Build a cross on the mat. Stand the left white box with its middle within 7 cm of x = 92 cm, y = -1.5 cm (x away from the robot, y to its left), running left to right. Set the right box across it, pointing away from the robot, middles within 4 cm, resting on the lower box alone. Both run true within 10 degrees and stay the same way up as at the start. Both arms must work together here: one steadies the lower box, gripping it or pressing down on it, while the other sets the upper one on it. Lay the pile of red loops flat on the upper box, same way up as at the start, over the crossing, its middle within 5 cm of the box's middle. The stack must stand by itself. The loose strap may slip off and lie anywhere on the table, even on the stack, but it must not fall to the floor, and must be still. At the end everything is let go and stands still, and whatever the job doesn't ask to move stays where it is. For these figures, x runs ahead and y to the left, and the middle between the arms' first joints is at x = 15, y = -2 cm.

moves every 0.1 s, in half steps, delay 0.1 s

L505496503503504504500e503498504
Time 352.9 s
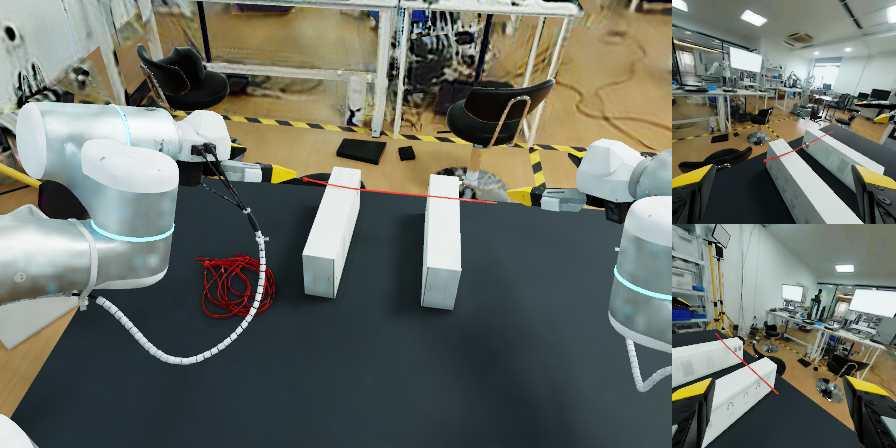C542 R589634437451531582583485555140e650586278 L472636445572538559568484428140e367575317

L520484509514514512500e508488513
L536474521526526522500e518476525
L561460527535538531500e528466538
L580456532545550543500e539458551
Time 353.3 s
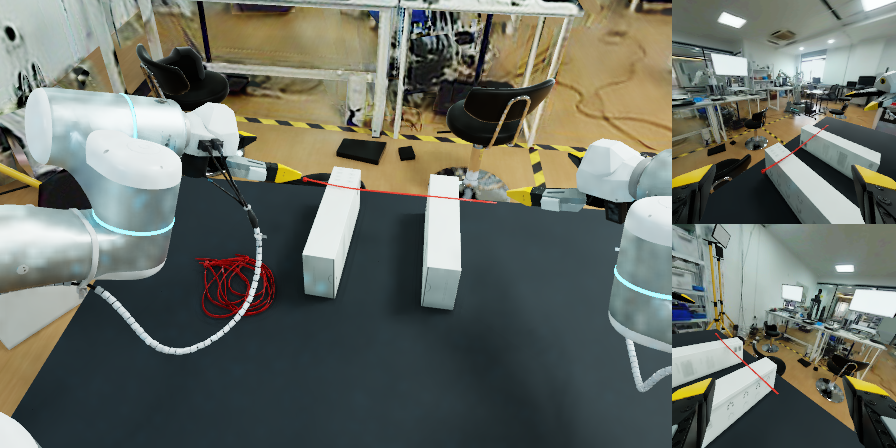C542 R589634437451531582583485555140e650586278 L479632447576540551553507416140e370571320

L594462527553560550500e550450559
L601478524556570558500e561446565
L605500513555576562500e570448568
L597522511553580566500e578450570
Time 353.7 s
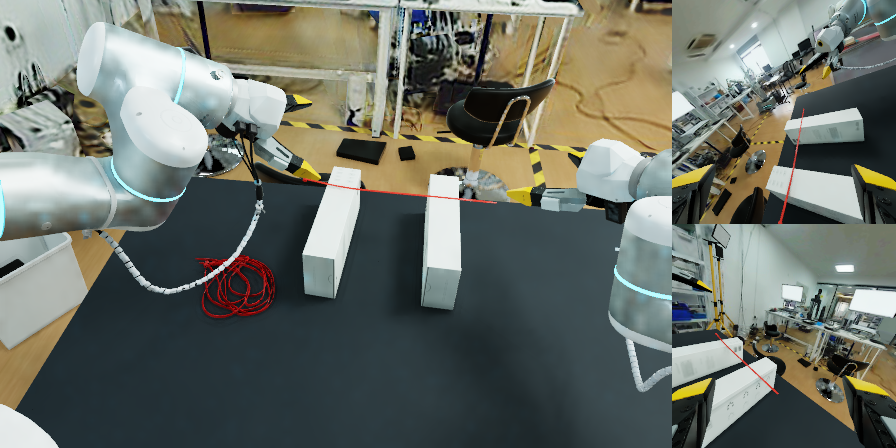C542 R589634437451531582583485555140e650586278 L498628449577556530494553416140e380561331

L582546505548582569500e586452567
L563566502539584569500e592458566
L539580504533582568500e593466562
L515588508527576567500e594474556
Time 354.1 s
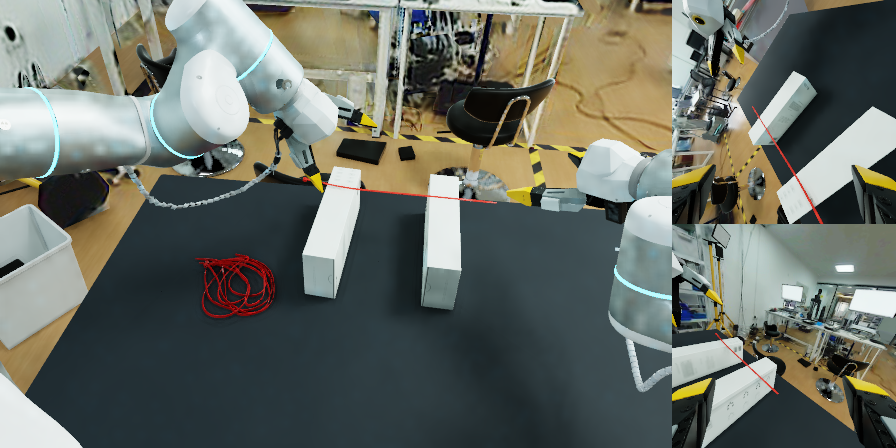C542 R589634437451531582583485555140e650586278 L509643447552585509423551462140e396553342

L495588509518568562500e591482550
L480580513509560557500e584488543
L470566515506550550500e575494537
L470548517502540540500e561498529
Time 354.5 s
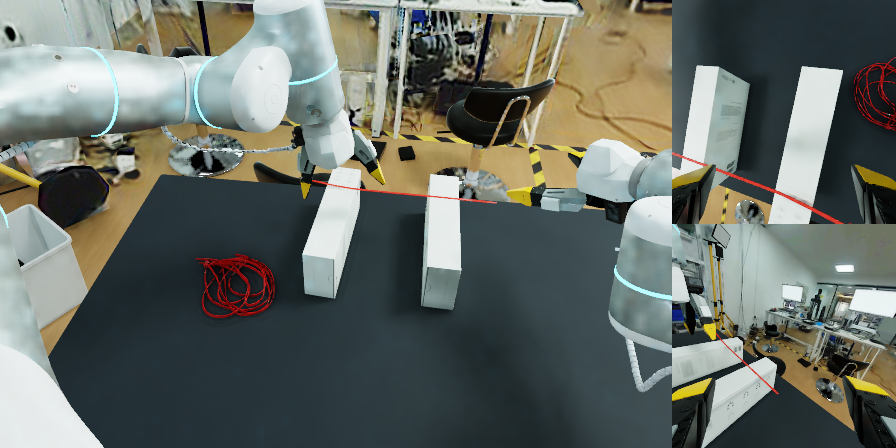C542 R589634437451531582583485555140e650586278 L504659447519598501402519503140e409549350

L476536512501528530500e548500521
L488518512501514516500e531500513
L499508506499506506500e515502506
L501502504
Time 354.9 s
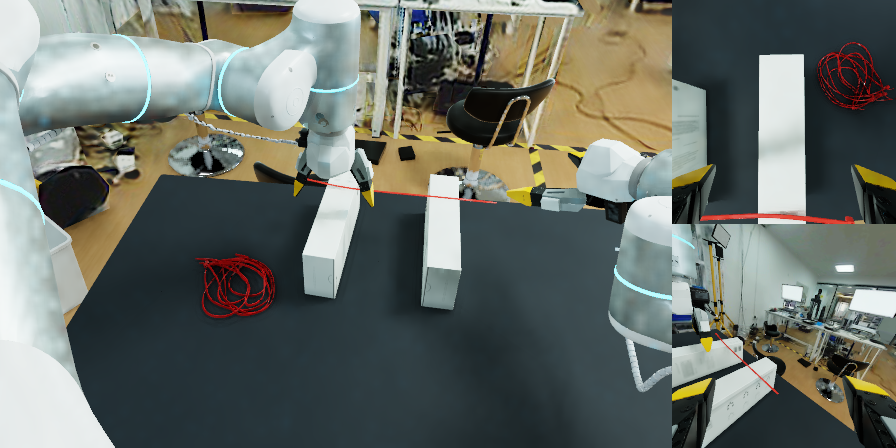C542 R589634437451531582583485555140e650586278 L499665448500600499402500521140e417549353

hold
hold
hold
R497492505503496495500e499492504
R487474520509486480500e497466519
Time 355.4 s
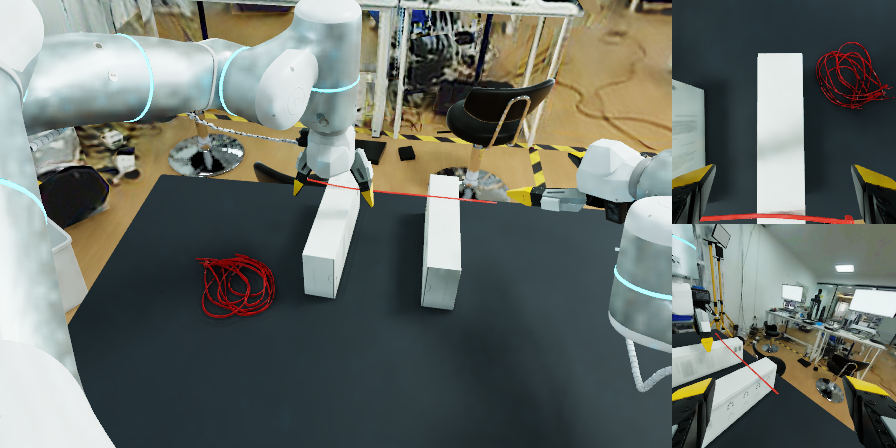C542 R589634437451531582582484555140e649583280 L499665449500600499402500521140e418549353

R466448540516472461500e488432540
R442432556523456440500e477404560
R419434562527444427500e461384575
R400454561527432417500e443372588
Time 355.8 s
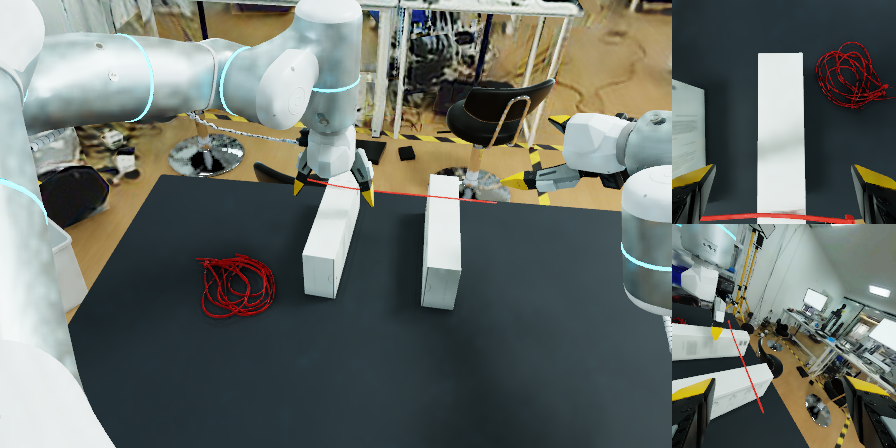C542 R578623446442541571548447570140e644567289 L499665449500600499402500521140e418549354

R380486548520424410500e422372596
R378526534515418406500e401380603
R390566520507414406500e385396604
R413604500498416409500e374416601
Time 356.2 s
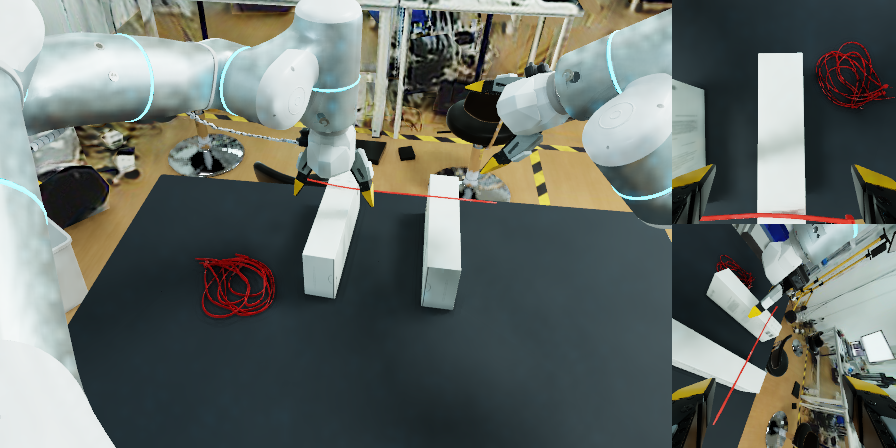C542 R555628451447574541460436565140e627544307 L499665449500600499402500521140e418549354

R445624487491420416500e371440594
R477634473482428426500e378464583
R505626471477438435500e390482572
R524606472479452447500e408496557
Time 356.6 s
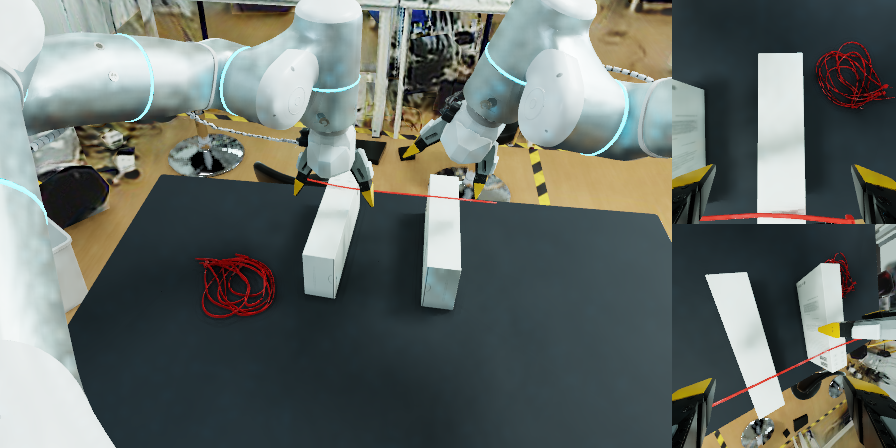C542 R550654445483598510407480531140e605534323 L499665449500600499402500521140e418549354

R527578477484466462500e432502541
R520546485488480478500e459504525
R508518497497494492500e483504511
R501502504
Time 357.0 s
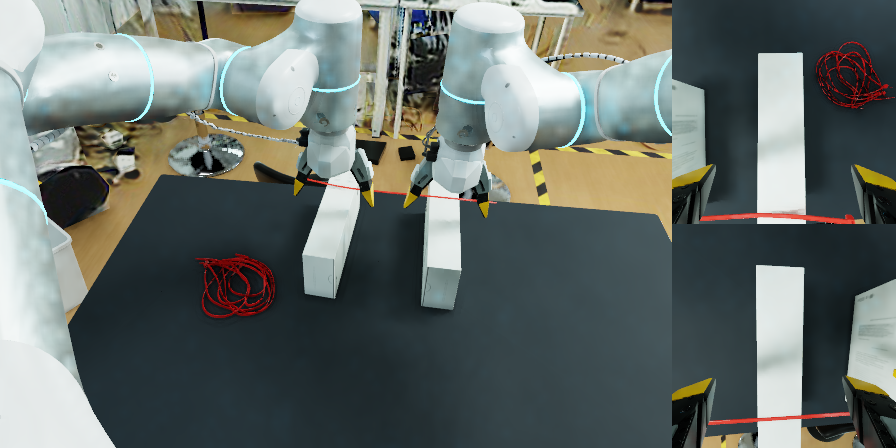C542 R554665442500600500401500516140e594533330 L499665449500600499402500521140e418549354

hold
hold
hold
R502508498500500500470 L502508498500500500470
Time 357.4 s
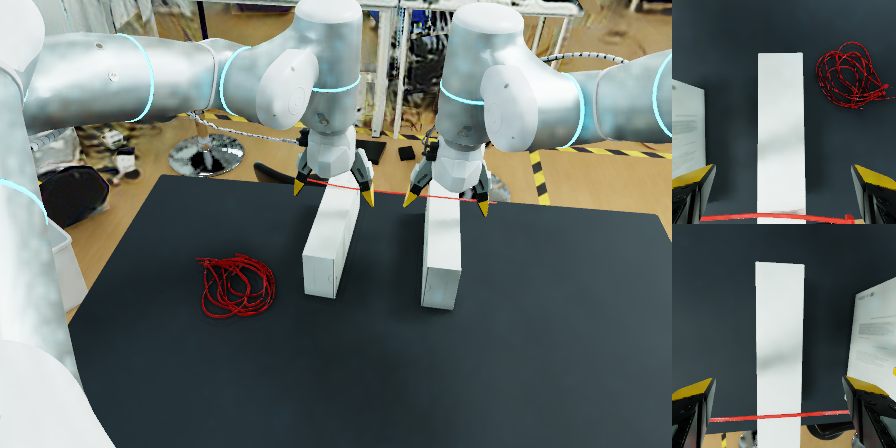C542 R554665442500600500401500516140e594534330 L499665449500600499402500521140e418549354

R500516498500500500470 L502514498500498500470
R499520496498500500482 L499520496500498500483
R495518497 L497520494
R498514500e513518504 L495520495
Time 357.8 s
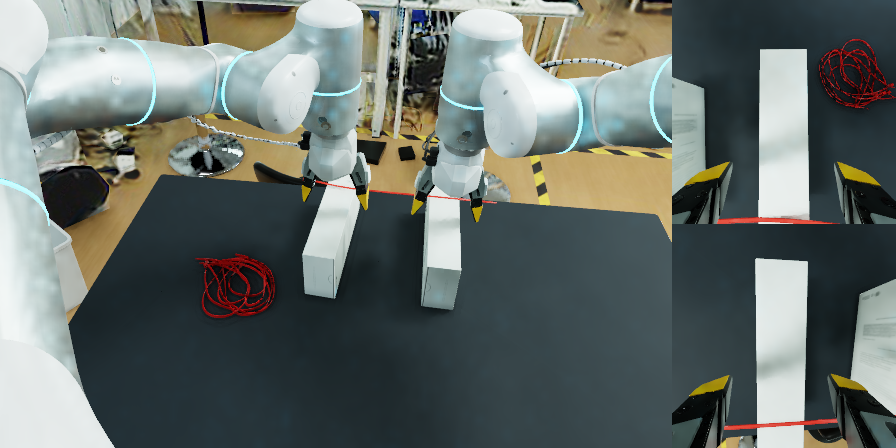C542 R554668441500600500401500516110e594535330 L500667449500600500402500520111e418550354

R498512500e514518502 L497518494
R498512500 L499518494
R500512500 L499516494
R500512500 L499514496
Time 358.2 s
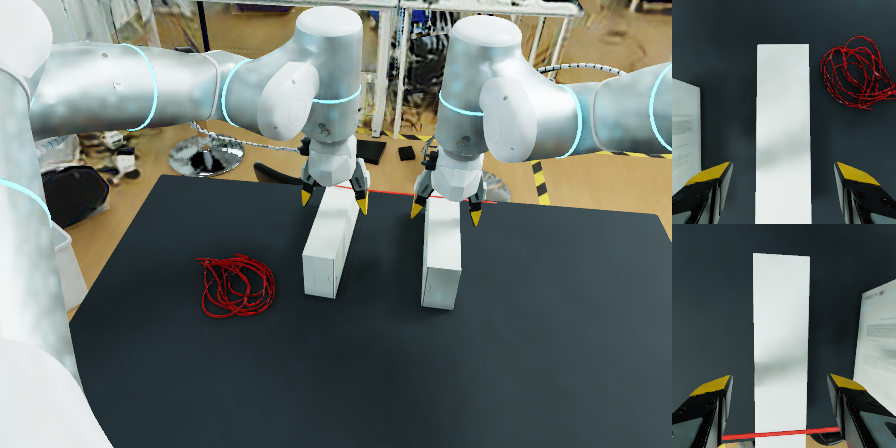C542 R554670441500600500401500516110e595537331 L500670448500600500402500520111e418550354

R500510500 L497512496
R498508500 L497512496
R498508500 L497512496
R498508500 L497512496
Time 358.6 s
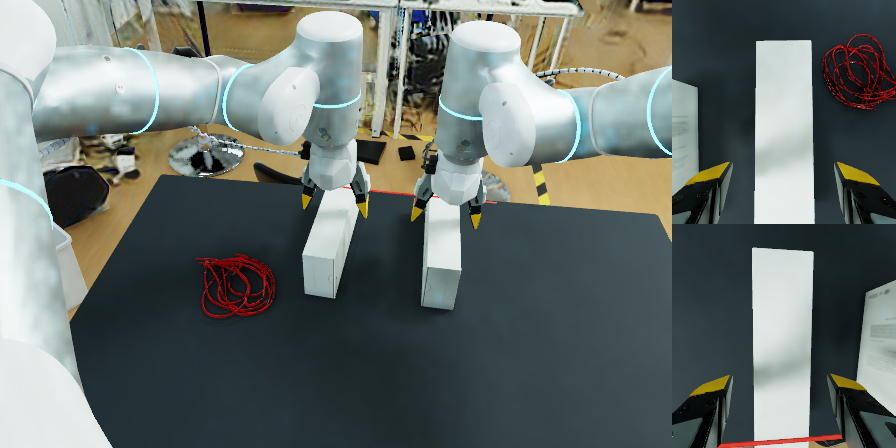C542 R554672441500600500401500516110e595538331 L500672448500600500402500520111e419551355

R498510500 L497512496
R498508500 L497512496
R498508500 L497512496
R498508500 L497512496
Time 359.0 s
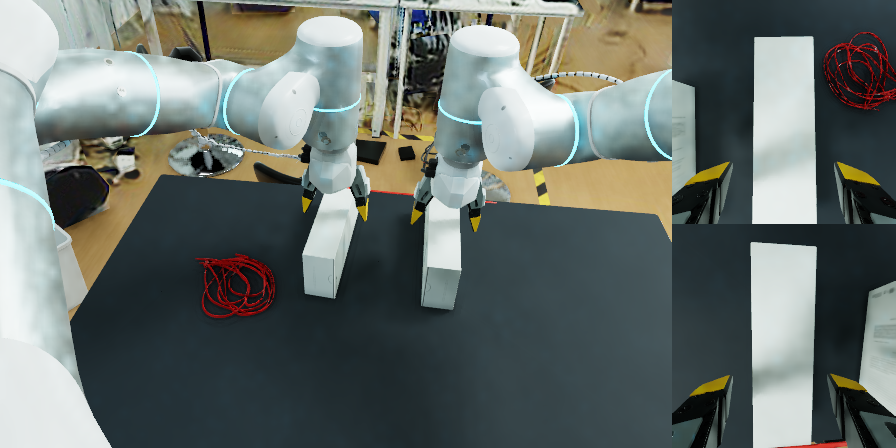C542 R555673441500600500401500516110e595538332 L500673447500600500402500520111e419552355

R498510500 L497512496
R496508501 L497510496
R496504501 L498506498
L498504498
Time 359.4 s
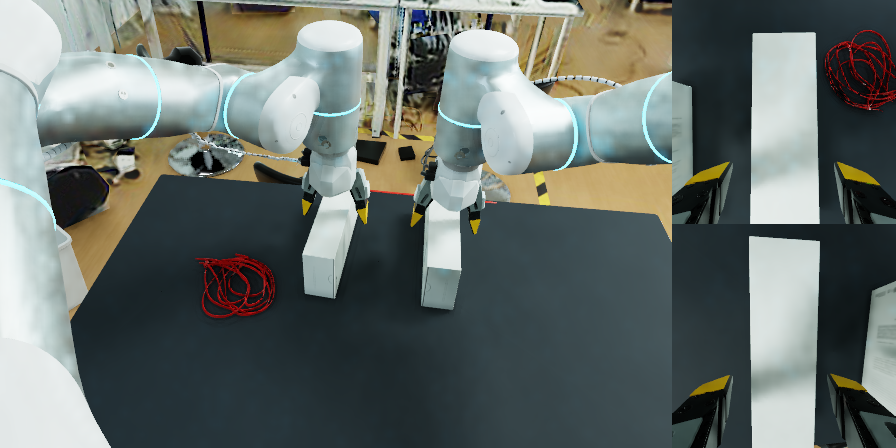C542 R555675440500600499401500516110e594539332 L500675447500600500402500520111e419552355

hold
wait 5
R500500502500500500460 L502500500500500500460
R500500500500500500460 L502500500500500500460
R500500500500500500460 L500500500500500500460
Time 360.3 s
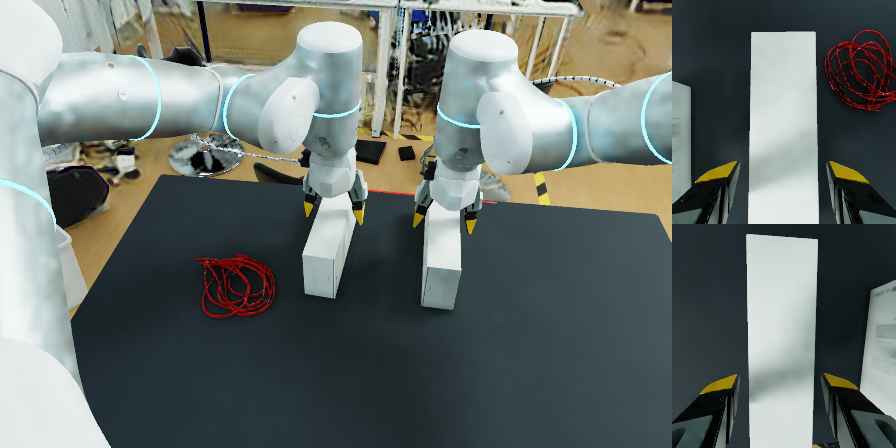C542 R554675441500600500401500516077e594539332 L500675447500600500402500520077e419552355

R500500500500500500468 L500500500500500500468
R502500500500500500474 L502500500500500500474
R502500500500500500474 L500500500500500500474
R502500500500500500474 L500500500500500500474
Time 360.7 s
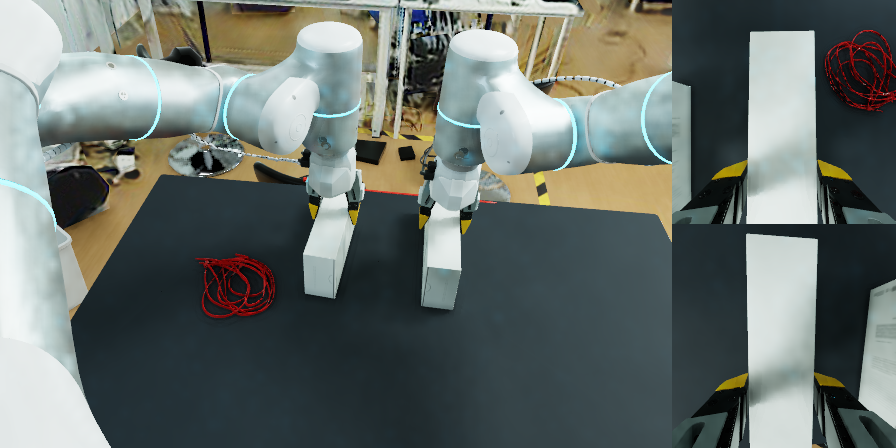C542 R554675441500600500401500516072e595539332 L500675447500600500402500520071e419552355

R501492496 L507492495
R500484490 L512482488
R500476488 L518474485
R499468494 L520468489
R502466498 L517468493
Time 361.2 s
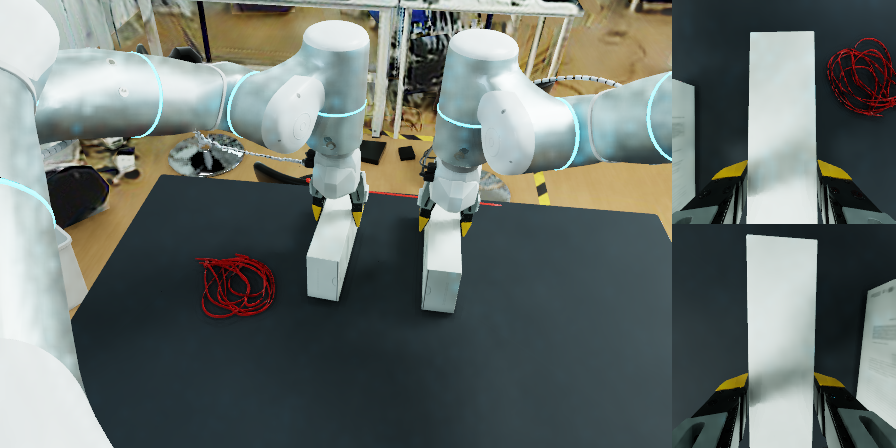C542 R554673438500600499401500516071e596537331 L502673444499600499402500520071e419551355

R502466498 L517468491
R501470496 L515470494
R502478500 L510478498
R503486504 L505486503
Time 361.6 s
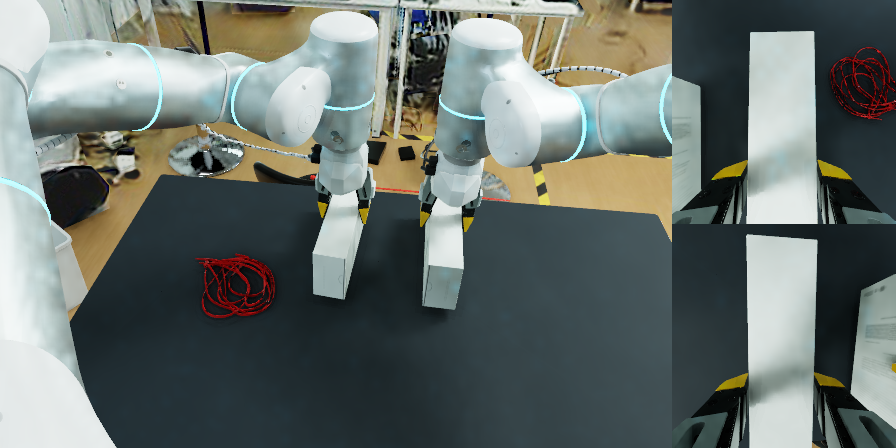C542 R553669436500600499401500516071e597534329 L505669442500600499402500520071e419549354

R503492506 L499492504
R503492506 L499492504
R503492506 L501494504
R503494504 L500496502
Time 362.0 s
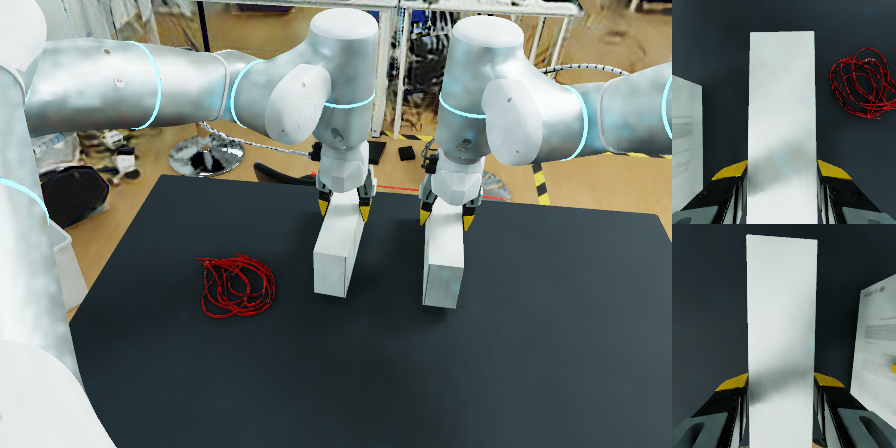C542 R554668436500600499401500516071e597534328 L505668442500600499402500520071e418549354

hold
hold
hold
hold
R501456504e506484487
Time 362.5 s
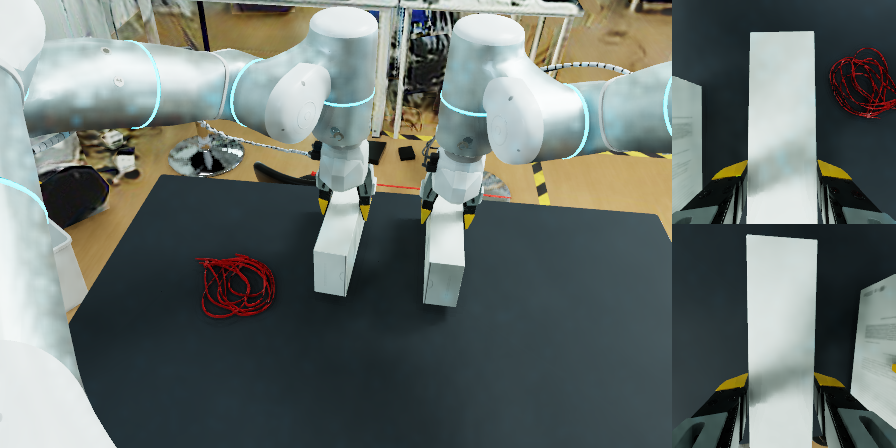C542 R554668437500600500401500516071e597533327 L505668442500600500402500520071e418548354

R499356508e519448456
R498264512e527420429
R499274518509502503490e523428431
R500380514508502501490e512464464
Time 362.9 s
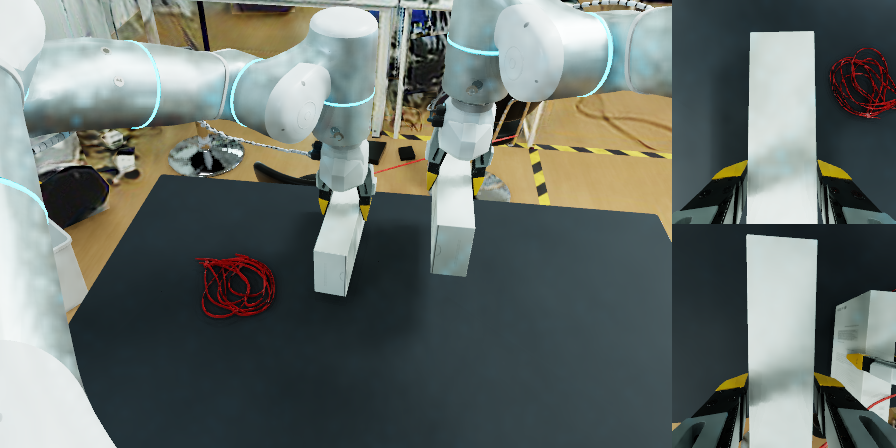C542 R554639436500600498401500516071e600525321 L505668442500600500402500520071e418548354

R500478498
R494514489
R495510495
R497506496
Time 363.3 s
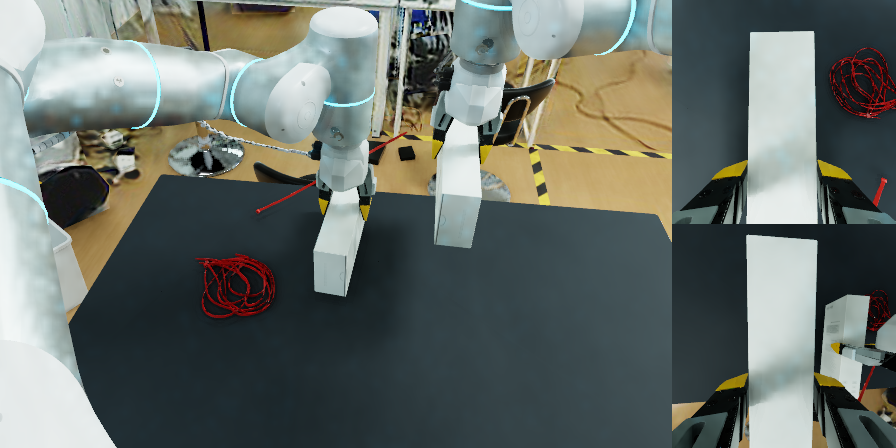C542 R554630437500600501401500517071e601521317 L505668442500600500402500520071e418548354

R497506496
R498506498
R500504498
hold
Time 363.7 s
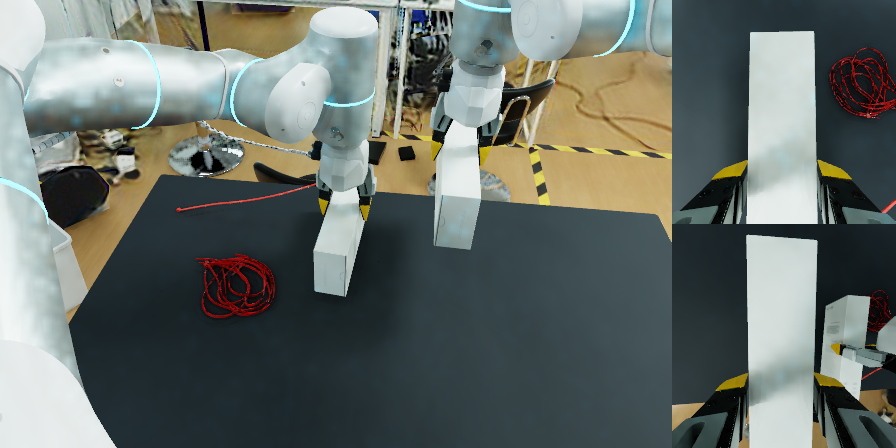C542 R554630437500600500401500517071e601521317 L505668442500600500402500520071e418548354

hold
hold
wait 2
L502500498500502500490e500500500
L506502489500512500490e498500498
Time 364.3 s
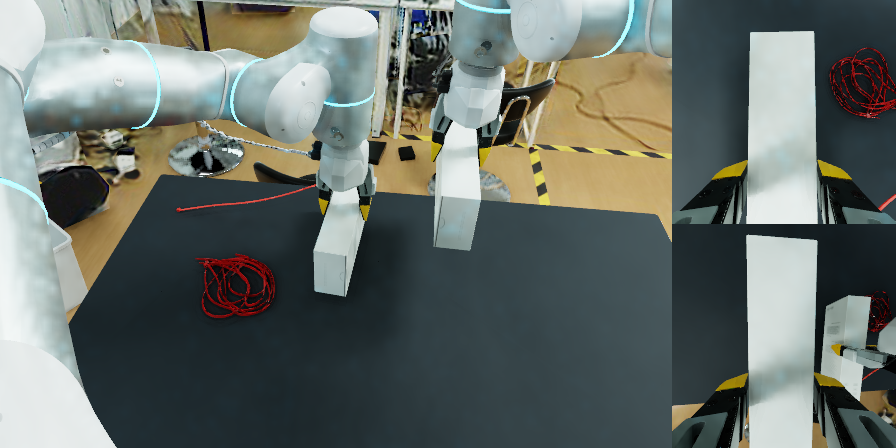C542 R554631437500600500401500517071e601521317 L505668442500600500402500520071e418549353

L515506477500524500490e494502499
L523508464500534500490e489504498
L529510453498544500490e487506496
L531510442498552498490e485508496
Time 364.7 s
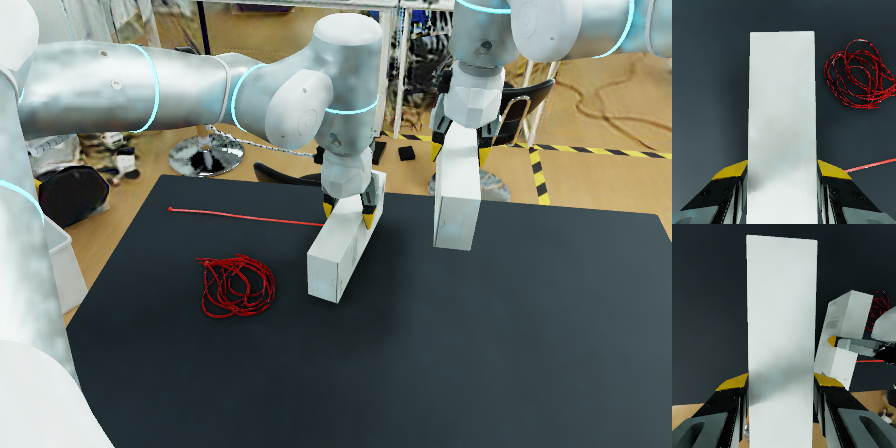C542 R554631437500600500401500517071e601521317 L508669436499600499410499544071e416549353

L534508436498556498490e481508495
L531510428498560498490e481508495
L532510422498564498490e481508493
L529508418498564498490e479510493
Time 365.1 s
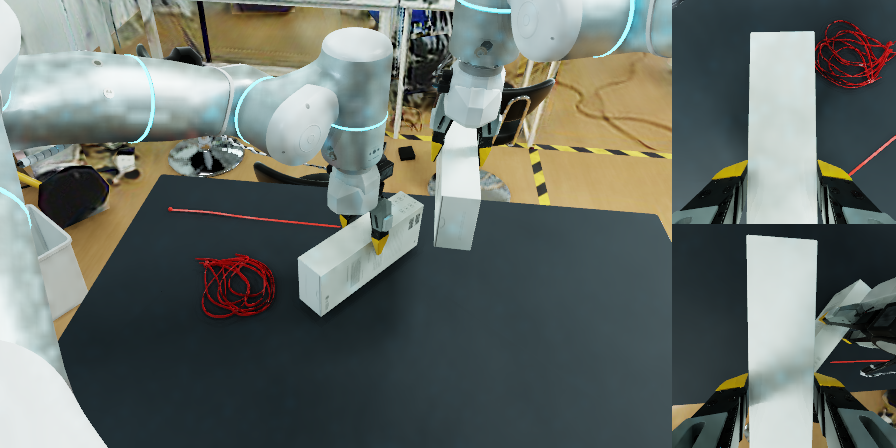C542 R554630437500600500401500517071e601521317 L514671425499600499434500576071e413550352

L527508417500564500490e479512493
L523506419500562498490e479510493
L524502421498560498490e481510495
L517502430500552498490e483510495
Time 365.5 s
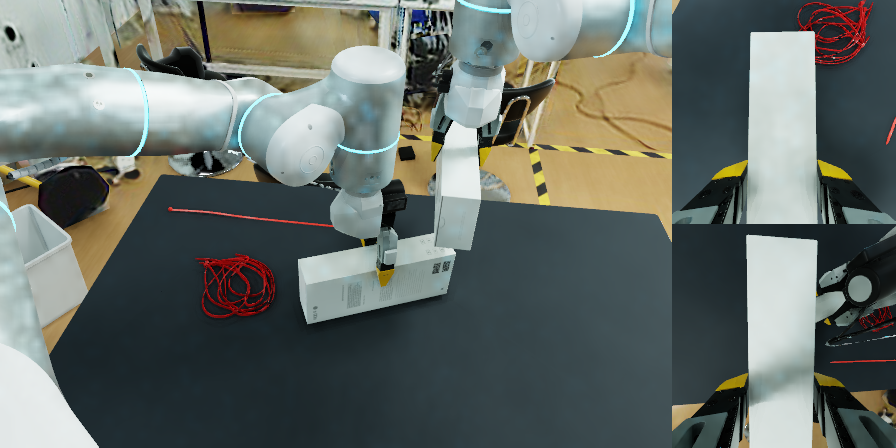C542 R554630437500600500401500517071e601521317 L518672409499600499477500597071e410552351

L515502441500546498490e485508494
L512500449500538498490e487508496
L506502463500528498490e489506496
L504500475500516498490e493504497
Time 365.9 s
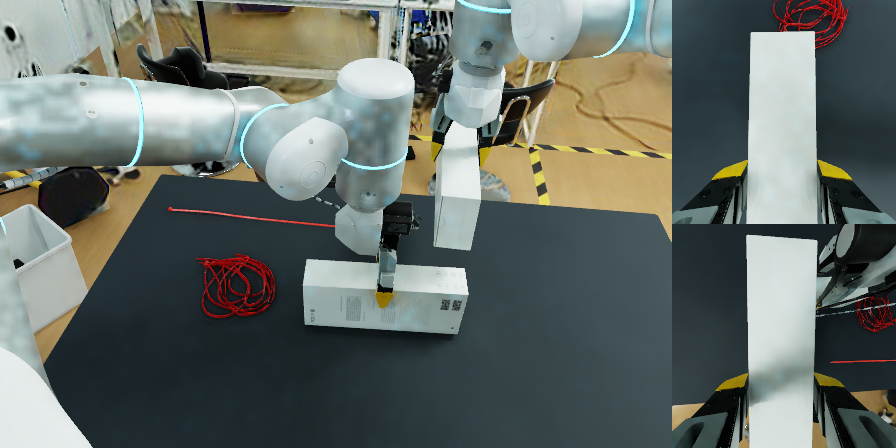C542 R554630437500600500401500517071e601521317 L521672398500600500511500599071e407554350

L500502488e496502499
L499502494
hold
hold
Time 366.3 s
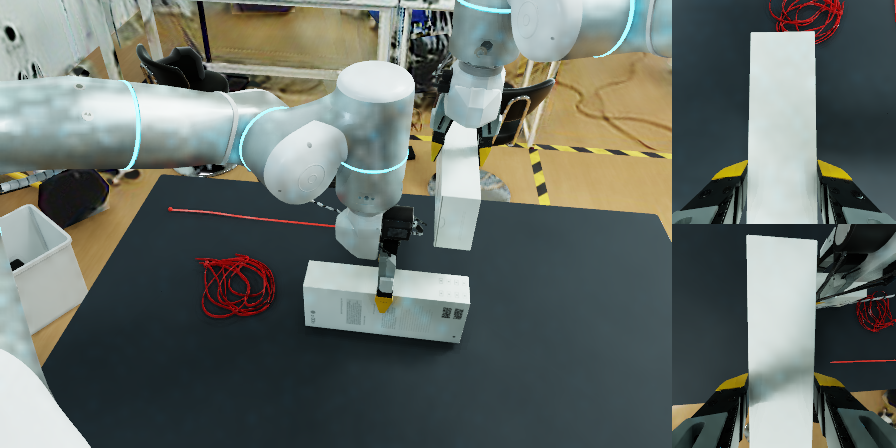C542 R554630437500600500401500517071e601521317 L521672397500600500513500599071e406554350

hold
L502504498
L502508500
L502510500
L500510500
L500510502
L501510504
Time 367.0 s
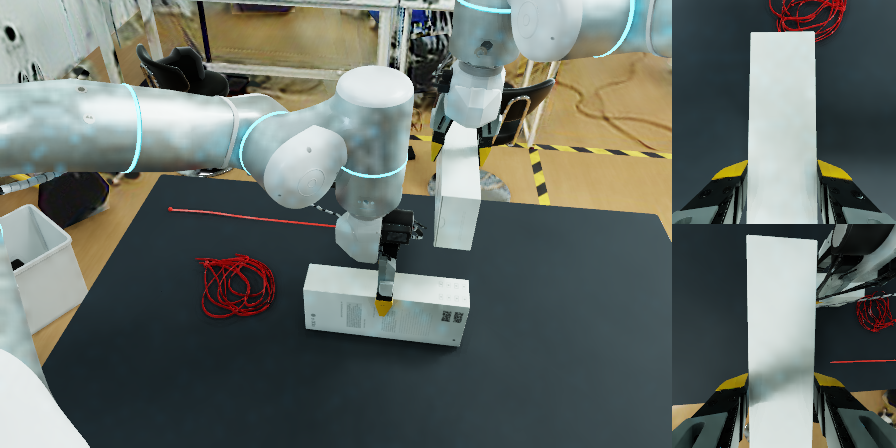C542 R554630437500600500401500517071e601521317 L521674396500600500513500599071e407555350

L503510504
L503506504
L500504502
hold
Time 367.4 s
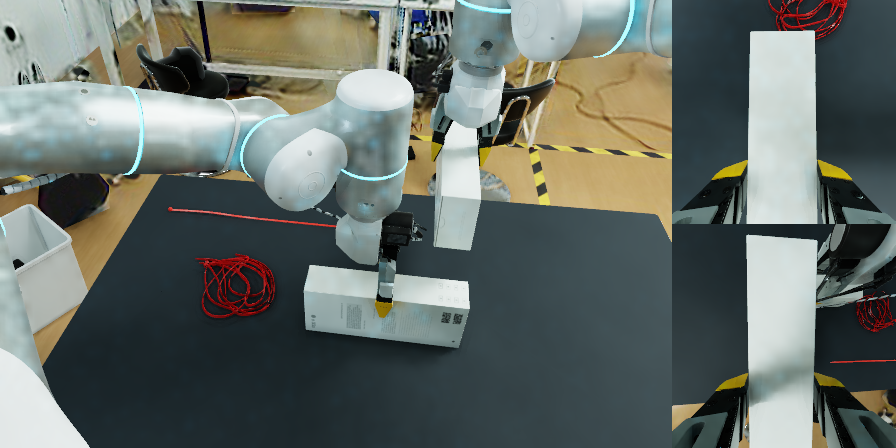C542 R554630437500600500401500517071e601521317 L521675396500600500513500599071e407555350

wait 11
L500502502500500502529
L500502502500500502529
L500502502500502500522
L498502500500500500505
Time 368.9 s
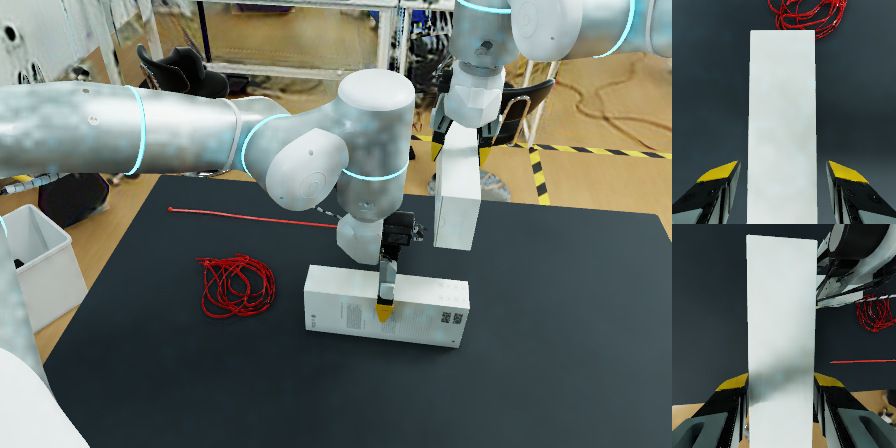C542 R554630437500600500401500517071e601521317 L522675397500600500514500599099e407555351

L498502500
hold
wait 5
L443504511e470486478
L340502524e417460434
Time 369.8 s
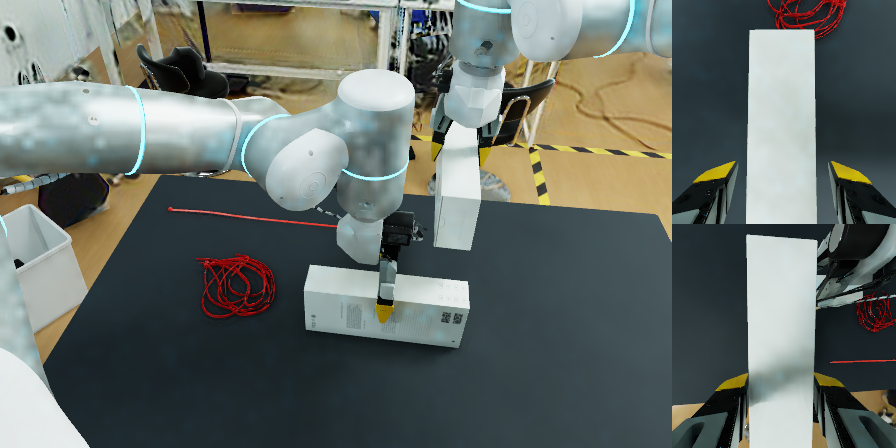C542 R554630437500600500401500517071e601521317 L520675397501600500516500599100e404553348

L300502528e399452415
L360500523501490504500e434470440
L452498506500494502500
L501496494
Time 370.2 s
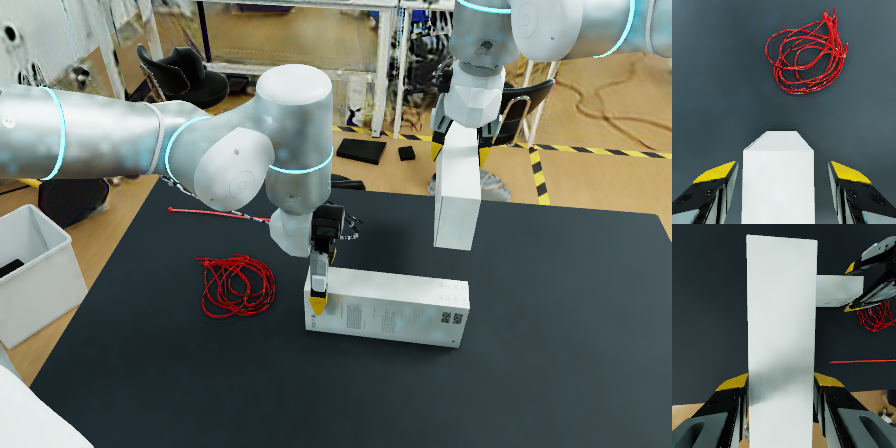C542 R554630437500600500401500517071e601521317 L494676401499600500513500599100e394548340

L505498495
L504496497
L504496499
L502498500
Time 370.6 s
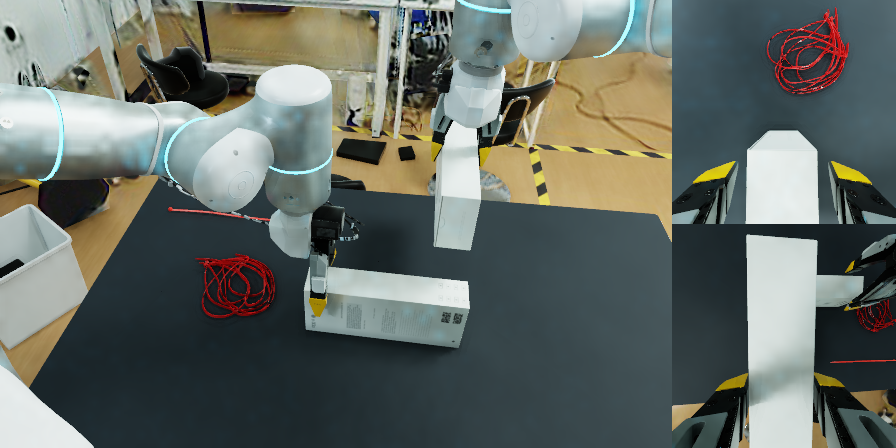C542 R554630437500600500401500517071e601521317 L495676400499600500514500599100e394548339

hold
hold
R485510484e504502499
R448532442498500498490e513504494
R400558384496496499490e524508488
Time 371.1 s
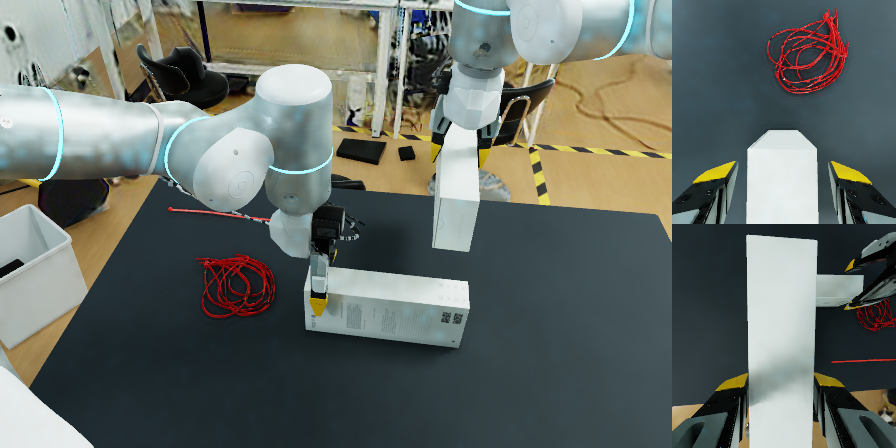C542 R552633433502600501402501519071e603521316 L495675400500600500514500599100e394548339

R361566342496492501490e530510485
R356556323496490503490e532512485
R377536341501490504490e530510485
R422516393503492504490e520506489
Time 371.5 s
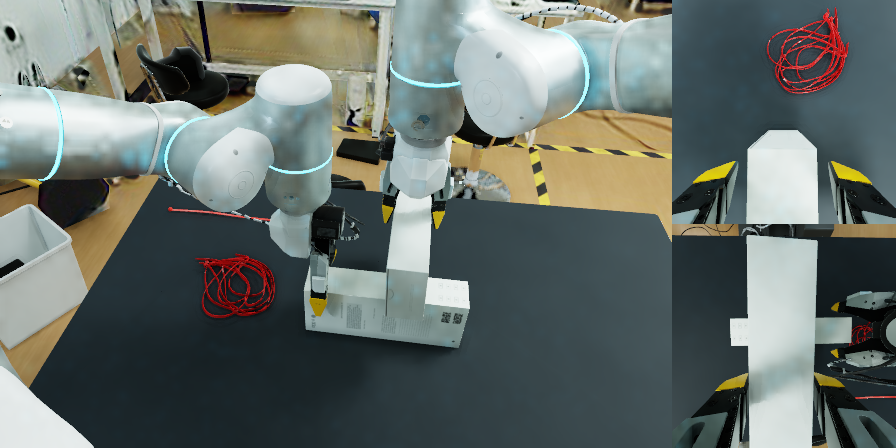C542 R529643406501600500401501517071e608523313 L495675400500600500514500599100e394548339

R466504451500494502490e509502494
R492498489
R498496502
hold
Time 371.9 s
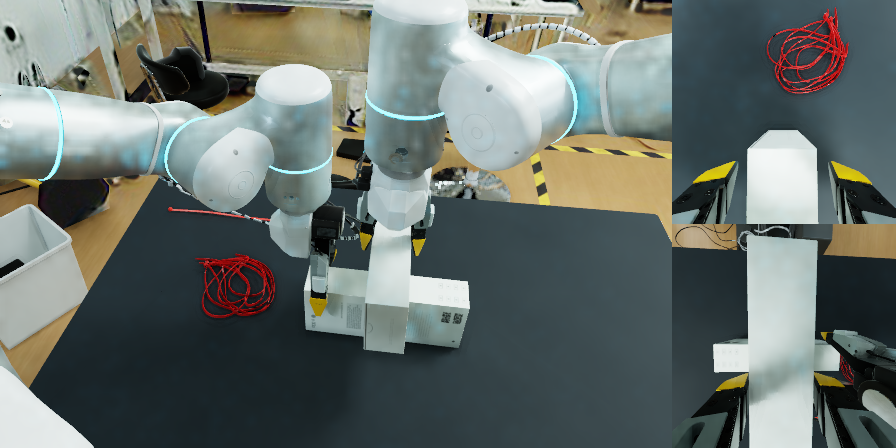C542 R522644396500600500401500514071e610524312 L495675400500600500514500599100e394548339

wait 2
R498504500 L500500500500500500460
R498506500 L500500500500500500460
R498510500 L500500500500500500465
R500512498 L500500500500500500479
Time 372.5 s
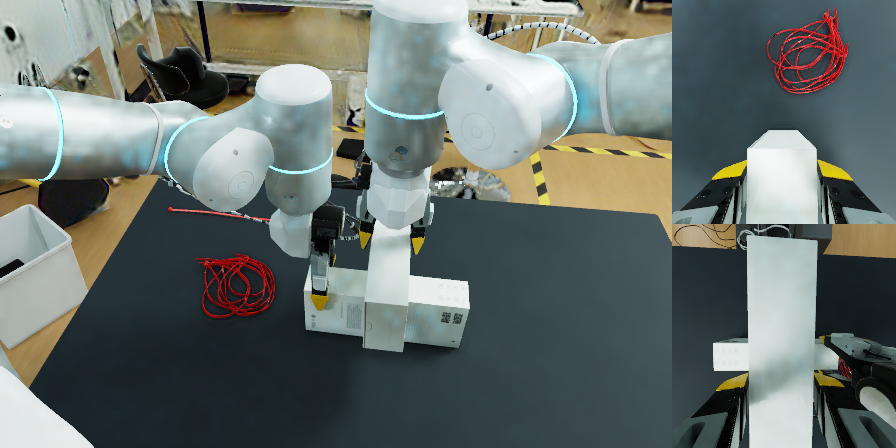C542 R522645396500600500401500514071e610524312 L495675400500600500514500599072e394548339

R500514498 L500500500500500500479
R500512500 L500500500500500500479
R498512498
R498508498
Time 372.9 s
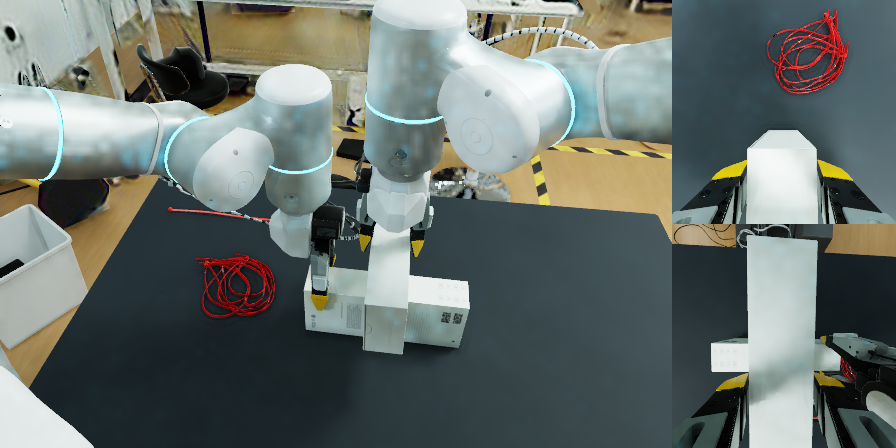C542 R522646397500600500401500514071e610524313 L495675400500600500514500599072e394548339

R500506498
R500506498
R500506498
hold
hold
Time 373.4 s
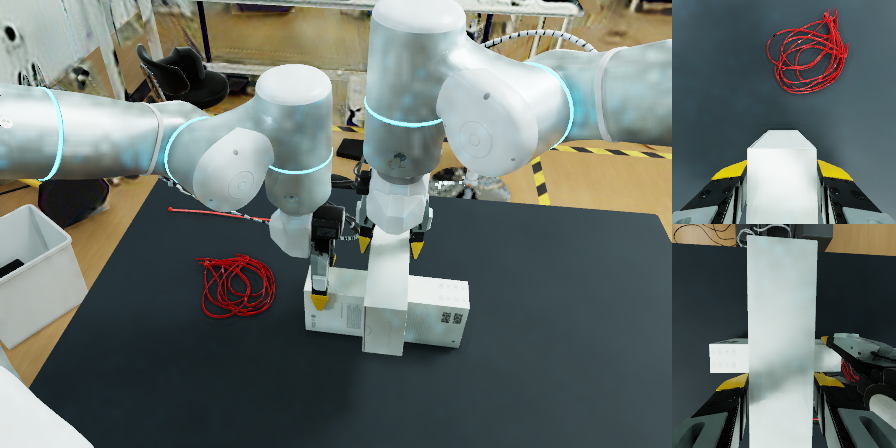C542 R522647396500600500401500514071e610524313 L495675400500600500514500599072e394548339

hold
R500488500500498500529
R500476500500498500529
R500468502500500500522
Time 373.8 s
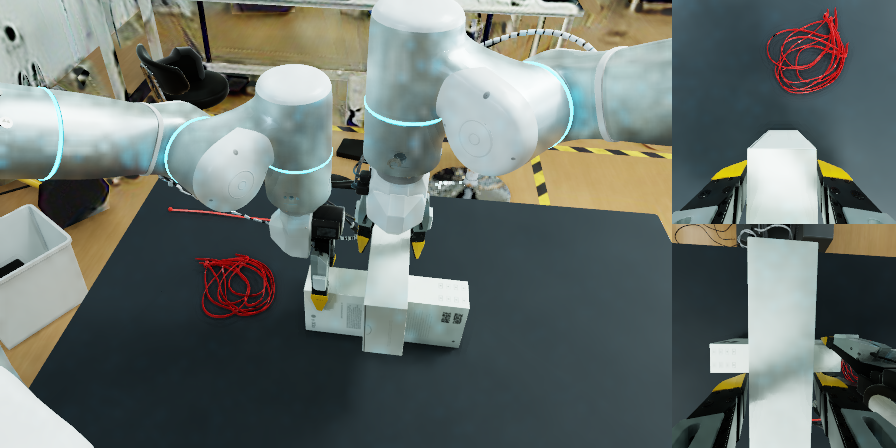C542 R522645396500600500401500513095e610524313 L495675400500600500514500599072e394548339

R502468500500500500505
R502468500
R502468498
R502470498
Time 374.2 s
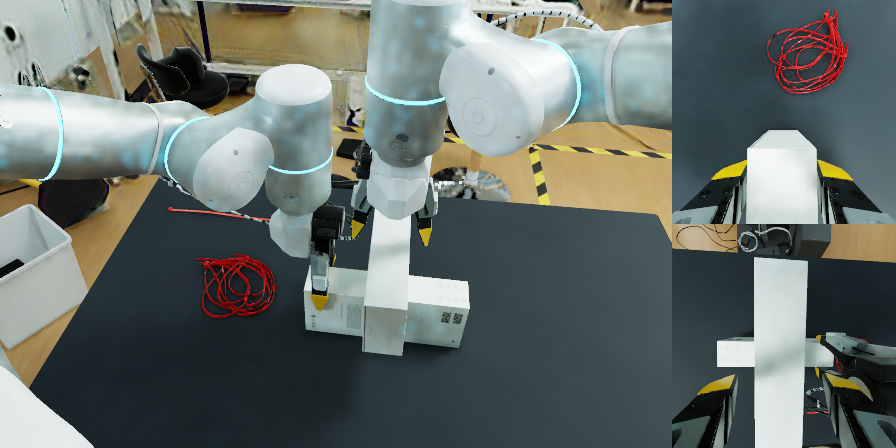C542 R522640397500600500401500513099e611523311 L495675400500600500514500599072e394548339

R504472497
R504484497
R502494498
R501500496
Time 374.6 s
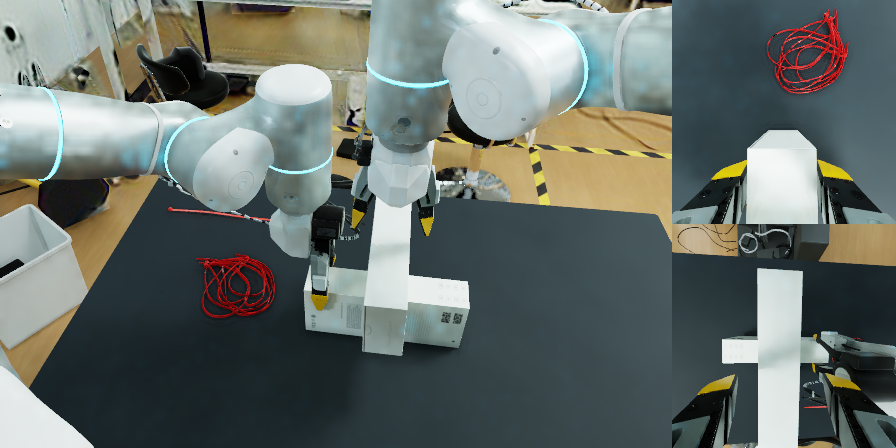C542 R522635397499600501401499513099e611521309 L495675400500600500514500599072e394548339

R501500496
R501502496
R503502495
hold
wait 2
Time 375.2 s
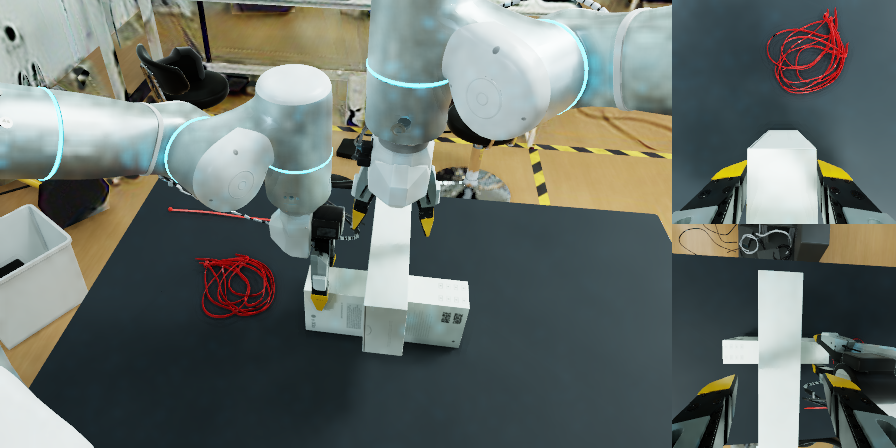C542 R522635396500600500401500513099e613522307 L495675400500600500514500599072e394548339

R525486514e511500490
R587448547504498497500e543508463
R671406580508500497500e582522428
R743390585508506499500e605536400
R772408555502512502500e606550392
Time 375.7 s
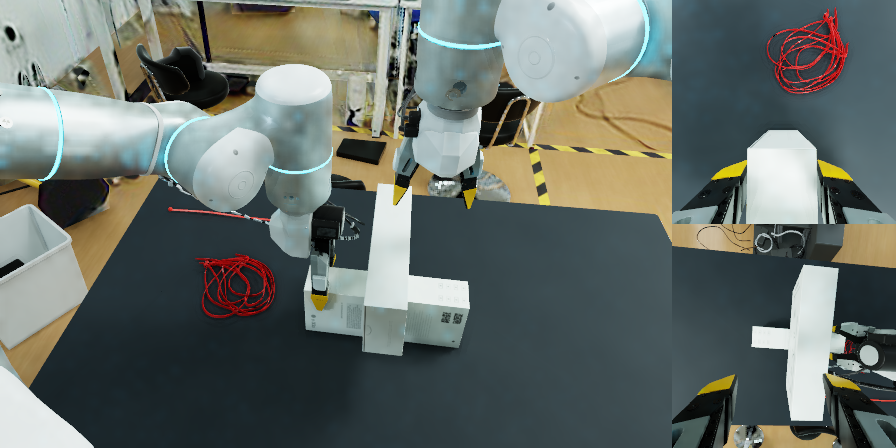C542 R550621407502600502400502508099e623526298 L495675400500600500514500599072e394548339

R748442519499512504500e588552403
R666474500499510504500e556540434
R570492497498506502500e522518472
R510500500
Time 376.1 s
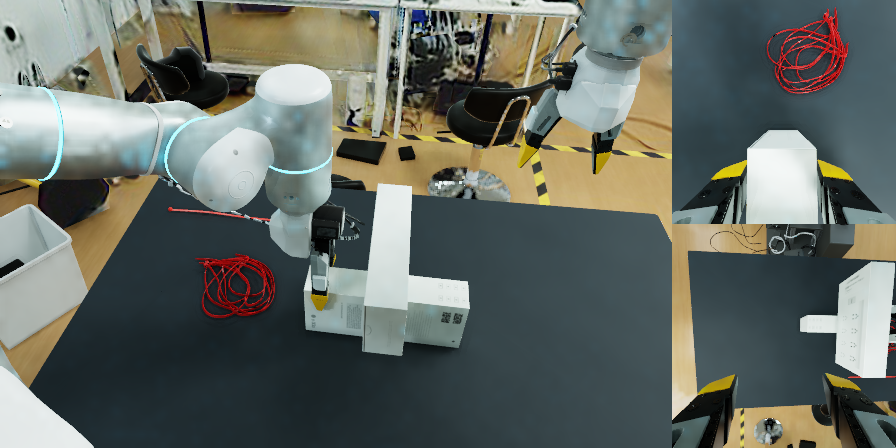C542 R586614408500600500401500514099e636533284 L495675400500600500514500599072e394548339

R496500503
R496500503
R496500503
R496500503
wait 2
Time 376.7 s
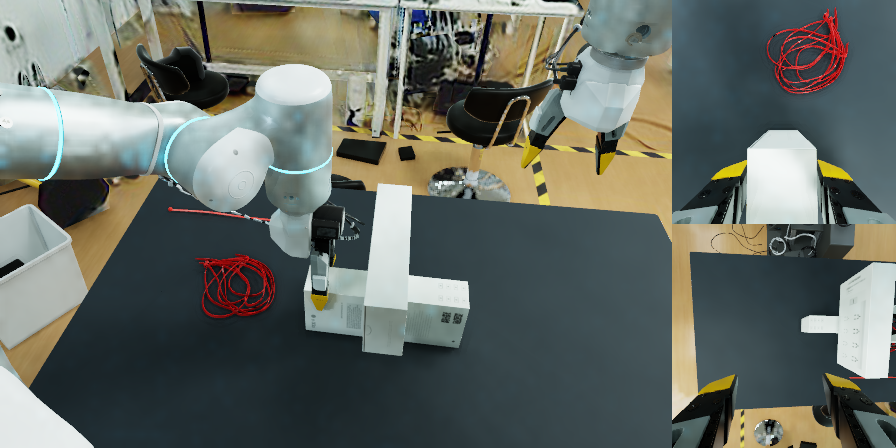C542 R585614408500600500401500514099e636533284 L495675400500600500514500599072e394548339

L492490501500500500534
L484482503500500500534
L481476505500500500525
L479474505500500500506
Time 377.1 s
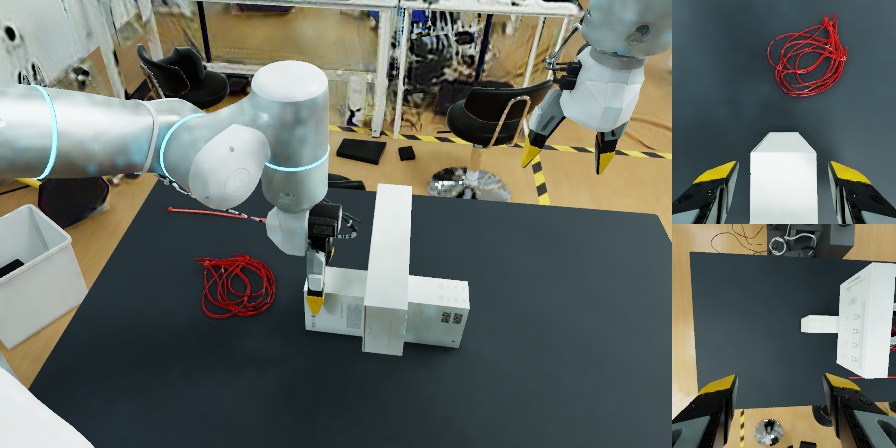C542 R585614408500600500401500513099e636533284 L493674400499600500514500599101e392547338

L479474505
L479474505
L479474505
L479474505
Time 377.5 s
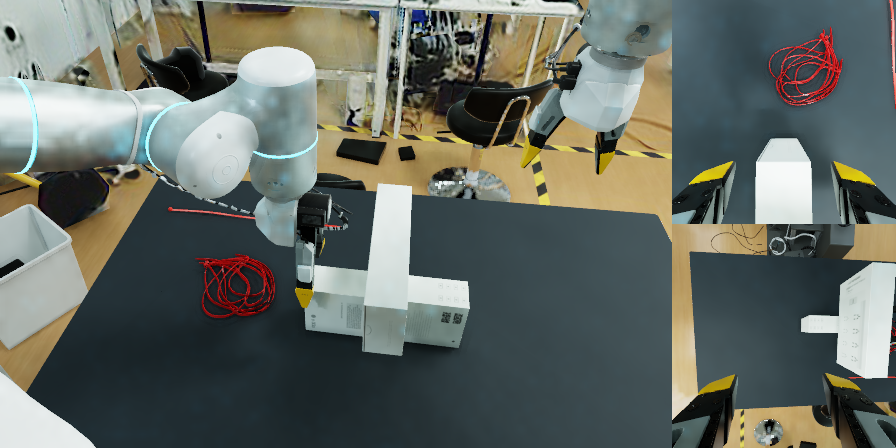C542 R585614408500600500401500513099e636533284 L488669401499600500514500599104e390545334

L486482504
L494492503
hold
hold
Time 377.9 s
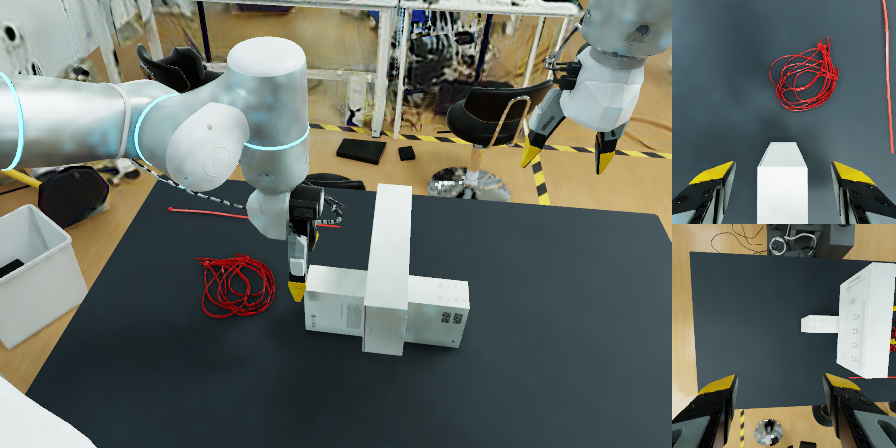C542 R585614408500600500401500513099e636533284 L486667402500600500514500599104e388544332

hold
L500498500500498500500e500498498
L500496502500490500500e500494498
L497494505500482498500e503488495
L493492509498476498500e507480495
L485494510496466501500e511474494
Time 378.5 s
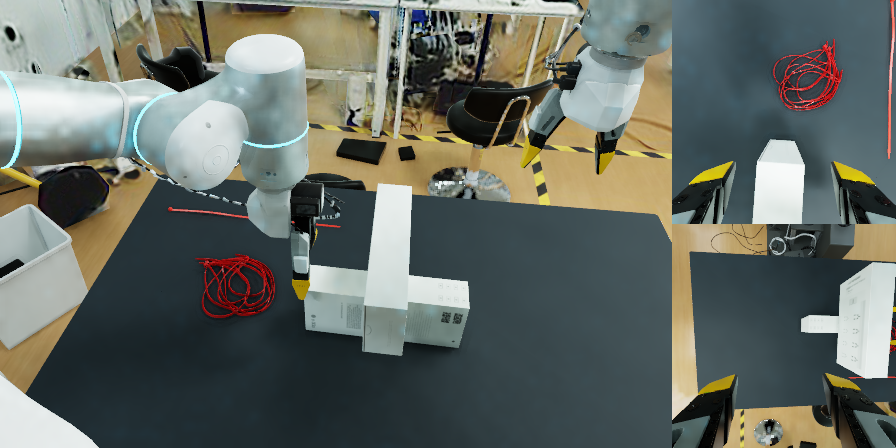C542 R585614408500600500401500513099e636533284 L487665402501600499502501600104e389542332

L482494517498458502500e514470496
L477492520498454502500e515466494
L475490520496450503500e519464493
L472490525496444503500e521460493
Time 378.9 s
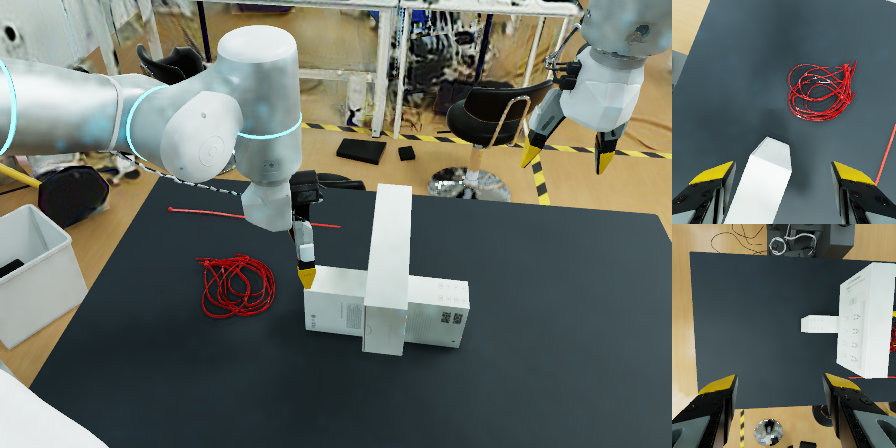C542 R585614408500600500401500513099e636533284 L484663406501600497467503594104e392535331

L470488529498442502500e525458492
L462486530499440504500e527458490
L458484531499436504500e529456489
L459482533501436504500e531458489
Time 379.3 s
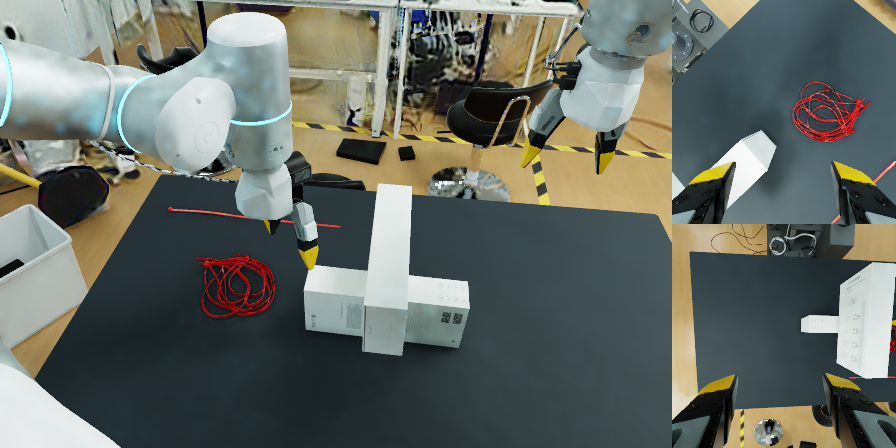C542 R585614408500600500401500513099e636533284 L479659412502600496428504570104e398527329

L457482533501436504500e531458489
L456480529501438504500e533460491
L454480530501440504500e533462491
L456480527501442504500e533466491
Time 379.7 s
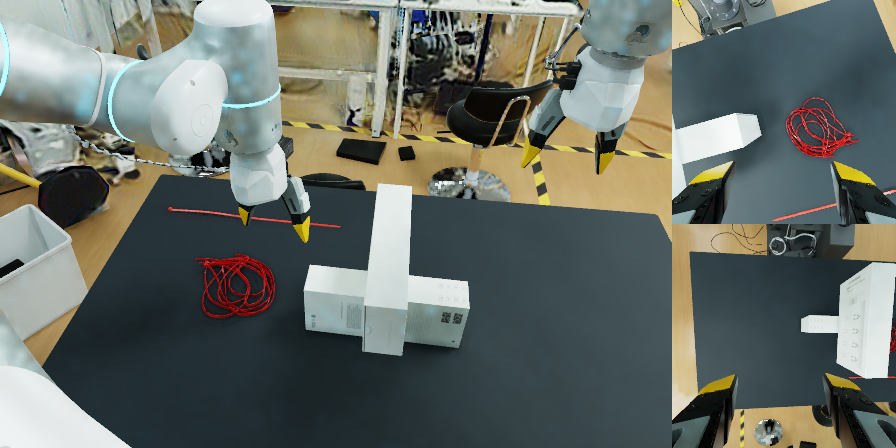C542 R585614408500600500401500513099e636533284 L472655418502600497404503529104e404519327

L457480525503446504500e531468491
L459478525503450504500e529472491
L463480520503456504500e527476492
L469484519503462504500e523480494
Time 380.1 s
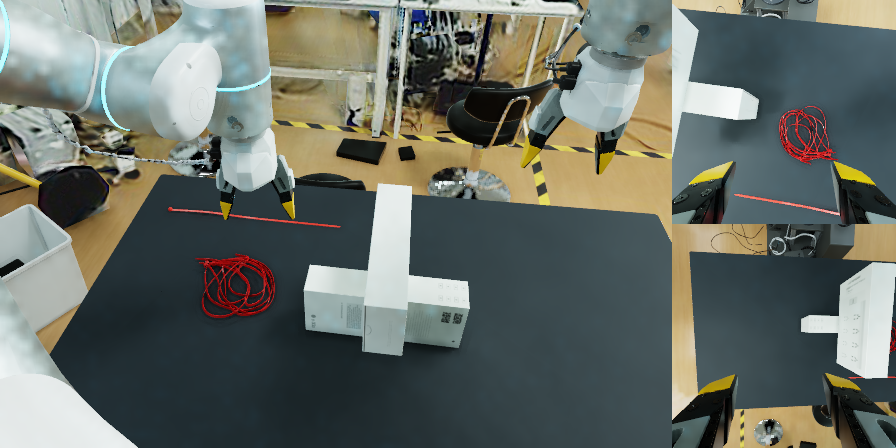C542 R585614408500600500401500513099e636533284 L465651423501600498400501491104e410514325

L474486516503468504500e519484495
L478490514502478502500e514488496
L485492508502488500500e508492497
L488496504502494502500e504496497
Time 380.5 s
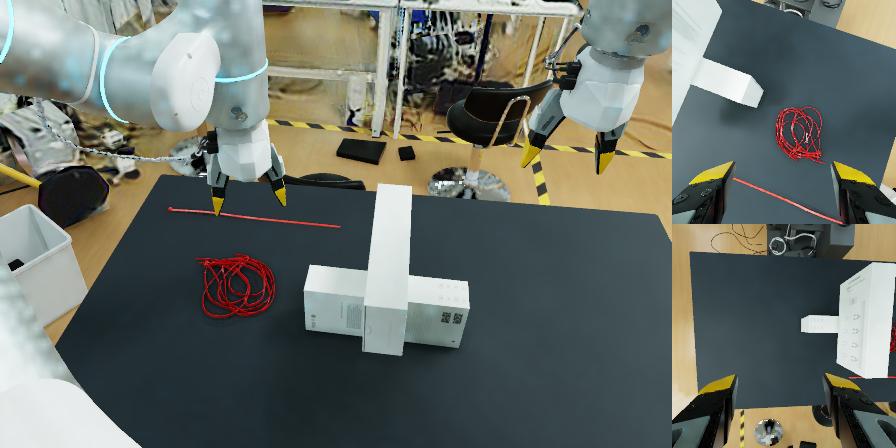C542 R585614408500600500401500513099e636533284 L462649424501600499403500476104e413511325

L492500503
hold
hold
hold
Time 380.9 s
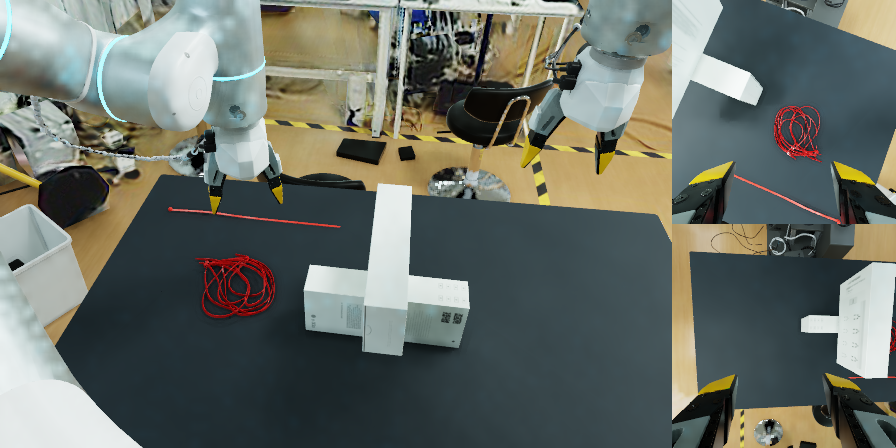C542 R585614408500600500401500513099e636533284 L461648425500600500403500474104e414512326

L499546504500490498500e508520527
L499646506498468498500e530564584
L496730490494456501500e557604625
L501718467491470506500e561598612
L502628461491492506500e538556561
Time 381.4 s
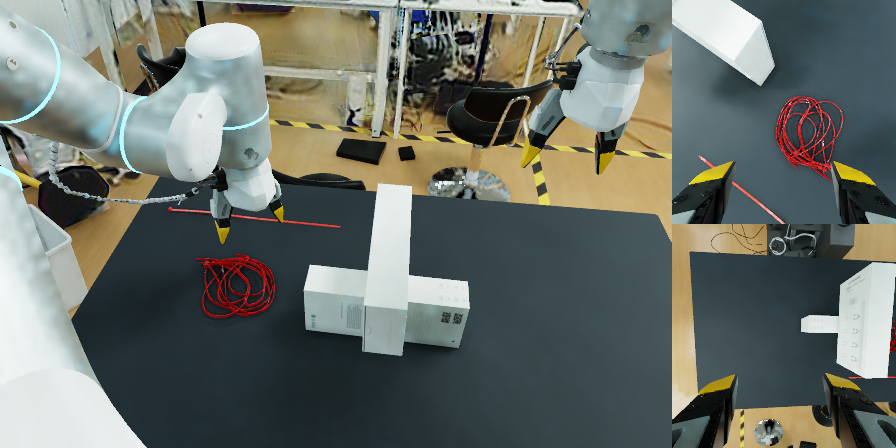C542 R585614408500600500401500513099e636533284 L461673428502600503413503452104e418521337

L502544486
L496506503
L497500505
hold
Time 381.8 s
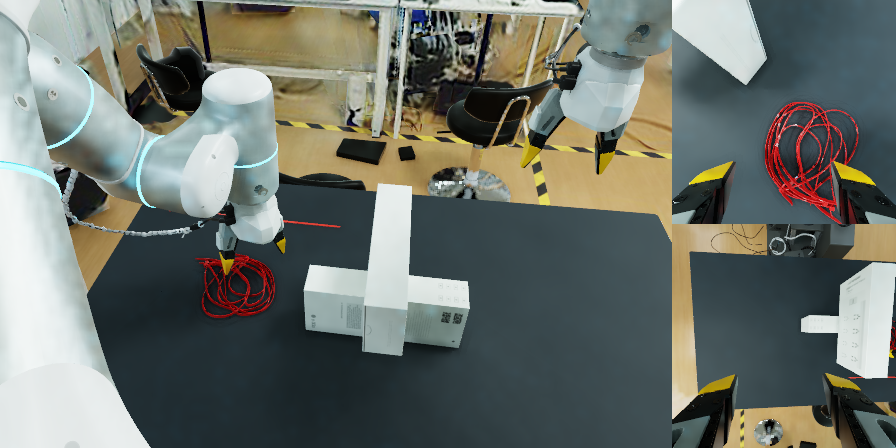C542 R585614408500600500401500513099e636533284 L461684425500600500413500450104e422527344

hold
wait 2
L504508499500500500461
L506514499500500500461
L508516497500500500476
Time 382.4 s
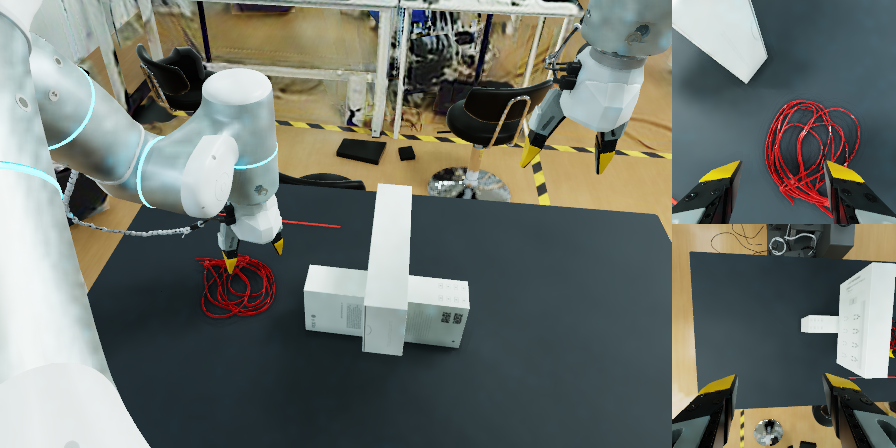C542 R585614408500600500401500513099e636533284 L461685425500600500413501450071e423528344

L504516497500500500495
L502516498
L500516498
L500516498
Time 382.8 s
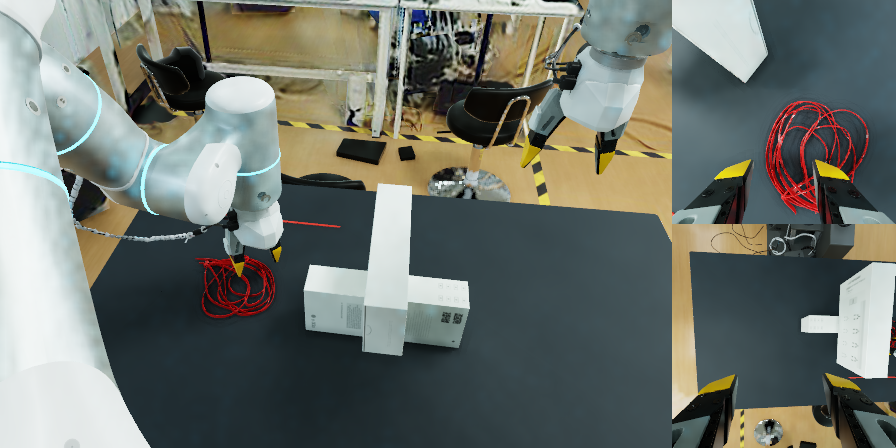C542 R585614408500600500401500513099e636533284 L462687425501600500413501450067e423529346

L500514498
L498512498
L500510500
L500510500
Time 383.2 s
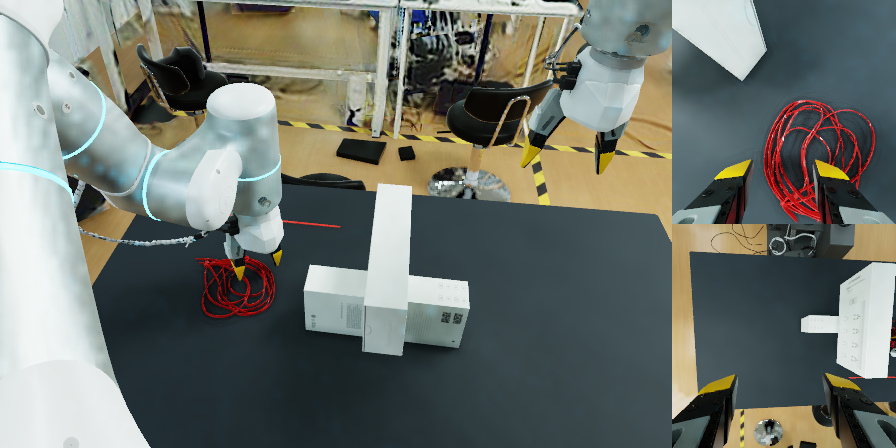C542 R585614408500600500401500513099e636533284 L462690425501600500413501450067e424531347

L500510500
L500510498
L500508498
L500508498
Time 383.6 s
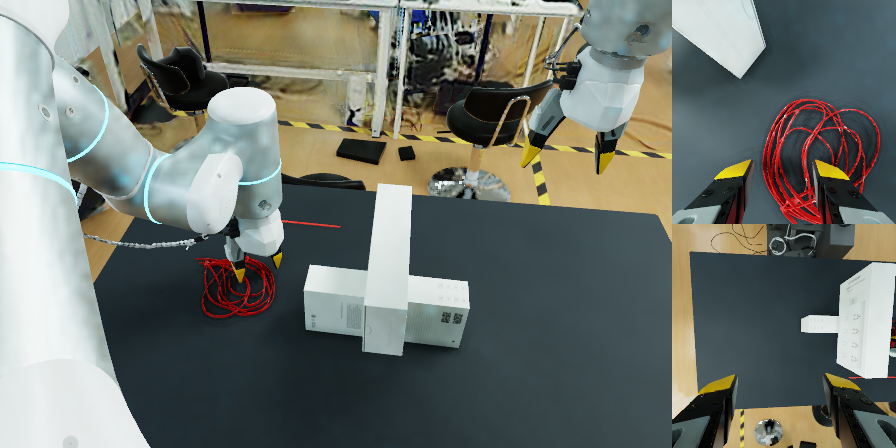C542 R585614408500600500401500513099e636533284 L462691425501600500413501450067e424532348

L500510500
L498510500
L500510500
L500508500
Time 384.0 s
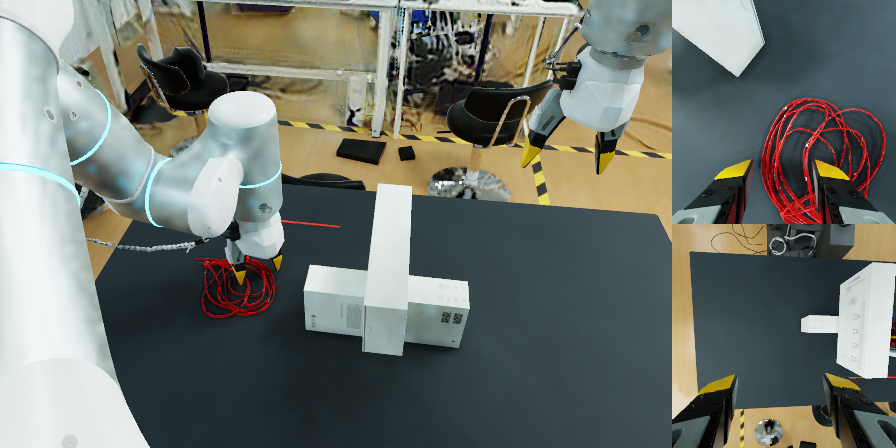C542 R585614408500600500401500513099e636533284 L462693425501600500413501450067e424533349

L500508500
L500504498
hold
hold
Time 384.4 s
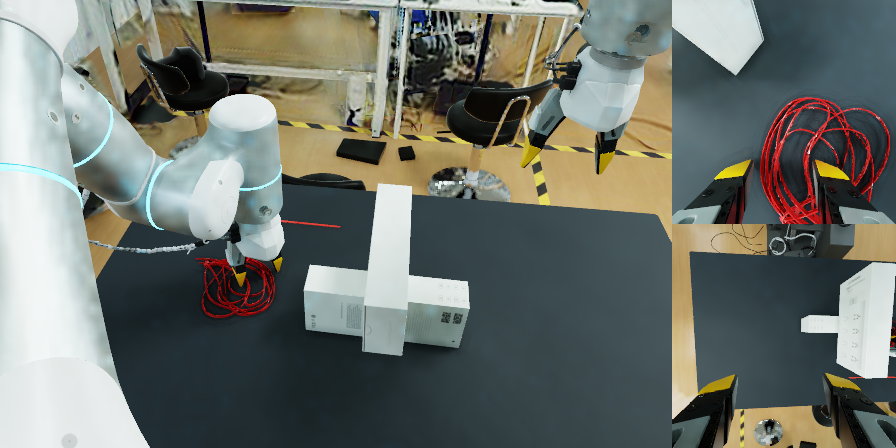C542 R585614408500600500401500513099e636533284 L462694425501600500413501450067e425534349

hold
L500500500498500500460
L500500500498500500460
L502500502500500500466
L504500501500500500466
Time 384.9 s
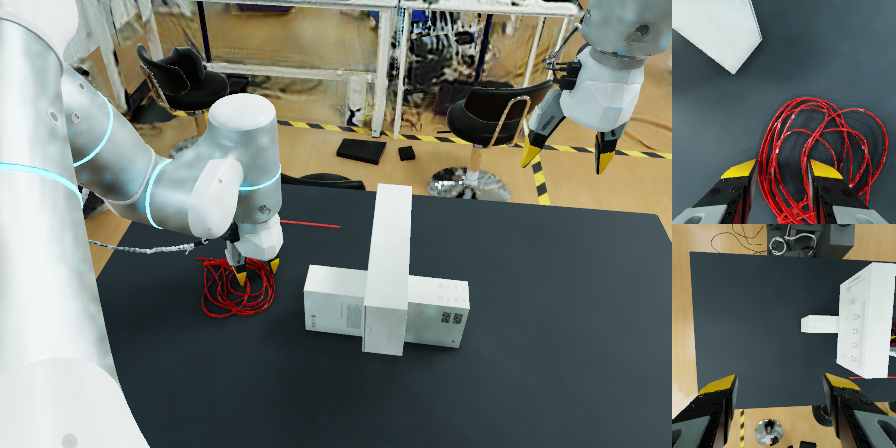C542 R585614408500600500401500513099e636533284 L461694425500600500413500450056e425534349

L504500499500500500466
L502488500
L500476500
L500466502
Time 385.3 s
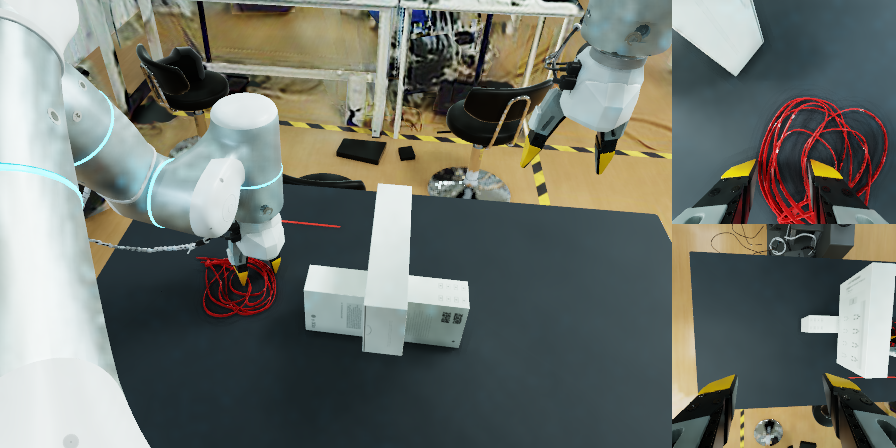C542 R585614408500600500401500513099e636533284 L462693424500600499413500450056e425533348

L498464502
L498464502
L498464500
L500468500
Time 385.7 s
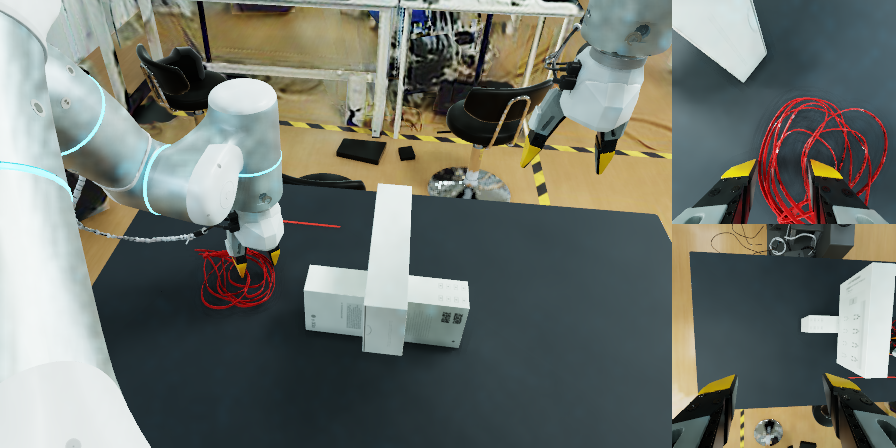C542 R585614408500600500401500513099e636533284 L462687425500600499413500450056e424529346

L500482500
L498492500
hold
hold
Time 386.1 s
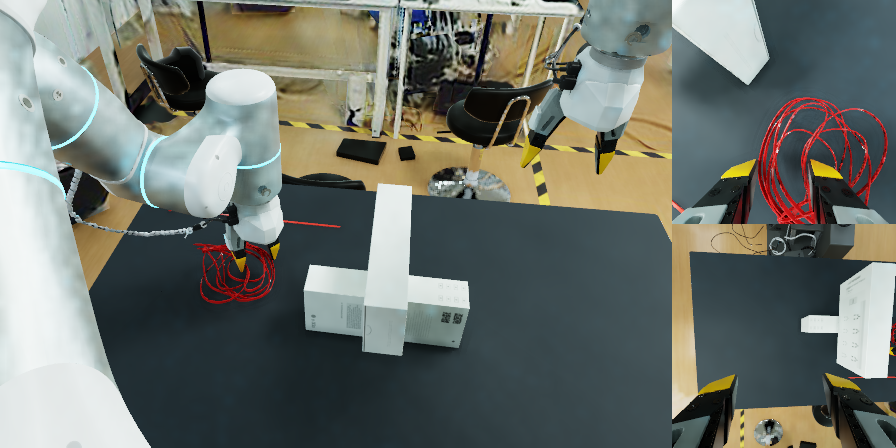C542 R585614408500600500401500513099e636533284 L462684425500600500413500450056e423527344

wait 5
L512486498e499492494
L542448495499504496490e493474479
L582392493498508490490e487450458
L612338490500512490490e484428436
L627298482505518491490e485416419
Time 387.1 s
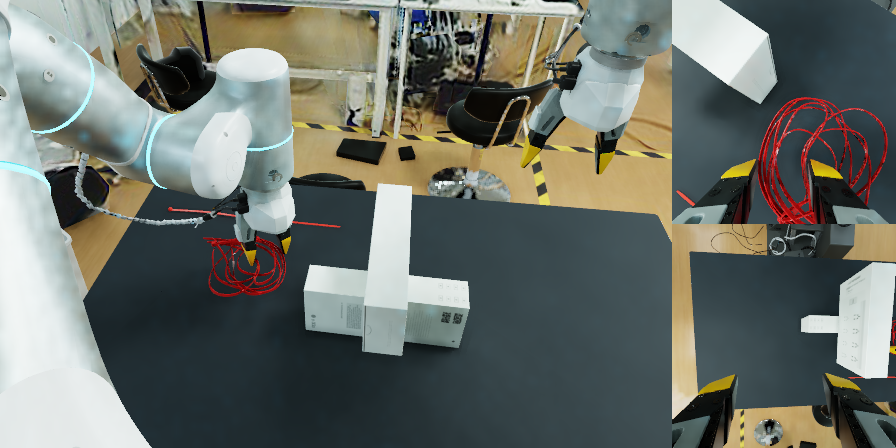C542 R585614408500600500401500513099e636533284 L473669420502600495411500454056e422519337

L629284469507522495490e490414411
L613296460510524500490e496420412
L589332459511522504490e500436423
L556388471509514503490e502458447
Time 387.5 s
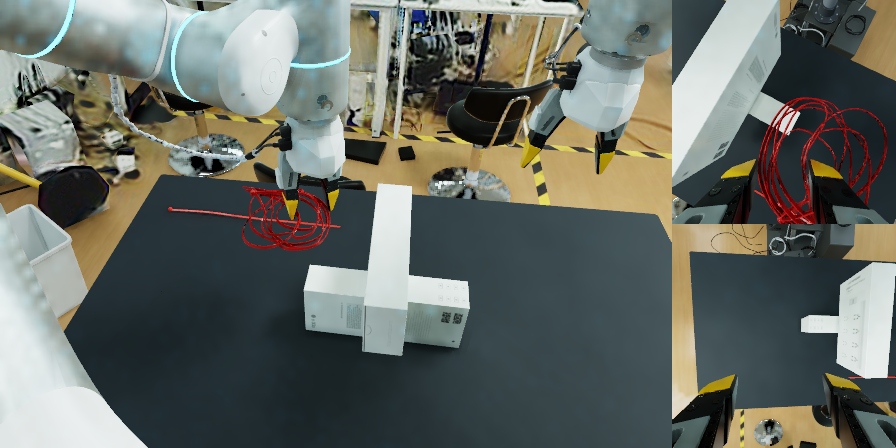C542 R585614408500600500401500513099e636533284 L492637412501600497406500466056e421507325

L527446490506506499490e500482474
L506484497
hold
hold
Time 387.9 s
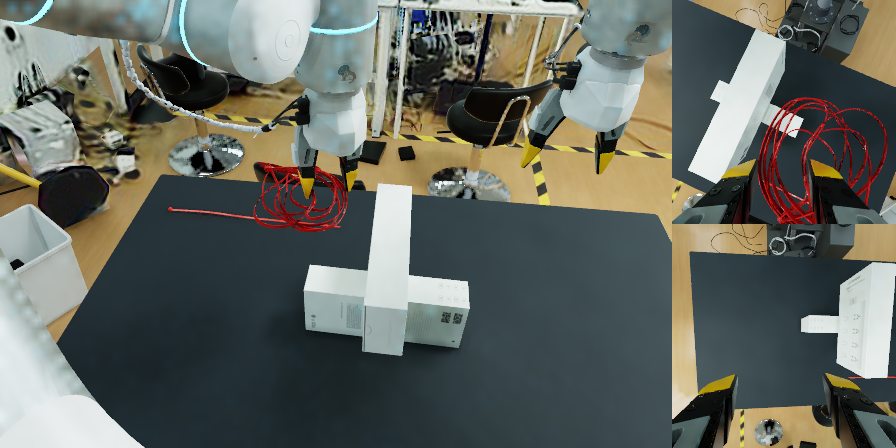C542 R585614408500600500401500513099e636533284 L497627410500600500404500471056e421503319

hold
L546516484498508502490e506514525
L643544445498526502490e521550578
L730556406498542498490e537582618
L717544402497540494490e541578605
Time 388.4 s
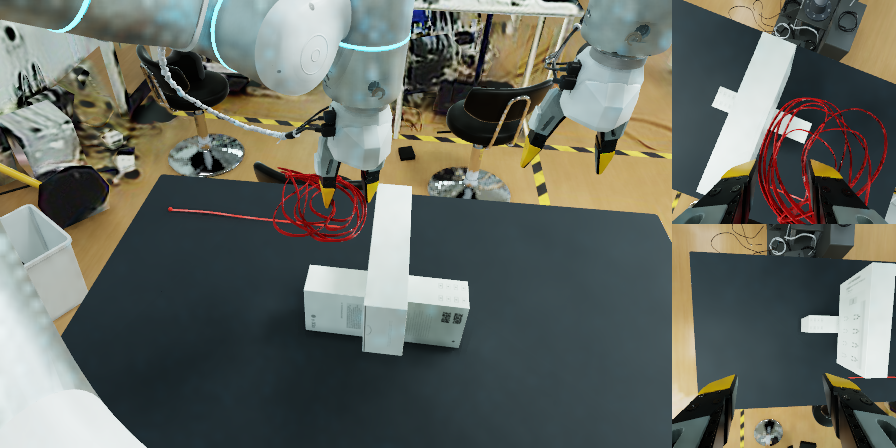C542 R585614408500600500401500513099e636533284 L516633402497600501402497482056e423508327

L626520441497522492490e527546556
L545504481497506496490
L508500499
L505498503
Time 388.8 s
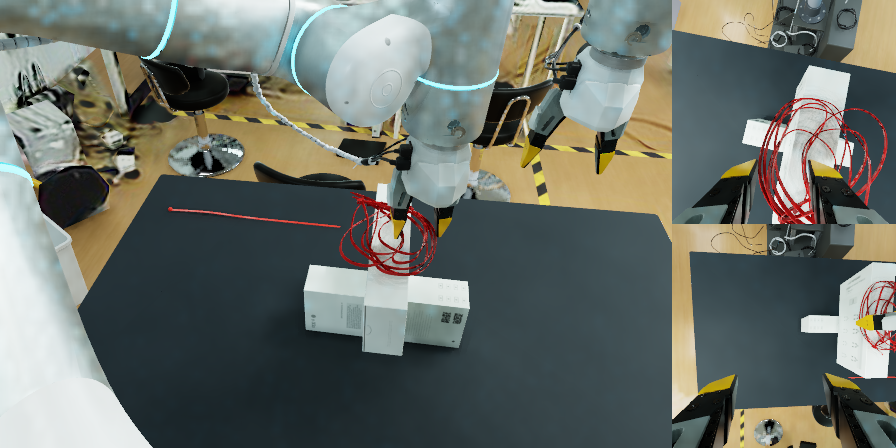C542 R585614408500600500401500513099e636533284 L532635394500600499400500492056e427515337

L502500502
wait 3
L500504502
L500506502
L498510502e484524515
L498510502e481528517
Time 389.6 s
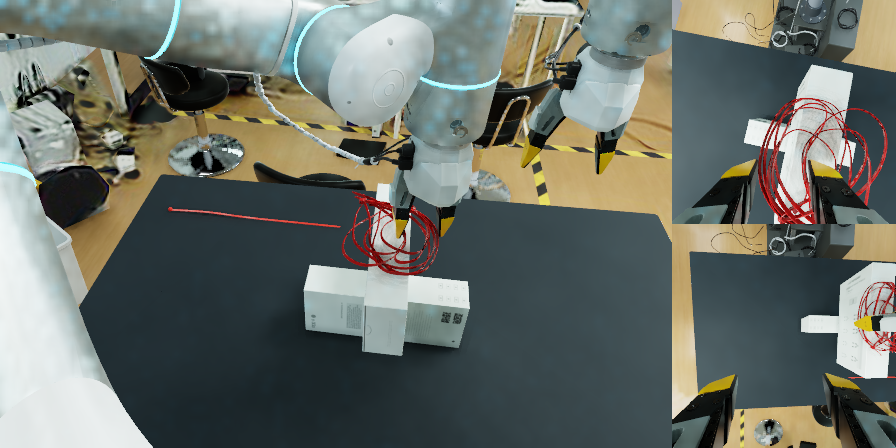C542 R585614408500600500401500513099e636533284 L531636395499600500400499492056e427516338

L504510499
L500512500
L498512502
L499510504e490518512
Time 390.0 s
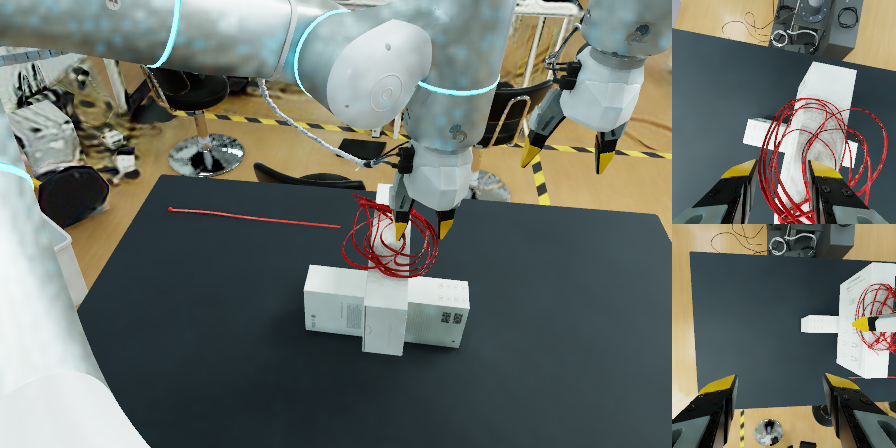C542 R585614408500600500401500513099e636533284 L532637395500600499400500492056e426519340

L498506502e489516510
L500504500
L498504500
L496504501
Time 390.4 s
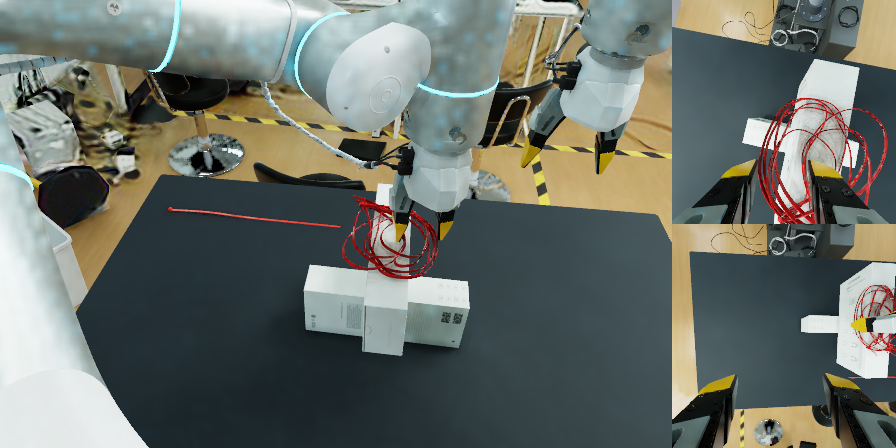C542 R585614408500600500401500513099e636533284 L532638395500600499400500492056e425521341

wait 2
L498502500500500500514
L498502500500500500509
L498502500500500500506
hold
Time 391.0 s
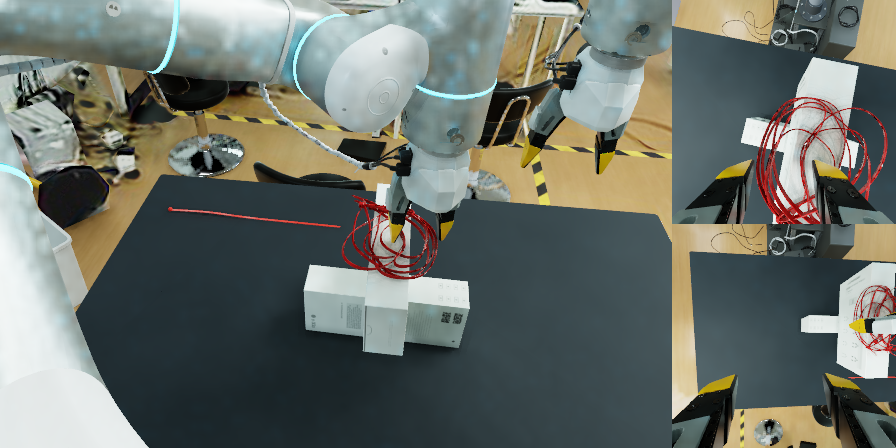C542 R585614408500600500401500513099e636533284 L532639395500600499400500491065e424521341

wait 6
L502458498e492488487
L499368492e475462459
L500288486504504499500e463440433
L503298493509504494500e465446435
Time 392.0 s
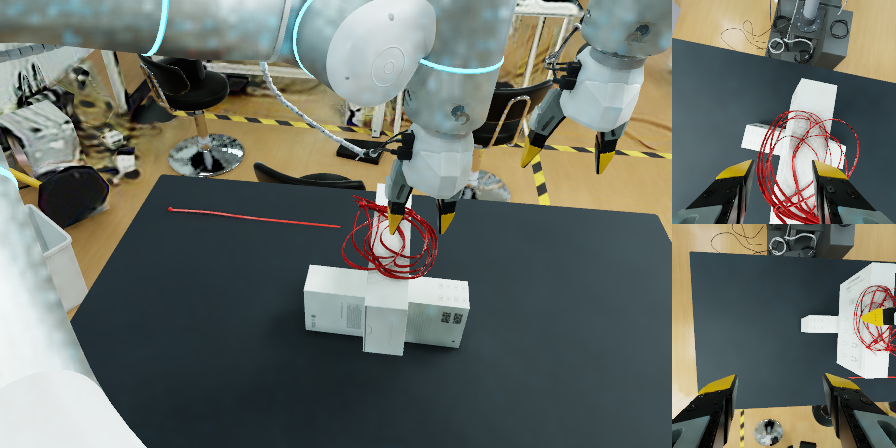C542 R585614408500600500401500513099e636533284 L530626391497600496400497493065e422518338

L505382505509500494500e480468461
L497462505
L496496501
hold
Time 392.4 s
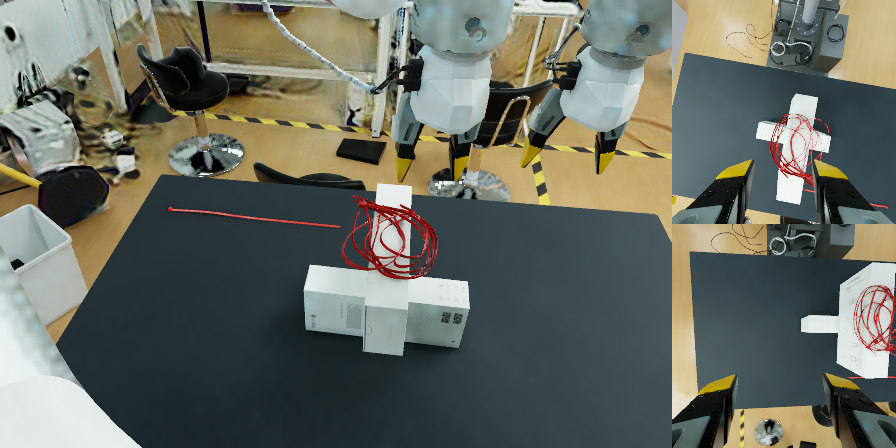C542 R585614408500600500401500513099e636533284 L531606391500600500400500494065e418512331

hold
hold
hold
hold
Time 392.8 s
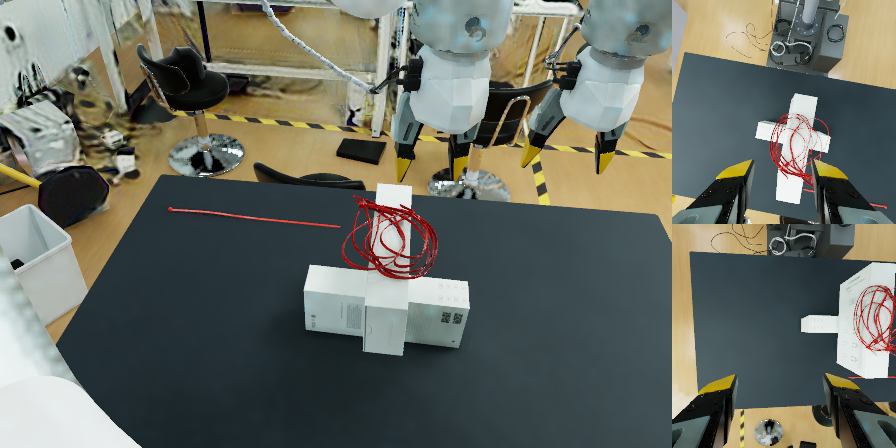C542 R585614408500600500401500513099e636533284 L531606391500600500400500494065e418512331

hold
hold
hold
hold
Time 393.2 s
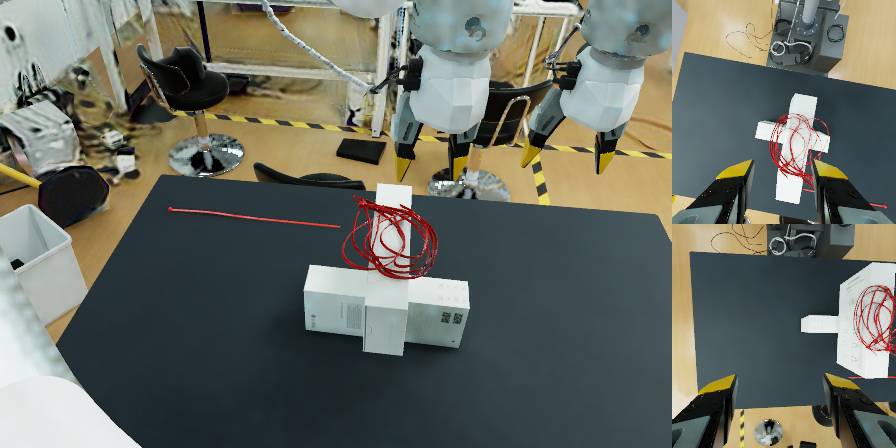C542 R585614408500600500401500513099e636533284 L531606391500600500400500493065e418512330

hold
hold
hold
hold
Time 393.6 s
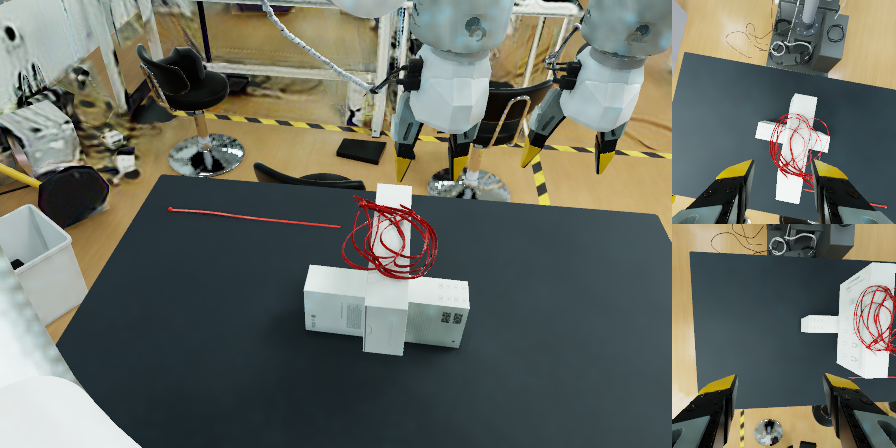C542 R585614408500600500401500513099e636533284 L531606391500600500400500493065e418512330

done
